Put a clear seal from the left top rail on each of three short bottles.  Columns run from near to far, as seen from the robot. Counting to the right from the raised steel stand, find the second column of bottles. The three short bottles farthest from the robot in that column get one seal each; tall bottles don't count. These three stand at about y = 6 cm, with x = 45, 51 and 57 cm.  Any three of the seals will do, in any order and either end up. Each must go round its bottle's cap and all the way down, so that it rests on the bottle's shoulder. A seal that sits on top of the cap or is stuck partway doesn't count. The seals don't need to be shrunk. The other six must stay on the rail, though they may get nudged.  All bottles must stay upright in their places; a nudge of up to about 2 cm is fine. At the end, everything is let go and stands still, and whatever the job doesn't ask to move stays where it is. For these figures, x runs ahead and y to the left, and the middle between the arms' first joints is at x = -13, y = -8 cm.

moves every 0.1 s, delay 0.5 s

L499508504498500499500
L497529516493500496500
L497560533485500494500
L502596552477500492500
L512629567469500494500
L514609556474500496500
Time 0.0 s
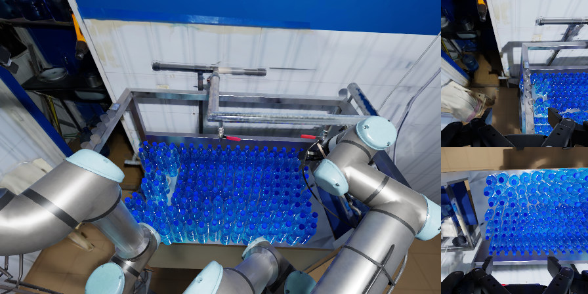C547 R592643370504588547400501507087 L361568381501588548600502495088

L527623560472500500500
L524590543480500501500
L534600544479500504500
L539598540480500506500
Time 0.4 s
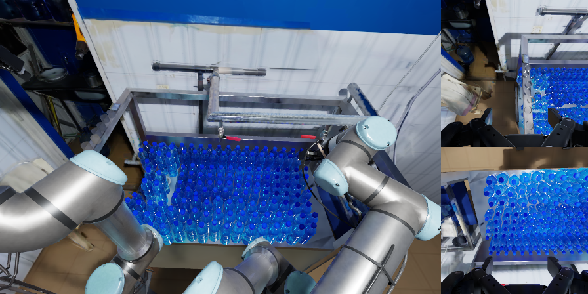C547 R592643370504588547400501507087 L361580387505592539600497495088

L537587533482501506500
L529564523487501505500
L519540514492500503500
L510521507496500502500
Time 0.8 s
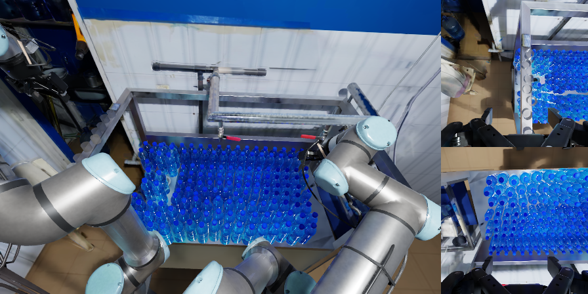C547 R592643370504588547400501507087 L366608401506598517600495496088

L505510504
L502505502
L501503501
hold
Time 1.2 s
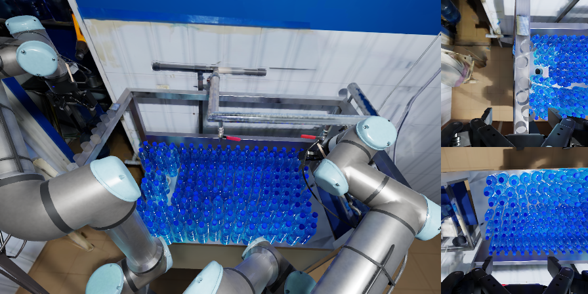C547 R592643370504588547400501507087 L375628409501600502600499496088

hold
hold
hold
hold
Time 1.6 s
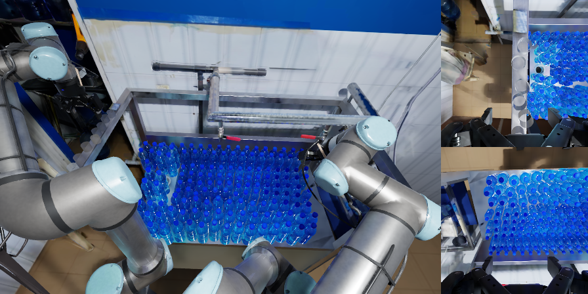C547 R592643370504588547400501507087 L377632410500600500600500496088

L500503500500500500461
L500507499500500500461
L501512498500500500461
L501515497
L501517497500500500476
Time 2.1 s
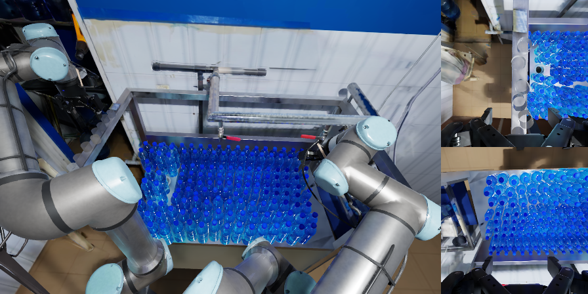C547 R592643370504588547400501507087 L377632410500600500600500496088

L501519497500500500492
L501519498
L501520498
L500519499
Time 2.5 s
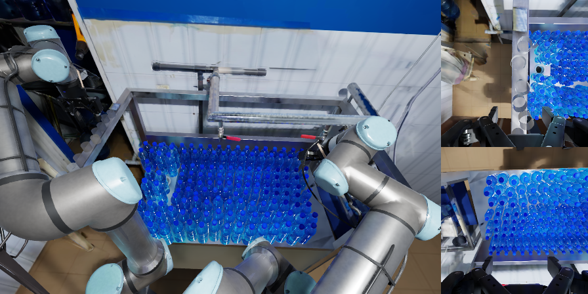C547 R592643370504588547400501507087 L377634410500600500600500496065

L500518499
L500516499
L500515499
L500513499
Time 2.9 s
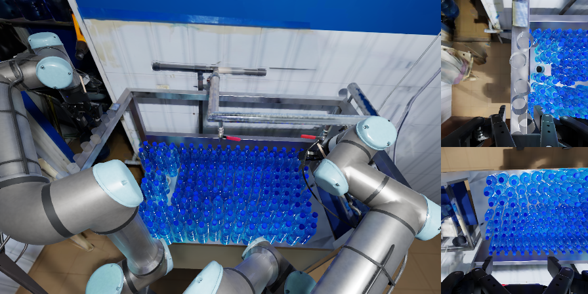C547 R592643370504588547400501507087 L377638409500600500600500496048

L500512499
L500510500
L500508500
L500506500
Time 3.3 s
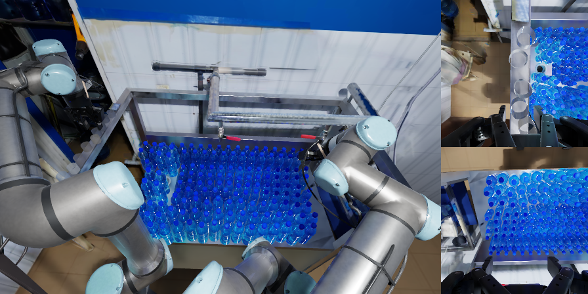C547 R592643370504588547400501507087 L377643409500600500600500496048

L500505500
L500503499500500500469
L500502499500500500469
L500501499500500500469
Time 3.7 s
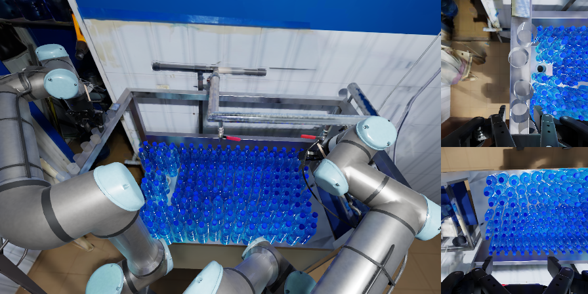C547 R592643370504588547400501507087 L377646409500600500600500496048

hold
L500499500500500500484
L500499500500500500484
L500499500500500500484
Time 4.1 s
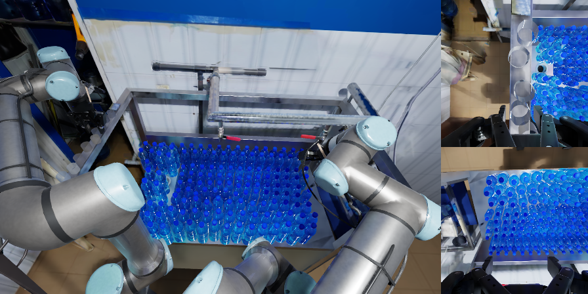C547 R592643370504588547400501507087 L377648409500600500600500496048

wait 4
L499493500
L499486500
L501473500
L503463501
L519457503
L535453505
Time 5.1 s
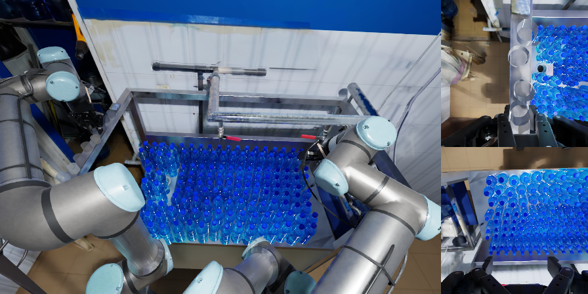C547 R592643370504588547400501507087 L377648409500600500600500496034

L551453506
L562453507
L567454508
L570455508
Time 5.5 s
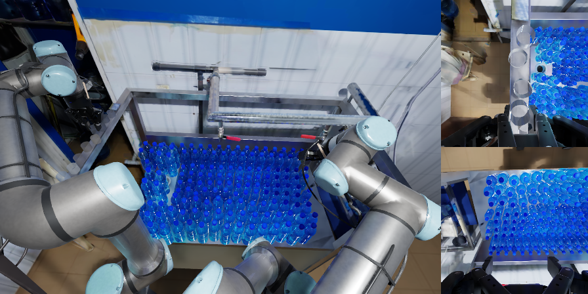C547 R592643370504588547400501507087 L377642409500600500600500496034

L566459508
L562462507
L554467506
L547471505
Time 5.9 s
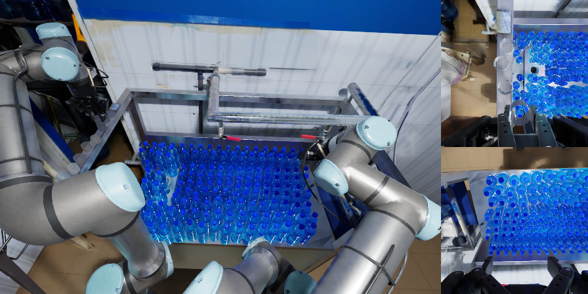C547 R592643370504588547400501507087 L388630410500600500600500496034

L538477504
L530482504
L520489503
L513494502
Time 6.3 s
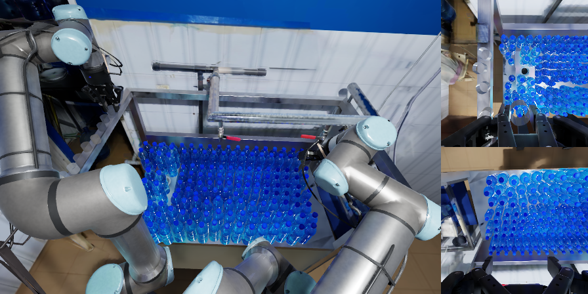C547 R592643370504588547400501507087 L404620411500600500600500496034

L507497502
L504499501
L502500501
hold
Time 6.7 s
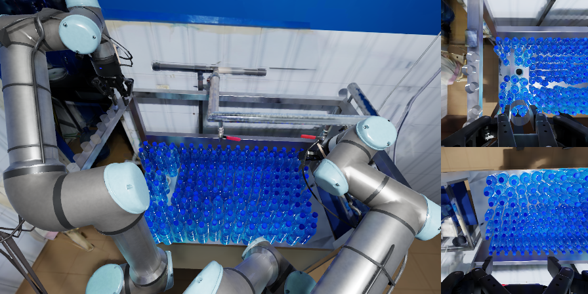C547 R592643370504588547400501507087 L414613412500600500600500496034

hold
hold
hold
hold
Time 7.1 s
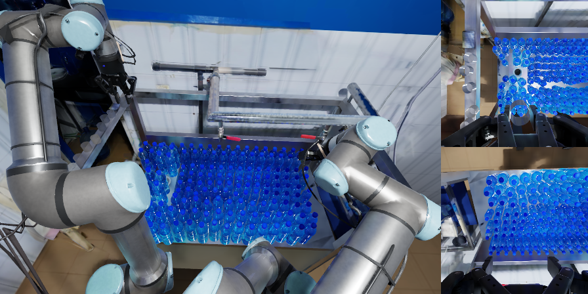C547 R592643370504588547400501507087 L416612412500600500600500496034

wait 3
L500503503
L501512510
L504525521
L507543534
L512561546
L517581555
L524600561
L531617562
L526595547
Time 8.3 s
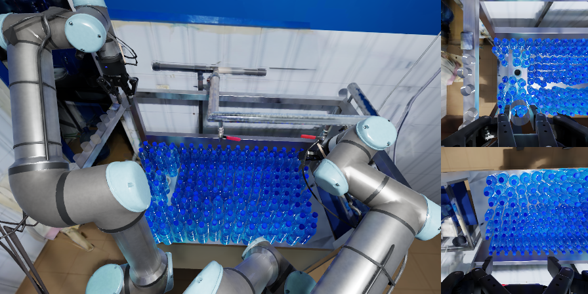C547 R592643370504588547400501507087 L417615415500600500600500496034

L532606542
L539618536
L532596527
L539611522
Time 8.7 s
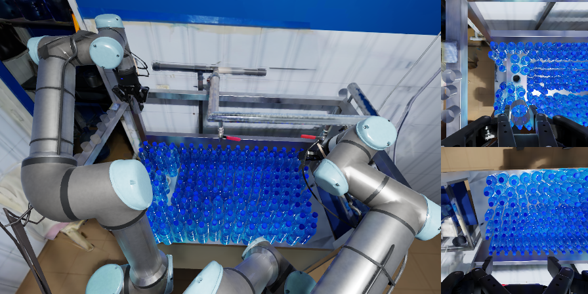C547 R592643370504588547400501507087 L421632427500600500600500496034

L545623514
L537600508
L543612500
L547619489
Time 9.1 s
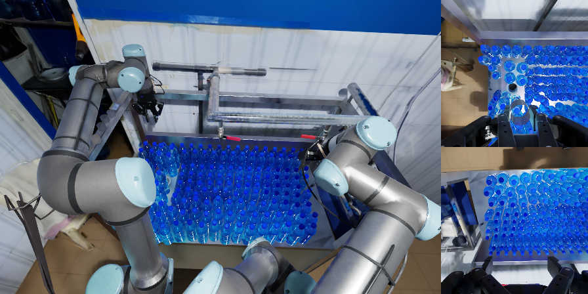C547 R592643370504588547400501507087 L429658438500600500600500496034

L538596488
L542603479
L543605470
L545609461
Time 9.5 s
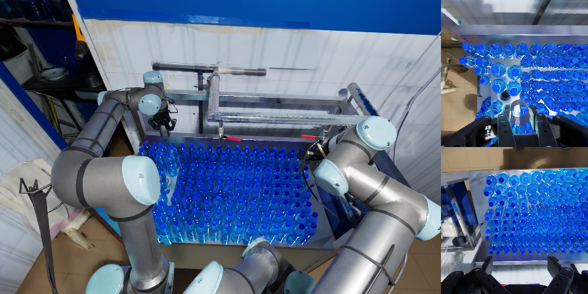C547 R592643370504588547400501507087 L439685443500600500600500496034

L544607454
L540598450
L534583451
L527566457
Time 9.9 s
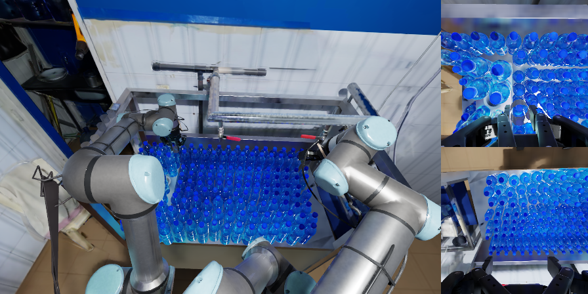C547 R592643370504588547400501507087 L449710440500600500600500496034

L519547467
L512530478
L507517487
L504509493
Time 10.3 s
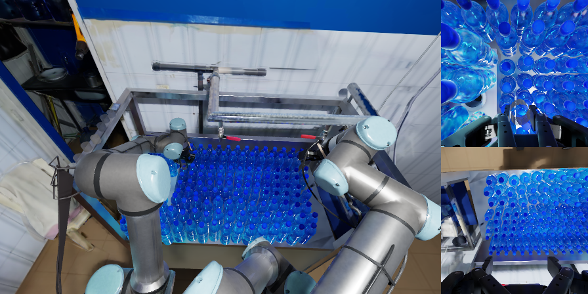C547 R592643370504588547400501507087 L459736430500600500600500496034

L502504496
L501502498
hold
hold
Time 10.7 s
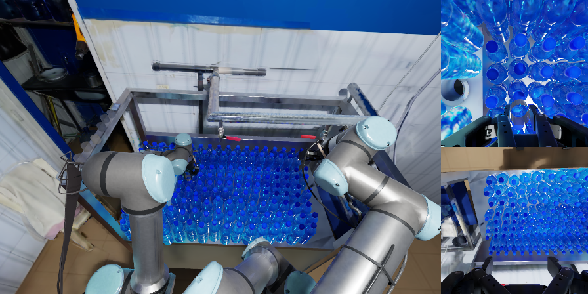C547 R592643370504588547400501507087 L464749421500600500600500496034

L499498501
L499498502
L499498502
L499498502
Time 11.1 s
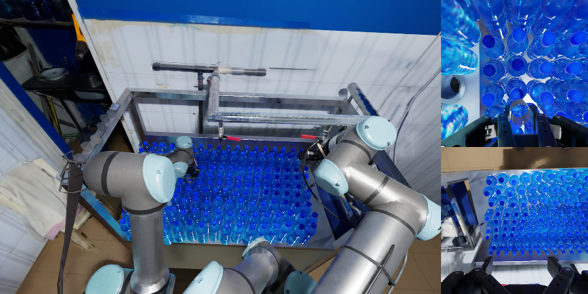C547 R592643370504588547400501507087 L465751419500600500600500496034

L499498502
L499498502
L499498501
L499498501
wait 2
L499500503
L499502506
L499504508
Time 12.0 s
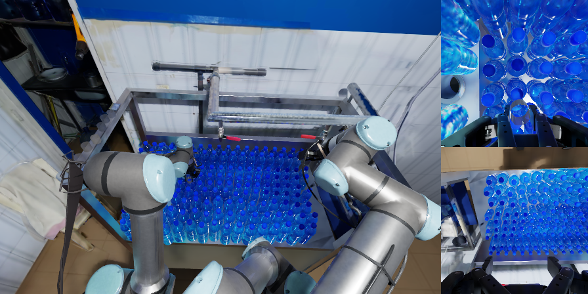C547 R592643370504588547400501507087 L465751419500600499600500496034

L499506509
L499507509
L499507510
L499508510
L499508509
L499510507
L499511505
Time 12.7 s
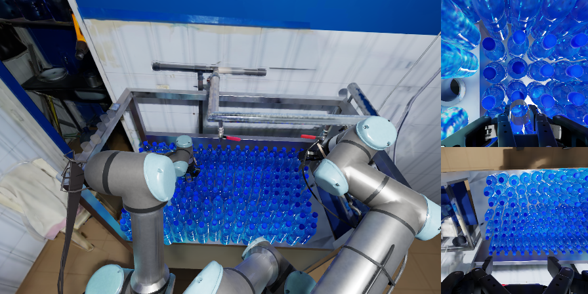C547 R592643370504588547400501507087 L464751421500600500600500496034

L499512503
L499512502
L500509501
L500509500
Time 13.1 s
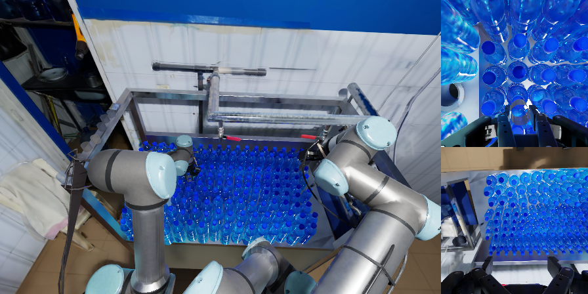C547 R592643370504588547400501507087 L464753423500600500600500496034

L500509500
L500508500
L500509499
L500508499
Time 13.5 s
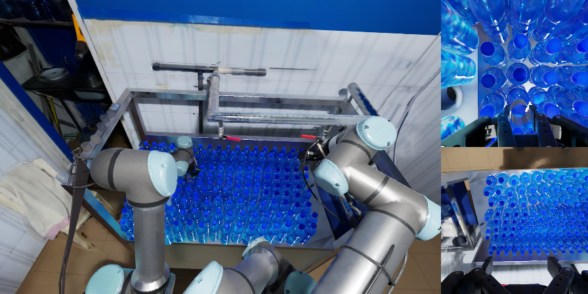C547 R592643370504588547400501507087 L464755424500600500600500496034

L500508499
L500507499
L500507499
L500507499
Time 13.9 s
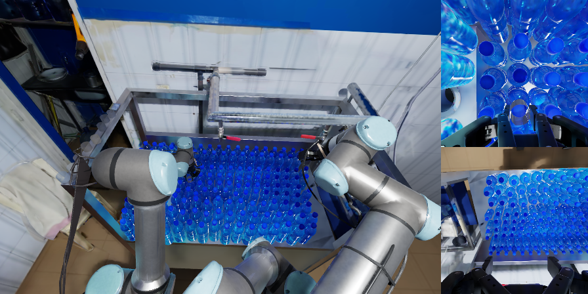C547 R592643370504588547400501507087 L464757425500600500600500496034

L500506499
L500506499
L500506499
L500505499
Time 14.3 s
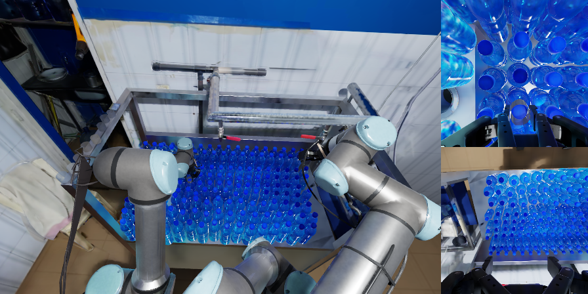C547 R592643370504588547400501507087 L464759425500600500600500496034

L500505499
L500505499
L500505499
L500505499
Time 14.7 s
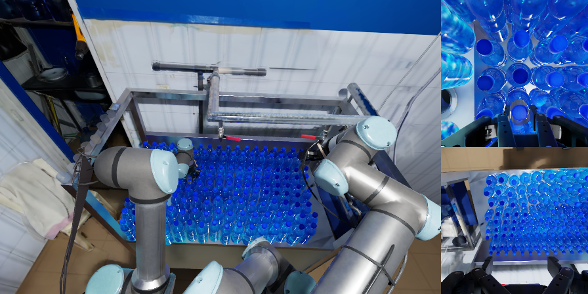C547 R592643370504588547400501507087 L464760425500600500600500496034

L500505499
L500505499
L500504498
L500503498
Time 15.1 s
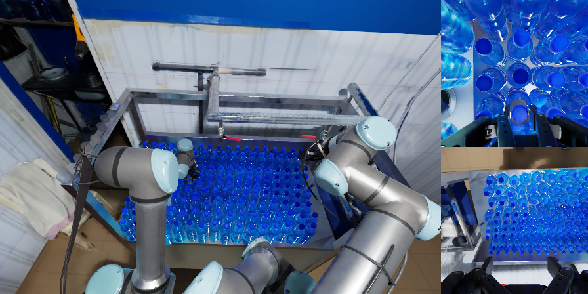C547 R592643370504588547400501507087 L464761425500600500600500496034

L500503498
L500502499
L500502499
hold
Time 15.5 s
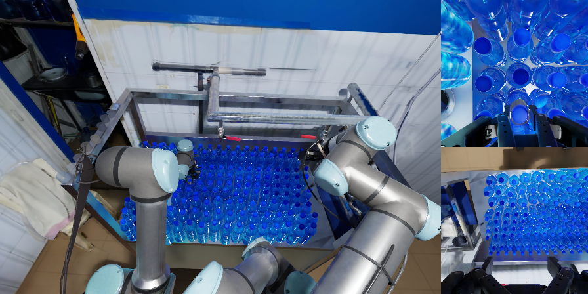C547 R592643370504588547400501507087 L464762425500600500600500496034

hold
L500501499500500500515
L500501499500500500515
L500501499500500500515
L500501499500500500515
L500500500500500500508
hold
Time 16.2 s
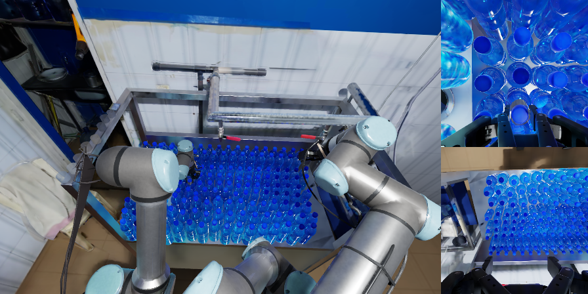C547 R592643370504588547400501507087 L464763425500600500600500496034

hold
hold
hold
hold
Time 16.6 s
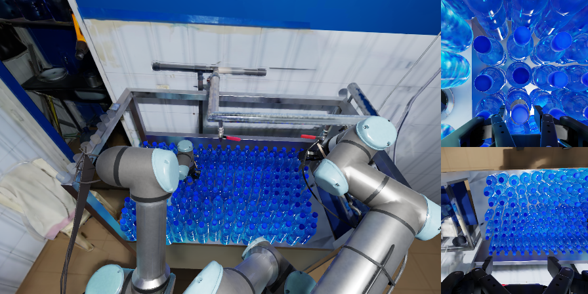C547 R592643370504588547400501507087 L464763424500600500600500496049

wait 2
L500490500
L500481500
L500464500
L500449501
L500434501
L500422501
L497413500
L494408499
L494428498
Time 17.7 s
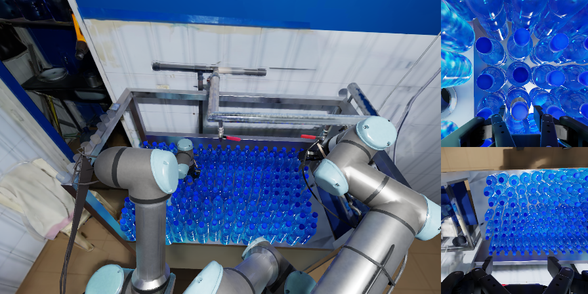C547 R592643370504588547400501507087 L464759424500600499600500496048

L489427497
L484426496
L477420495
L472415494
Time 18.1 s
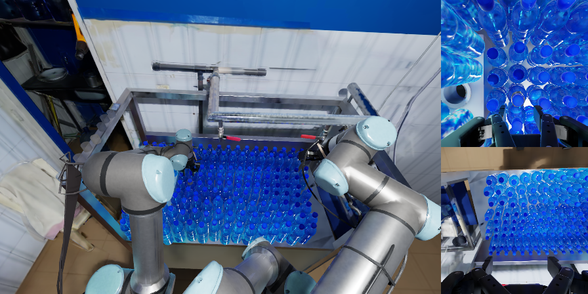C547 R592643370504588547400501507087 L464742424500600499600500496048

L477433495
L474432494
L472430494
L465425493
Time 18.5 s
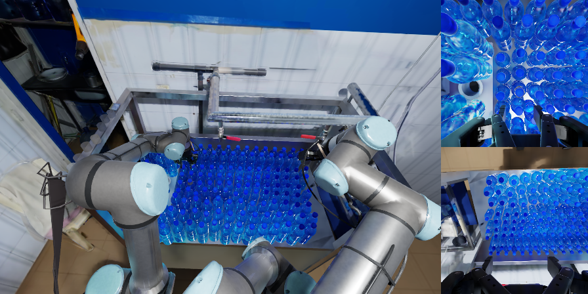C547 R592643370504588547400501507087 L461724424500600499600500496048

L460420492
L468438493
L463438493
L458438493
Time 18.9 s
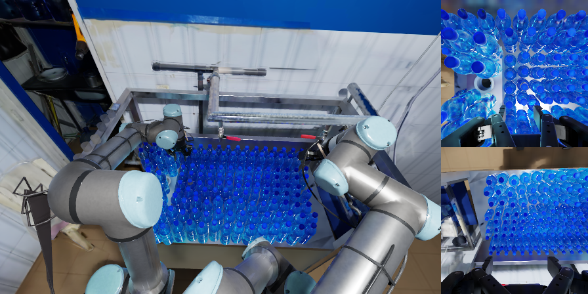C547 R592643370504588547400501507087 L455706423500600499600500496048

L449435493
L443432493
L454447494
L451447494
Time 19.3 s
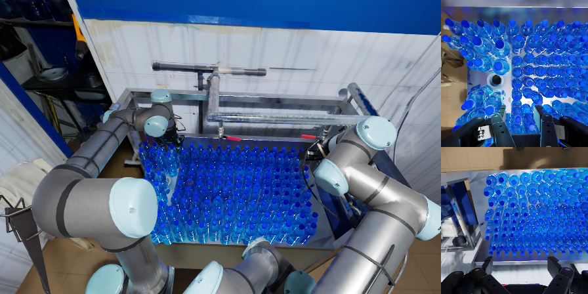C547 R592643370504588547400501507087 L447689422500600499600500496048

L448447494
L440443494
L434440494
L448453495
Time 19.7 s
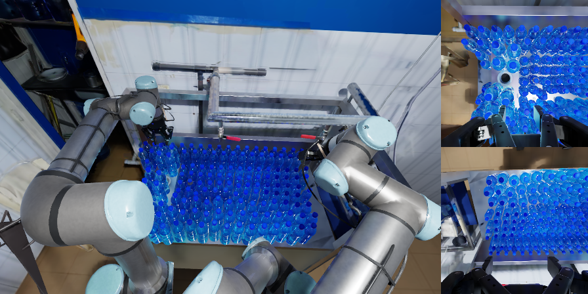C547 R592643370504588547400501507087 L436674421500600499600500496048

L445454494
L443454494
L438453495
L434452495
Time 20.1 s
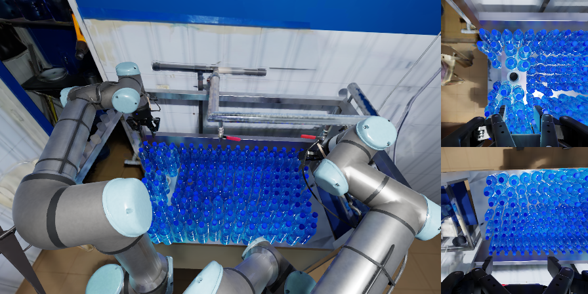C547 R592643370504588547400501507087 L423662420500600499600500496048

L436454495
L439457495
L446462496
L451467496
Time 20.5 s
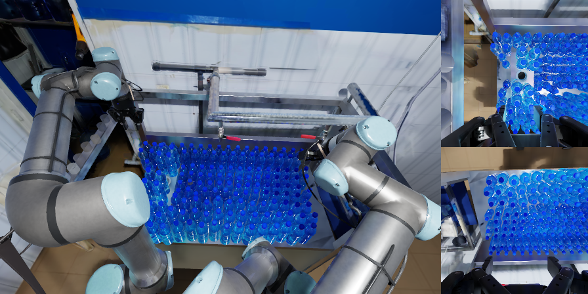C547 R592643370504588547400501507087 L409650419500600500600500496048

L459473497
L465477497
L473483498
L479487499
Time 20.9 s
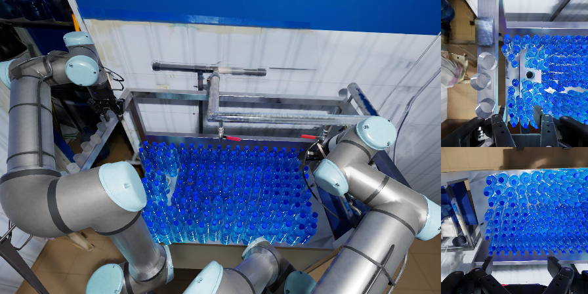C547 R592643370504588547400501507087 L394638419500600500600500496048

L486491499
L492495500
L496497500
L498499500
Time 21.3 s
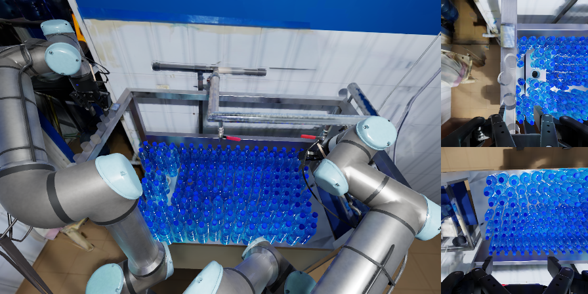C547 R592643370504588547400501507087 L383631418500600500600500496048

hold
hold
hold
L499504500
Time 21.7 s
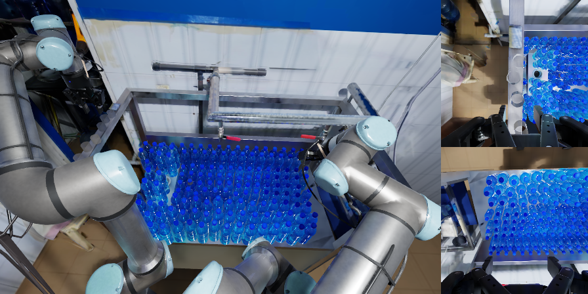C547 R592643370504588547400501507087 L379629418500600500600500496048

L500509500
L500514500
L500517500
L501518499
L501519499
L501520499
L501520499
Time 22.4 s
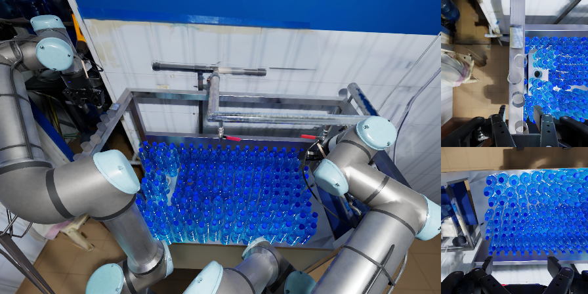C547 R592643370504588547400501507087 L379630418500600500600500496048

L501520499
L501520499
L501520500
L500519500
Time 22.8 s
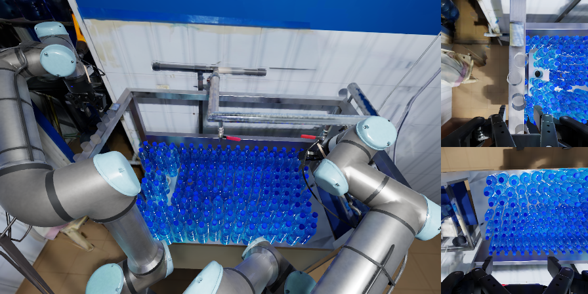C547 R592643370504588547400501507087 L379634418500600499600500496048

L500518500
L500516500
L501514499
L501512499
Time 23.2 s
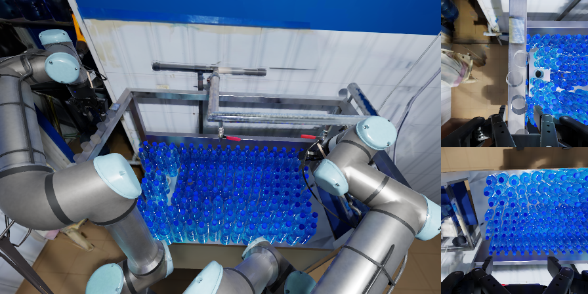C547 R592643370504588547400501507087 L379639418500600499600500496048

L501511499
L501509499
L500507500
L500505500
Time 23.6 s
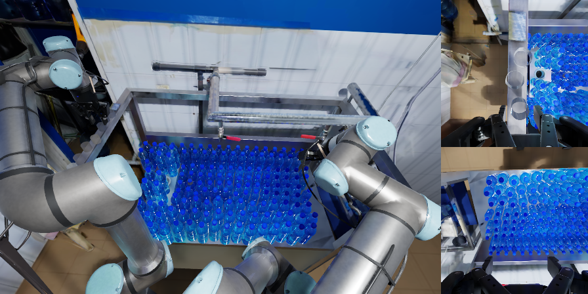C547 R592643370504588547400501507087 L379644418500600499600500496048

L500503500500500500470
L501502500500500500470
L501501499500500500470
hold
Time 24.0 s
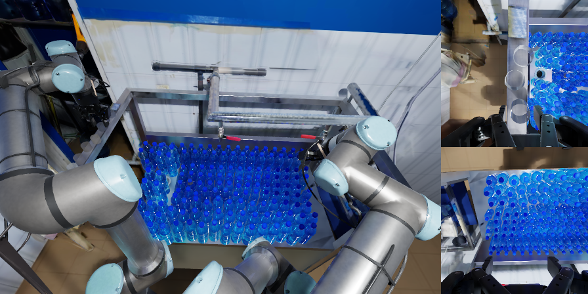C547 R592643370504588547400501507087 L379647418500600499600500496048

L501500499500500500484
L501500499500500500484
L501500499500500500484
hold
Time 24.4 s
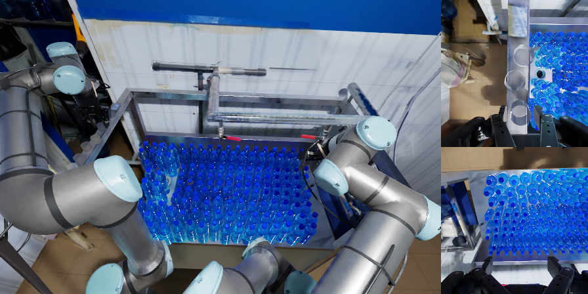C547 R592643370504588547400501507087 L379648418500600499600500496041

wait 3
L500492500
L500483500
L505468499
L510456500
L529450499
L547447498
L563447497
L573447496
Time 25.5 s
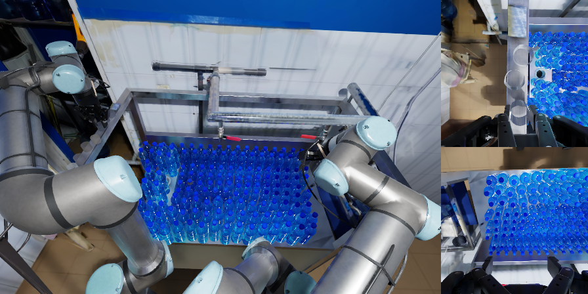C547 R592643370504588547400501507087 L379646418500600499600500496034

L558460496
L557463496
L555465496
L553467497
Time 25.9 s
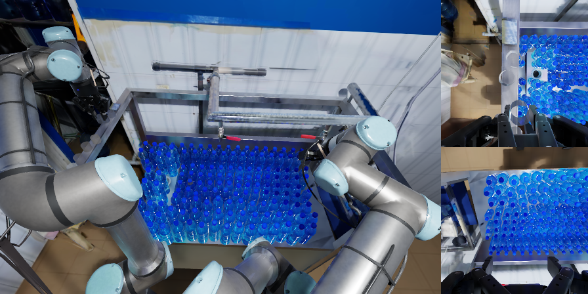C547 R592643370504588547400501507087 L385635418500600500600500496034

L551468497
L543473498
L536478498
L525485499
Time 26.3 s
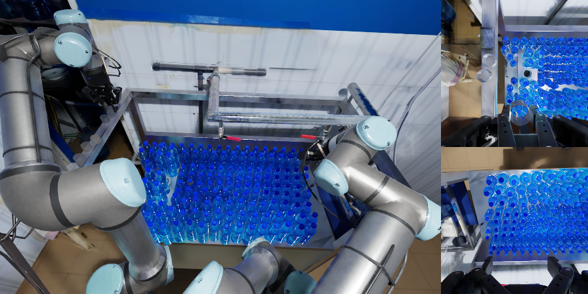C547 R592643370504588547400501507087 L400624416500600500600500496034

L516491499
L509495499
L504498500
L502499500
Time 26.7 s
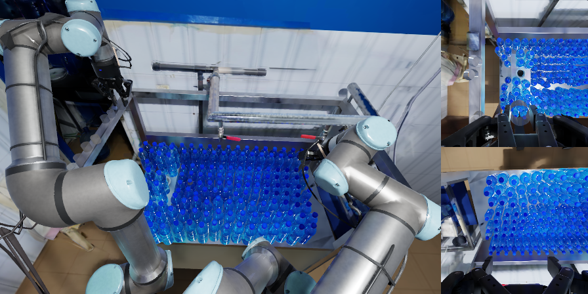C547 R592643370504588547400501507087 L411616415500600500600500496034

hold
hold
L502503503
L503512511
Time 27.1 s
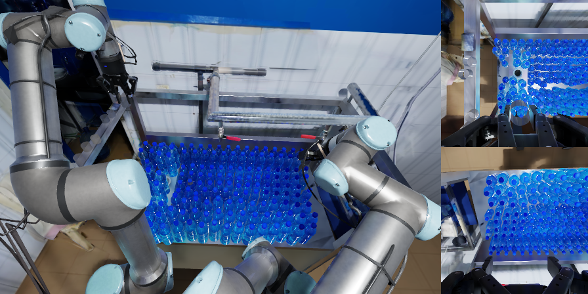C547 R592643370504588547400501507087 L416613415500600500600500496034

L505526523
L508545538
L512565551
L518586562
L525605568
L522587553
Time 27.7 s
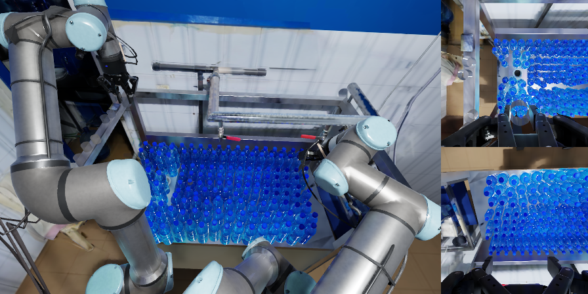C547 R592643370504588547400501507087 L417614416500600500600500496034

L528600553
L535614550
L530594538
L538611536
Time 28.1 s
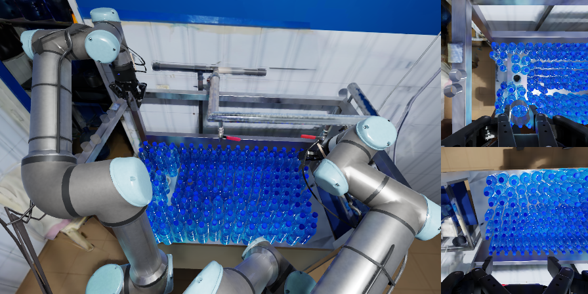C547 R592643370504588547400501507087 L419628427500600500600500496034

L545625530
L537602522
L544616516
L549626506
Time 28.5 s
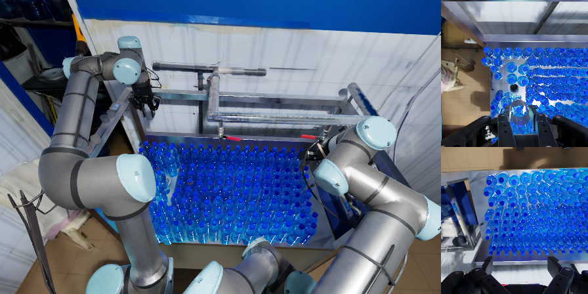C547 R592643370504588547400501507087 L426652441500600500600500496034

L540601502
L544611494
L546614485
L549620476
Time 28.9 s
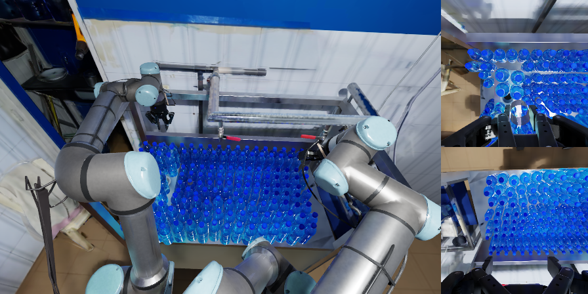C547 R592643370504588547400501507087 L436679448500600500600500496034

L539595478
L538591472
L535583468
L532577466
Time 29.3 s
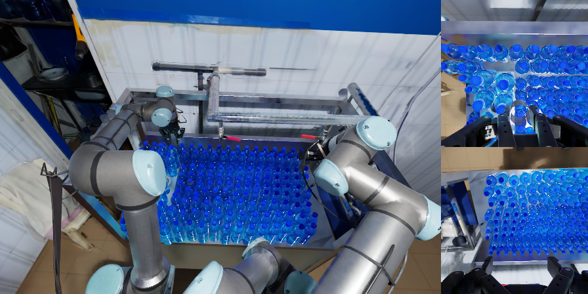C547 R592643370504588547400501507087 L446705449500600500600500496034

L528567467
L521550473
L514533482
L508519489
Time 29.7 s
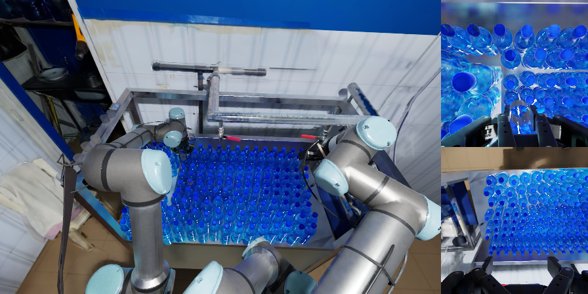C547 R592643370504588547400501507087 L456730444500600500600500496034

L504510494
L502505497
L501503498
L500502499
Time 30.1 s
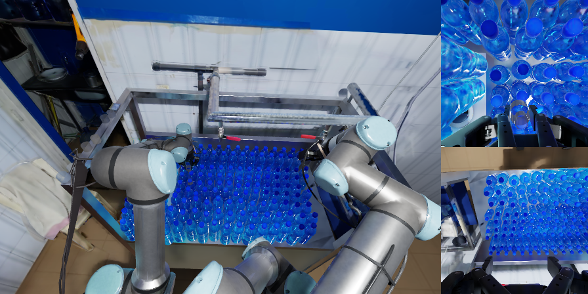C547 R592643370504588547400501507087 L463747436500600500600500496034

L500501499
hold
hold
hold
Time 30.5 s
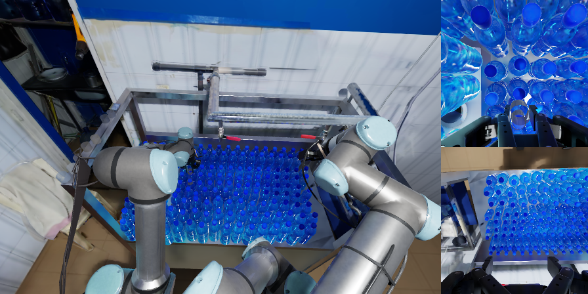C547 R592643370504588547400501507087 L464750434500600500600500496034

hold
L500500503
L500501505
L500502508
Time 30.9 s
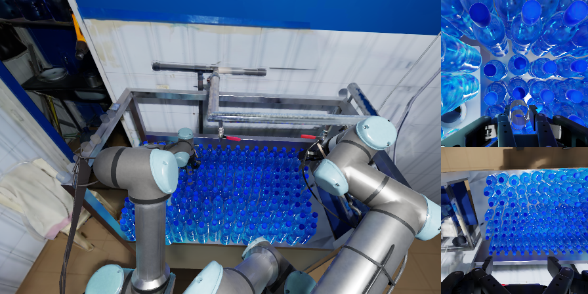C547 R592643370504588547400501507087 L465751434500600499600500496034

L500503510
L500504511
L500505511
L500506511
L500506510
L500507509
L500507509
L500509507
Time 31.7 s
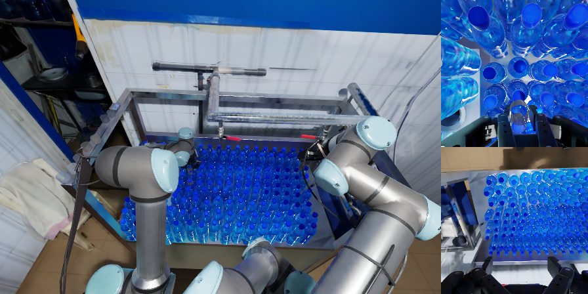C547 R592643370504588547400501507087 L465752436500600499600500496034

L500509505
L500510503
L500510502
L500508502
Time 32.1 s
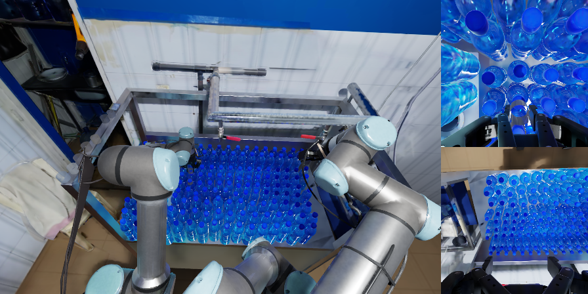C547 R592643370504588547400501507087 L465753438500600499600500496034

L500508501
L500508501
L500507500
L499507500
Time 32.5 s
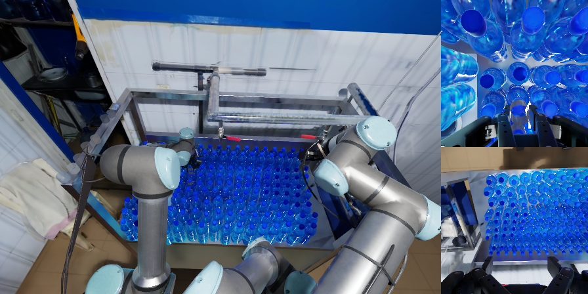C547 R592643370504588547400501507087 L465755439500600499600500496034

L499507500
L500507500
L500506500
L500506500
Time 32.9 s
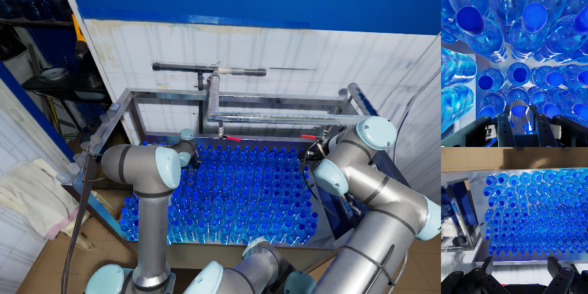C547 R592643370504588547400501507087 L465757439500600500600500496034

L500505500
L500505500
L500504500
L499504500
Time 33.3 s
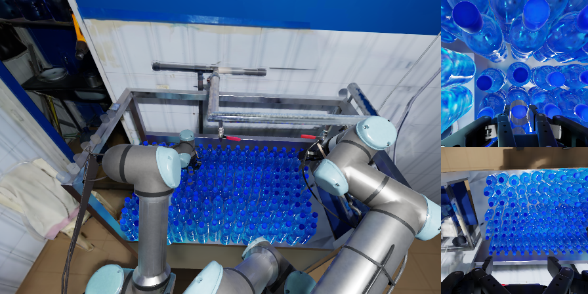C547 R592643370504588547400501507087 L465759439500600500600500496034

L499504500
L499504500
L500504500
L500504501
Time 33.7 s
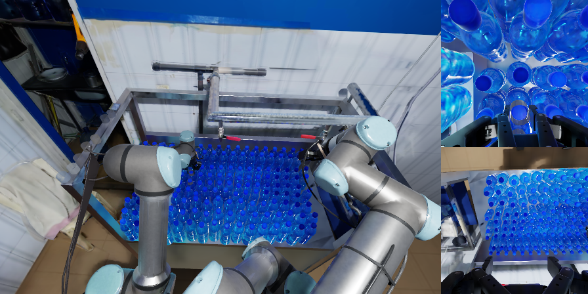C547 R592643370504588547400501507087 L465760439500600500600500496034

L500504501
L500504501
L500504501
L500502501
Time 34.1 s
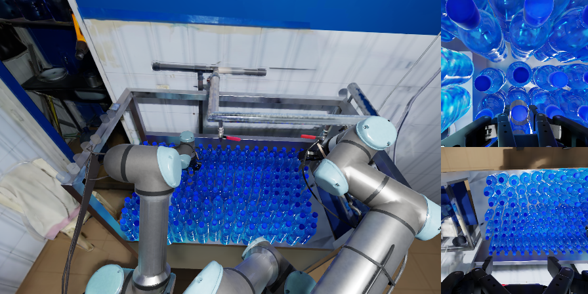C547 R592643370504588547400501507087 L465761439500600500600500496034

hold
hold
hold
hold
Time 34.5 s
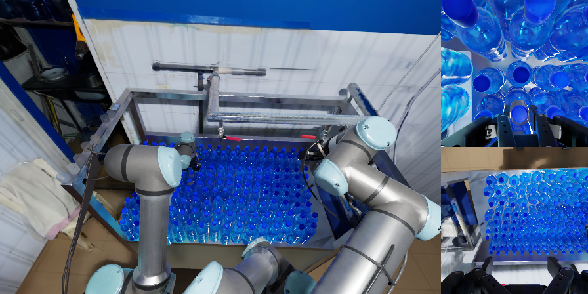C547 R592643370504588547400501507087 L465762439500600499600500496034

L500500501500500500515
L500500501500500500515
L499500500500500500515
L499500500500500500515
L499500500500500500508
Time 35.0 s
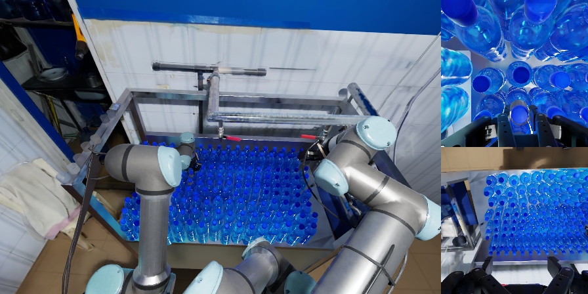C547 R592643370504588547400501507087 L465763439500600499600500496034

hold
hold
hold
hold
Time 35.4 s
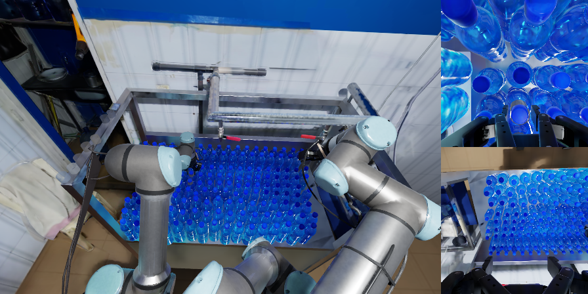C547 R592643370504588547400501507087 L465763439500600499600500496044

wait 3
L501490500
L501480500
L501463500
L501447501
L501430501
L501418501
L497410497
L497428497
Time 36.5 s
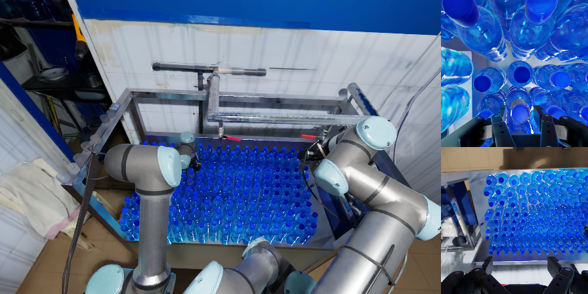C547 R592643370504588547400501507087 L465761439500600499600500496048

L494426494
L488425489
L483419484
L476414478
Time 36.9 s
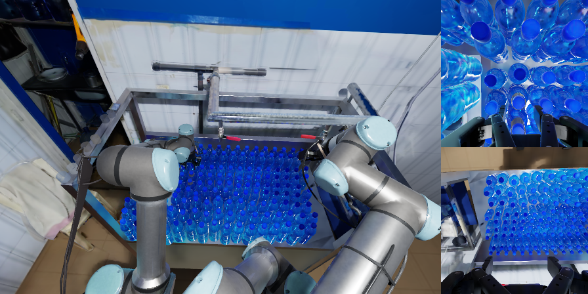C547 R592643370504588547400501507087 L465747439500600499600500496048

L480433481
L477432478
L474431475
L470425472
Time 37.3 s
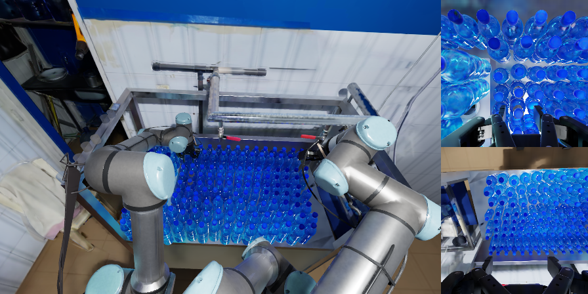C547 R592643370504588547400501507087 L463729438500600499600500496048

L464421468
L471439475
L469438473
L464438473
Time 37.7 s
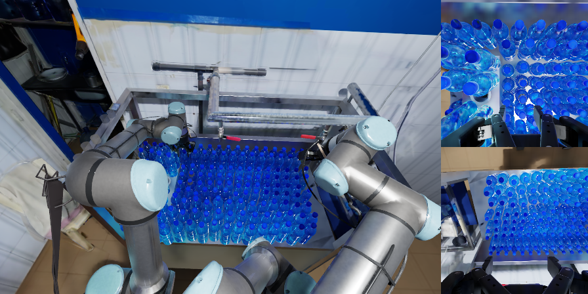C547 R592643370504588547400501507087 L458711433500600499600500496048

L457433470
L449430469
L459446476
L456446476
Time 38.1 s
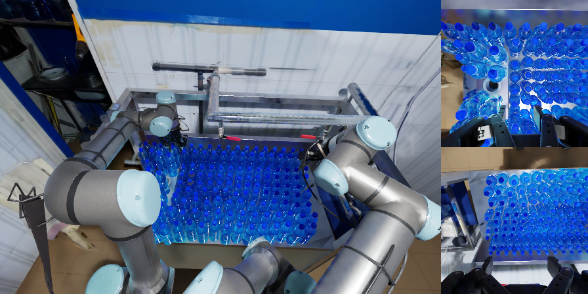C547 R592643370504588547400501507087 L450694427500600499600500496048

L452446475
L445441473
L438438472
L451451478
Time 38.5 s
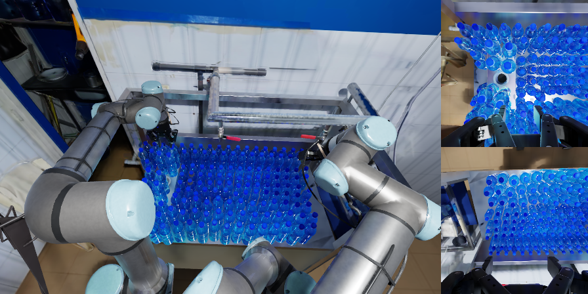C547 R592643370504588547400501507087 L440679420500600499600500496048

L449451478
L446451477
L439447476
L435446475
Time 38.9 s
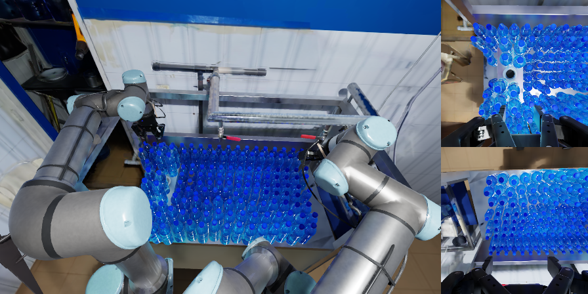C547 R592643370504588547400501507087 L428666415500600499600500496048

L433446475
L436449476
L440453478
L447459480
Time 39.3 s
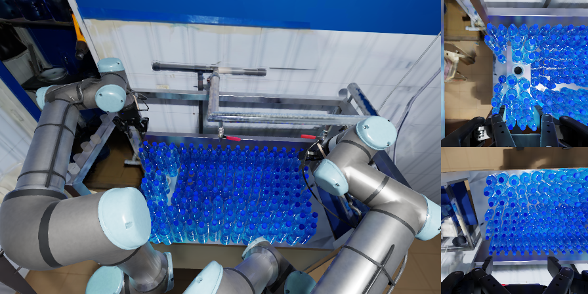C547 R592643370504588547400501507087 L415654410500600499600500496048

L452464483
L459470486
L465475488
L473481491
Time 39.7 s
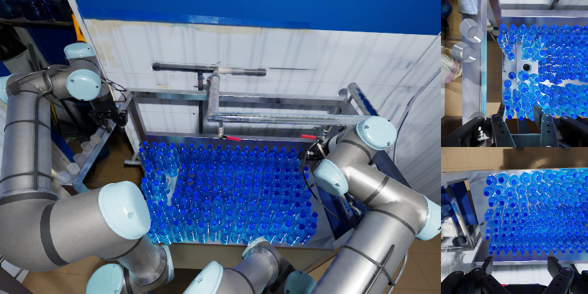C547 R592643370504588547400501507087 L399642405500600499600500496048

L479485493
L487490496
L492494497
L496496499
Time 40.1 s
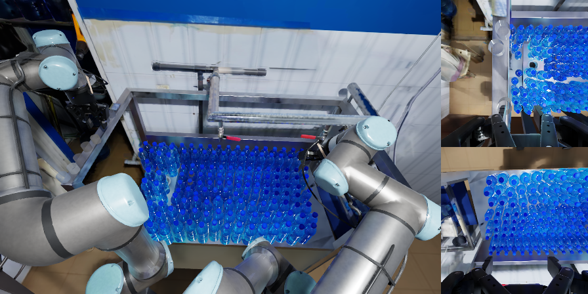C547 R592643370504588547400501507087 L387633401500600500600500496048

L498498499
hold
hold
hold
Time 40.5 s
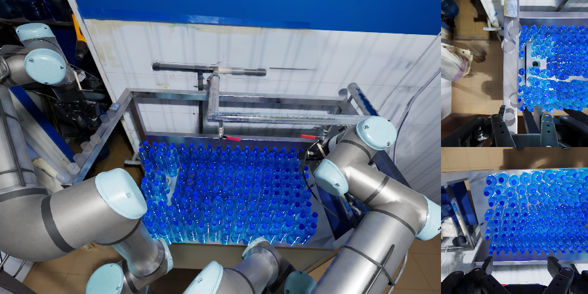C547 R592643370504588547400501507087 L381629399500600500600500496048

L499504500
L499508500
L499513500
L499517499
L500519499
L500520499
L500521499
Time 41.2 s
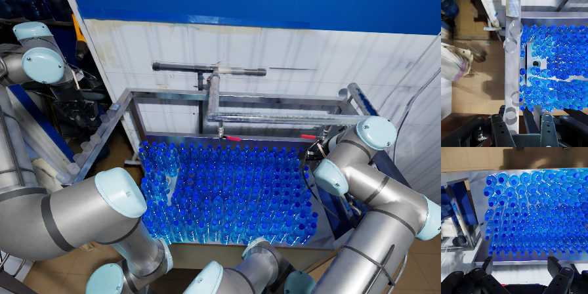C547 R592643370504588547400501507087 L380629399500600499600500496048

L500521499
L500521499
L500521499
L500520500
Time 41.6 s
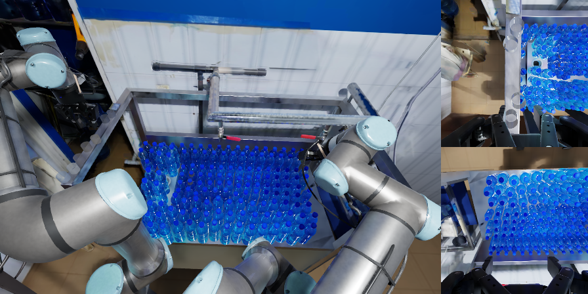C547 R592643370504588547400501507087 L380633399500600499600500496048

L500520500
L500518500
L500517500
L500515499
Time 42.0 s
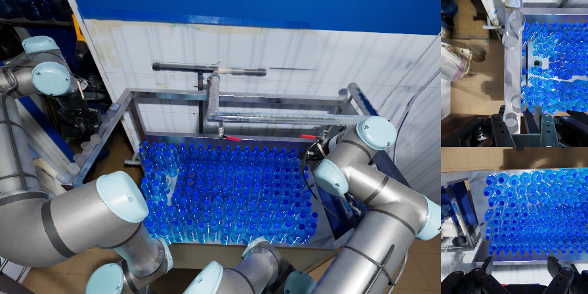C547 R592643370504588547400501507087 L380638399500600499600500496048

L500513499
L500511499
L500510499
L500508500
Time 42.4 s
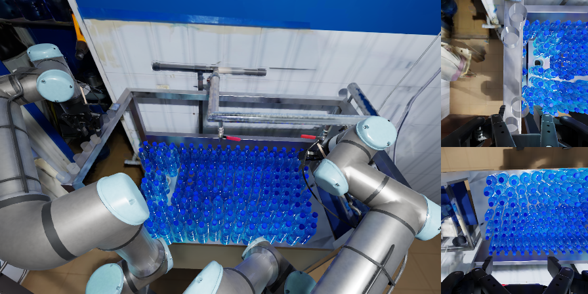C547 R592643370504588547400501507087 L380643399500600499600500496048

L500506500
L500504500500500500470
L500502500500500500470
L501501500500500500470
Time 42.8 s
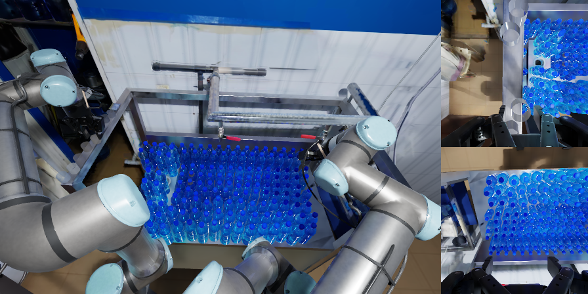C547 R592643370504588547400501507087 L380646399500600499600500496048

hold
L501500499501500500484
L501500499501500500484
L501500499500500500484
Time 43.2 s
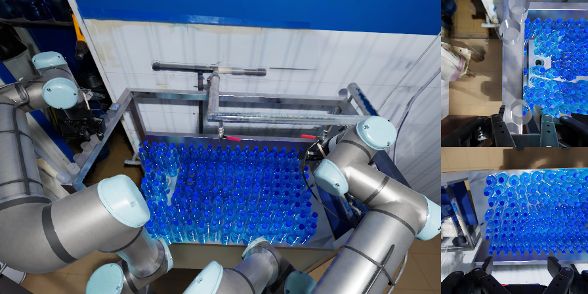C547 R592643370504588547400501507087 L380648399500600499600500496048

hold
hold
hold
hold
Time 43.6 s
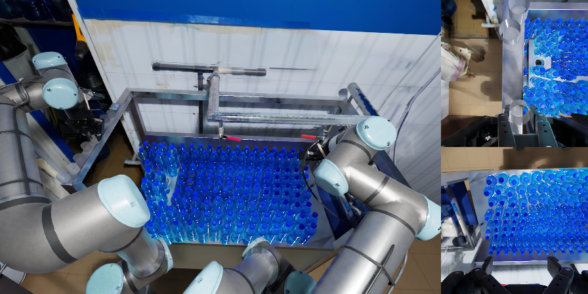C547 R592643370504588547400501507087 L380648399500600499600500496034

L500492500
L500484501
L504469501
L508457502
L527451504
L544448506
L559448508
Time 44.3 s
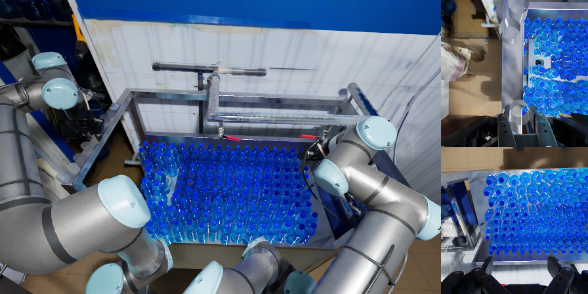C547 R592643370504588547400501507087 L380647399500600499600499496034

L569448509
L570452509
L569454508
L562460507
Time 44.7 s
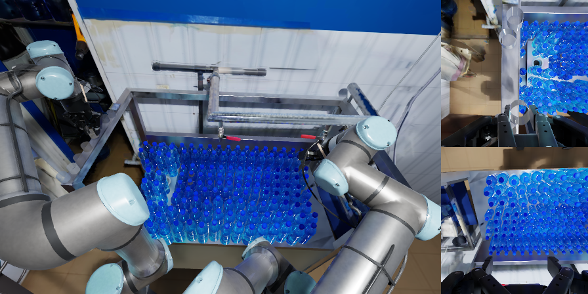C547 R592643370504588547400501507087 L382638399500600499600500496034

L555465506
L544472505
L535478504
L524485503
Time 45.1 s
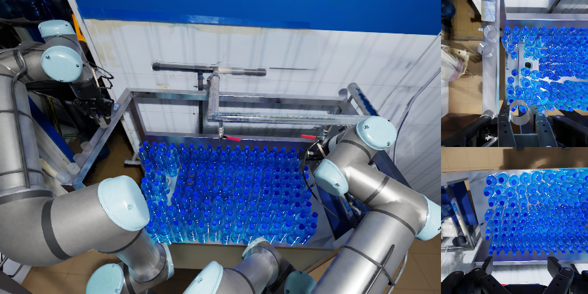C547 R592643370504588547400501507087 L398626401500600499600500496034

L515491502
L508495501
L504498501
L502499500
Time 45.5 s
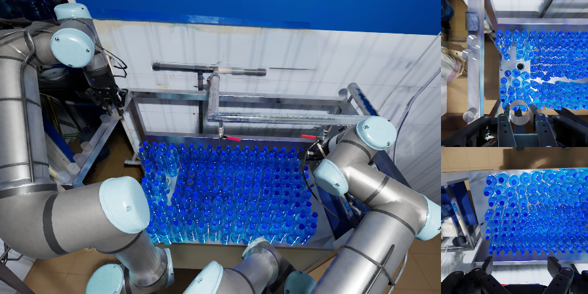C547 R592643370504588547400501507087 L411617402500600499600500496034

hold
hold
hold
L501503504
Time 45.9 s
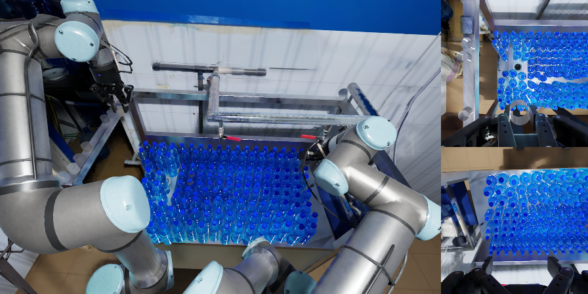C547 R592643370504588547400501507087 L416614402500600499600500496034

L502513515
L504529533
L507550552
L511572571
L518595585
L516580569
L524596574
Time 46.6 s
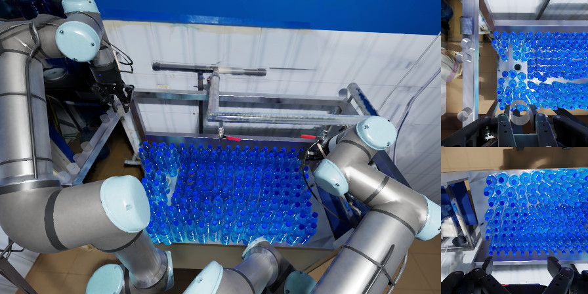C547 R592643370504588547400501507087 L416615404500600499600500496034

L533614576
L528594561
L538614563
L530586544
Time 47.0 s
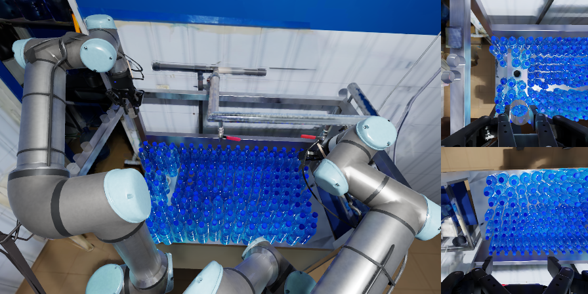C547 R592643370504588547400501507087 L419630419500600499600500496034

L540608546
L550628544
L542607534
L551624530
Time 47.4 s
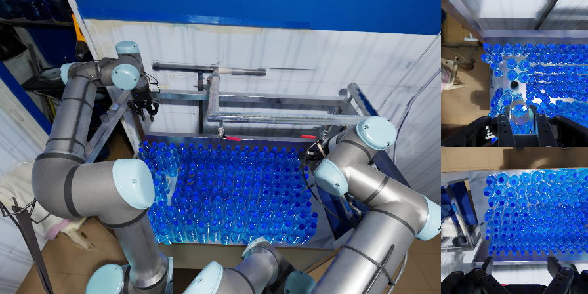C547 R592643370504588547400501507087 L425654436500600499600500496034

L539592519
L546607514
L552618508
L543596504
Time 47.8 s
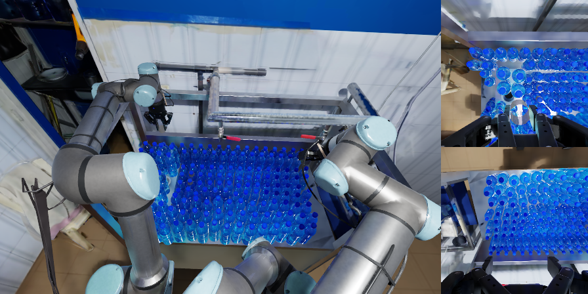C547 R592643370504588547400501507087 L435679447500600499600500496034

L546603498
L546601492
L545599487
L540588485
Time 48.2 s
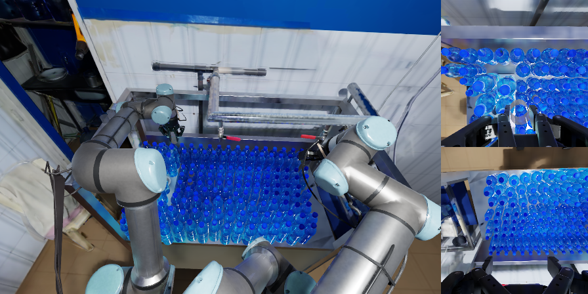C547 R592643370504588547400501507087 L446705453500600499600500496034

L531568486
L520545489
L512527493
L506514496
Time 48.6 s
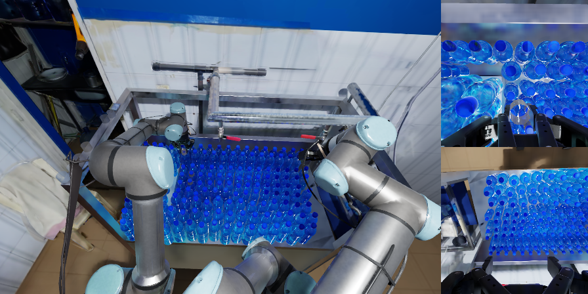C547 R592643370504588547400501507087 L457730453500600499600500496034

L503507498
L502504499
L501502499
L501502499
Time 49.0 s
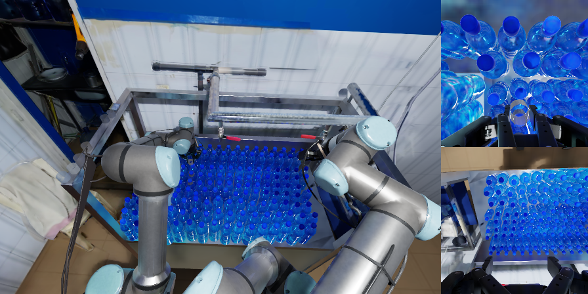C547 R592643370504588547400501507087 L465747450500600499600500496034

hold
hold
L500502502
L500503505
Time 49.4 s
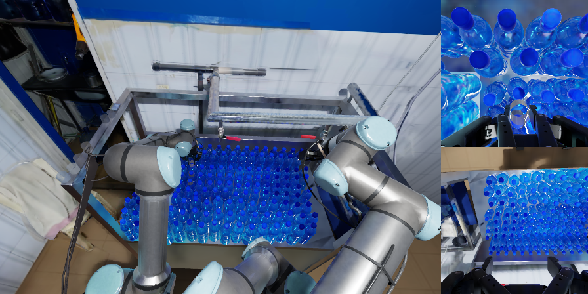C547 R592643370504588547400501507087 L466750449500600499600500496034

L500504507
L500504510
L500505510
L500505510
L500505510
L500505510
L499506509
L499507509
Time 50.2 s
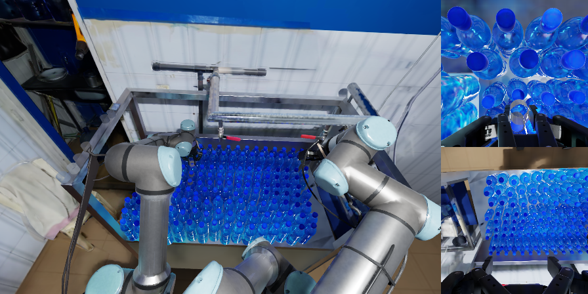C547 R592643370504588547400501507087 L466751450500600499600500496034

L499509506
L499510505
L499510503
L499510502
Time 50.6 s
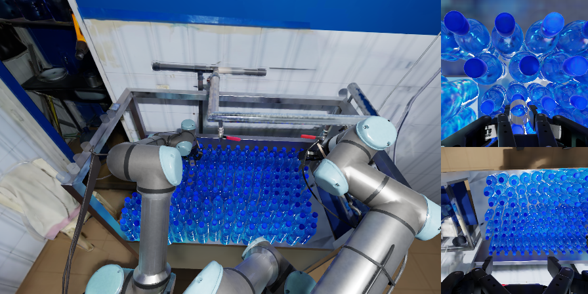C547 R592643370504588547400501507087 L466752452500600499600500496034

L499507502
L499507501
L499507501
L499507501
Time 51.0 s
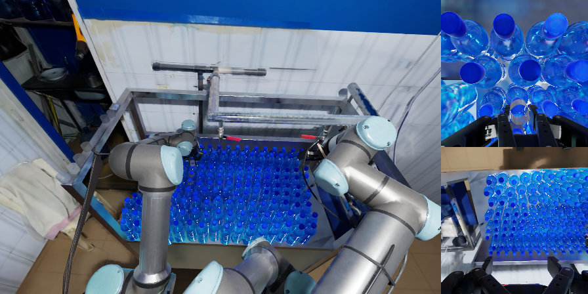C547 R592643370504588547400501507087 L467755454500600499600500496034

L499507500
L499507500
L499507500
L499506500
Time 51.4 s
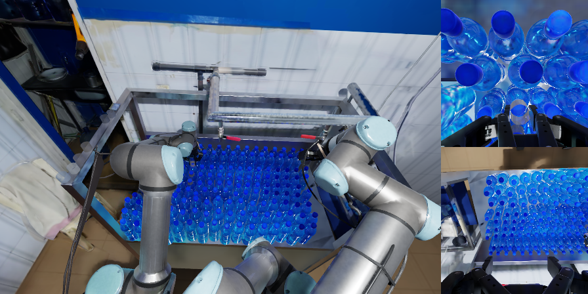C547 R592643370504588547400501507087 L467757454500600499600500496034

L499505500
L499505501
L499504501
L499504501
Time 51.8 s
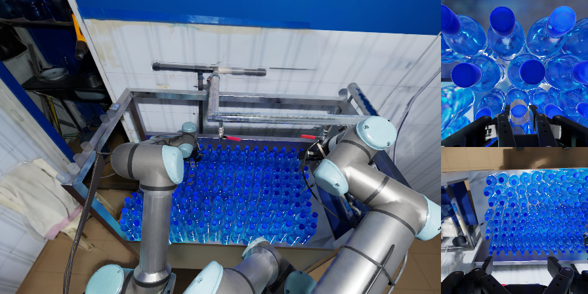C547 R592643370504588547400501507087 L467758454500600499600500496034

L499504501
L499503501
L499503501
L499503500
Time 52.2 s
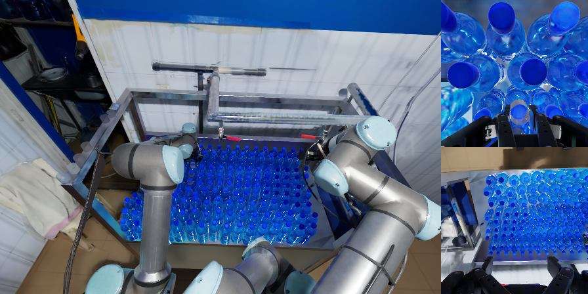C547 R592643370504588547400501507087 L467760454500600499600500496034

L499504500
L499504500
L499504500
L499504500
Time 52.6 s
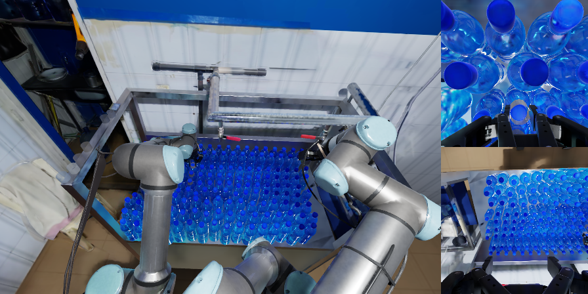C547 R592643370504588547400501507087 L467761454500600499600500496034

L499503500
L499502500
hold
hold
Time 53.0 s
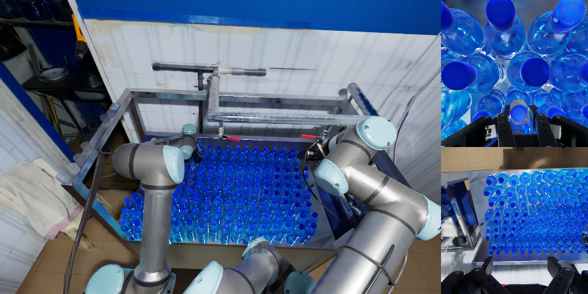C547 R592643370504588547400501507087 L467762454500600499600500496034

hold
L499500501500500500515
L499500501500500500515
L499499501500500500515
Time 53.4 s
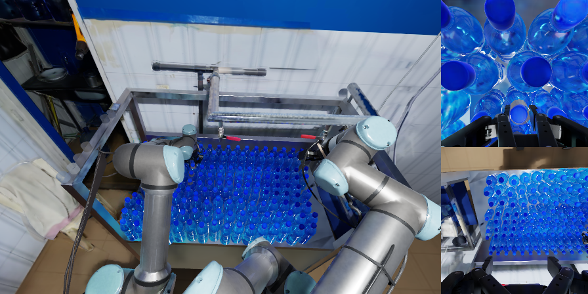C547 R592643370504588547400501507087 L467762454500600499600500496034

L500499501501500500515
L500499501501500500508
hold
hold
hold
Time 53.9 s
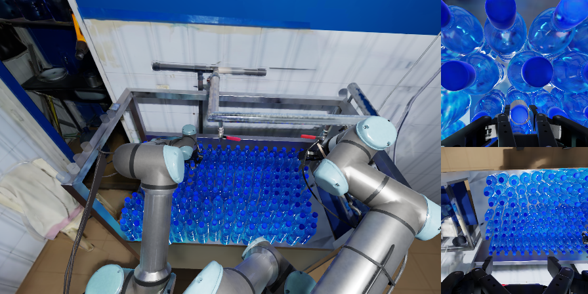C547 R592643370504588547400501507087 L466763454500600499600500496037

hold
hold
L500498500
hold
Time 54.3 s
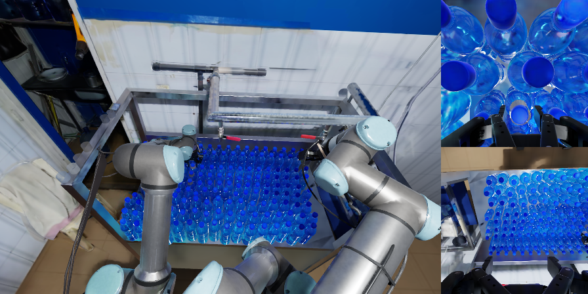C547 R592643370504588547400501507087 L466763454500600500600500496049

L500490500
L500482500
L500468500
L500457500
L500447495
L500441489
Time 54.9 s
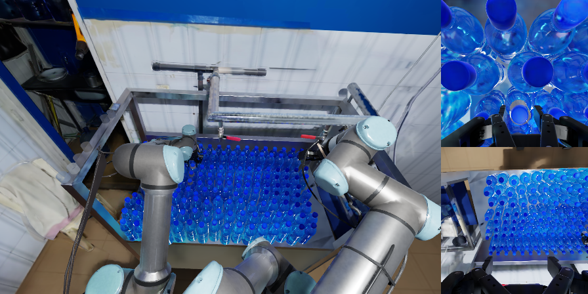C547 R592643370504588547400501507087 L466763454500600500600500496048

L500442482
L500445476
L500453473
L500459472
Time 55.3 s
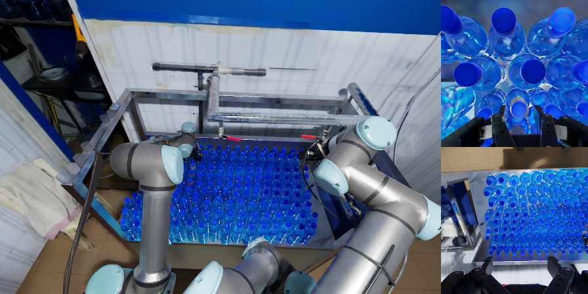C547 R592643370504588547400501507087 L466756454500600500600500496048

L500466475
L500472477
L501478482
L501484486
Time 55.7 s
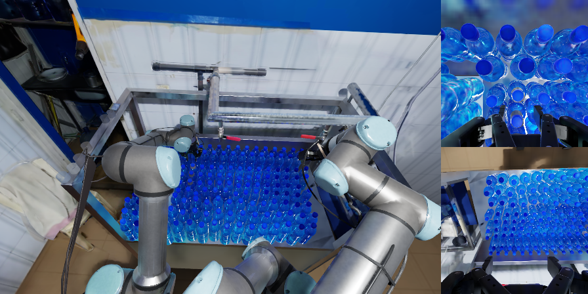C547 R592643370504588547400501507087 L466742451500600500600500496048

L501489491
L501494494
L500497496
L500499498
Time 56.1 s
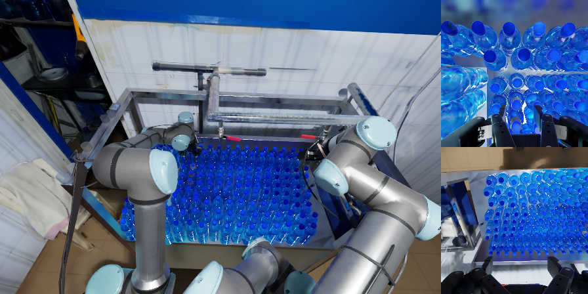C547 R592643370504588547400501507087 L466733445500600500600500496048

hold
hold
hold
hold
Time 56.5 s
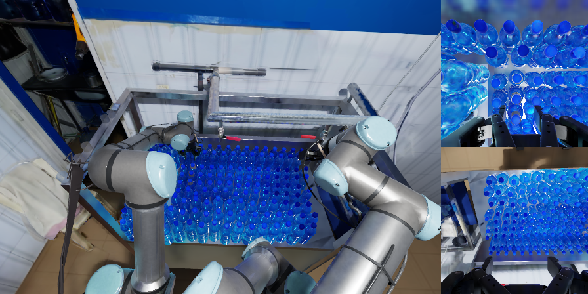C547 R592643370504588547400501507087 L466730442500600500600500496048

hold
hold
hold
hold
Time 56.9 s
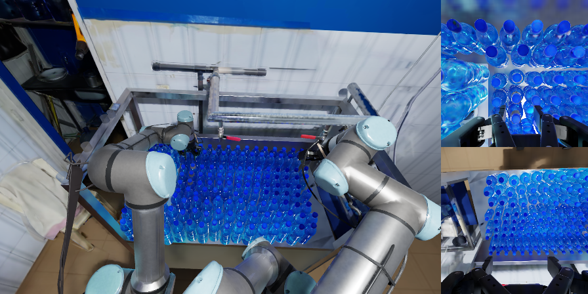C547 R592643370504588547400501507087 L466730442500600500600500496048

hold
hold
hold
hold
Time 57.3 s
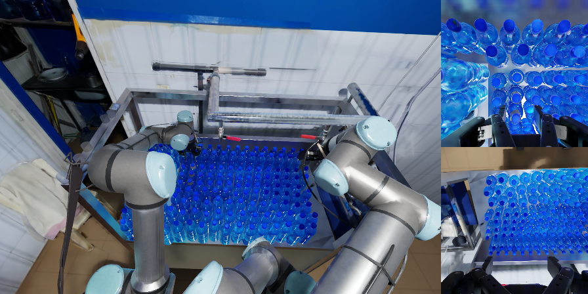C547 R592643370504588547400501507087 L466730442500600500600500496048

hold
hold
hold
hold
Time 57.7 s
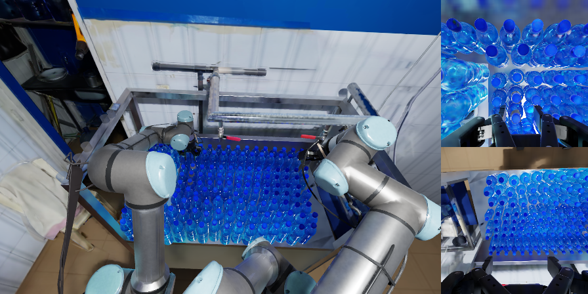C547 R592643370504588547400501507087 L466730442500600500600500496048

done
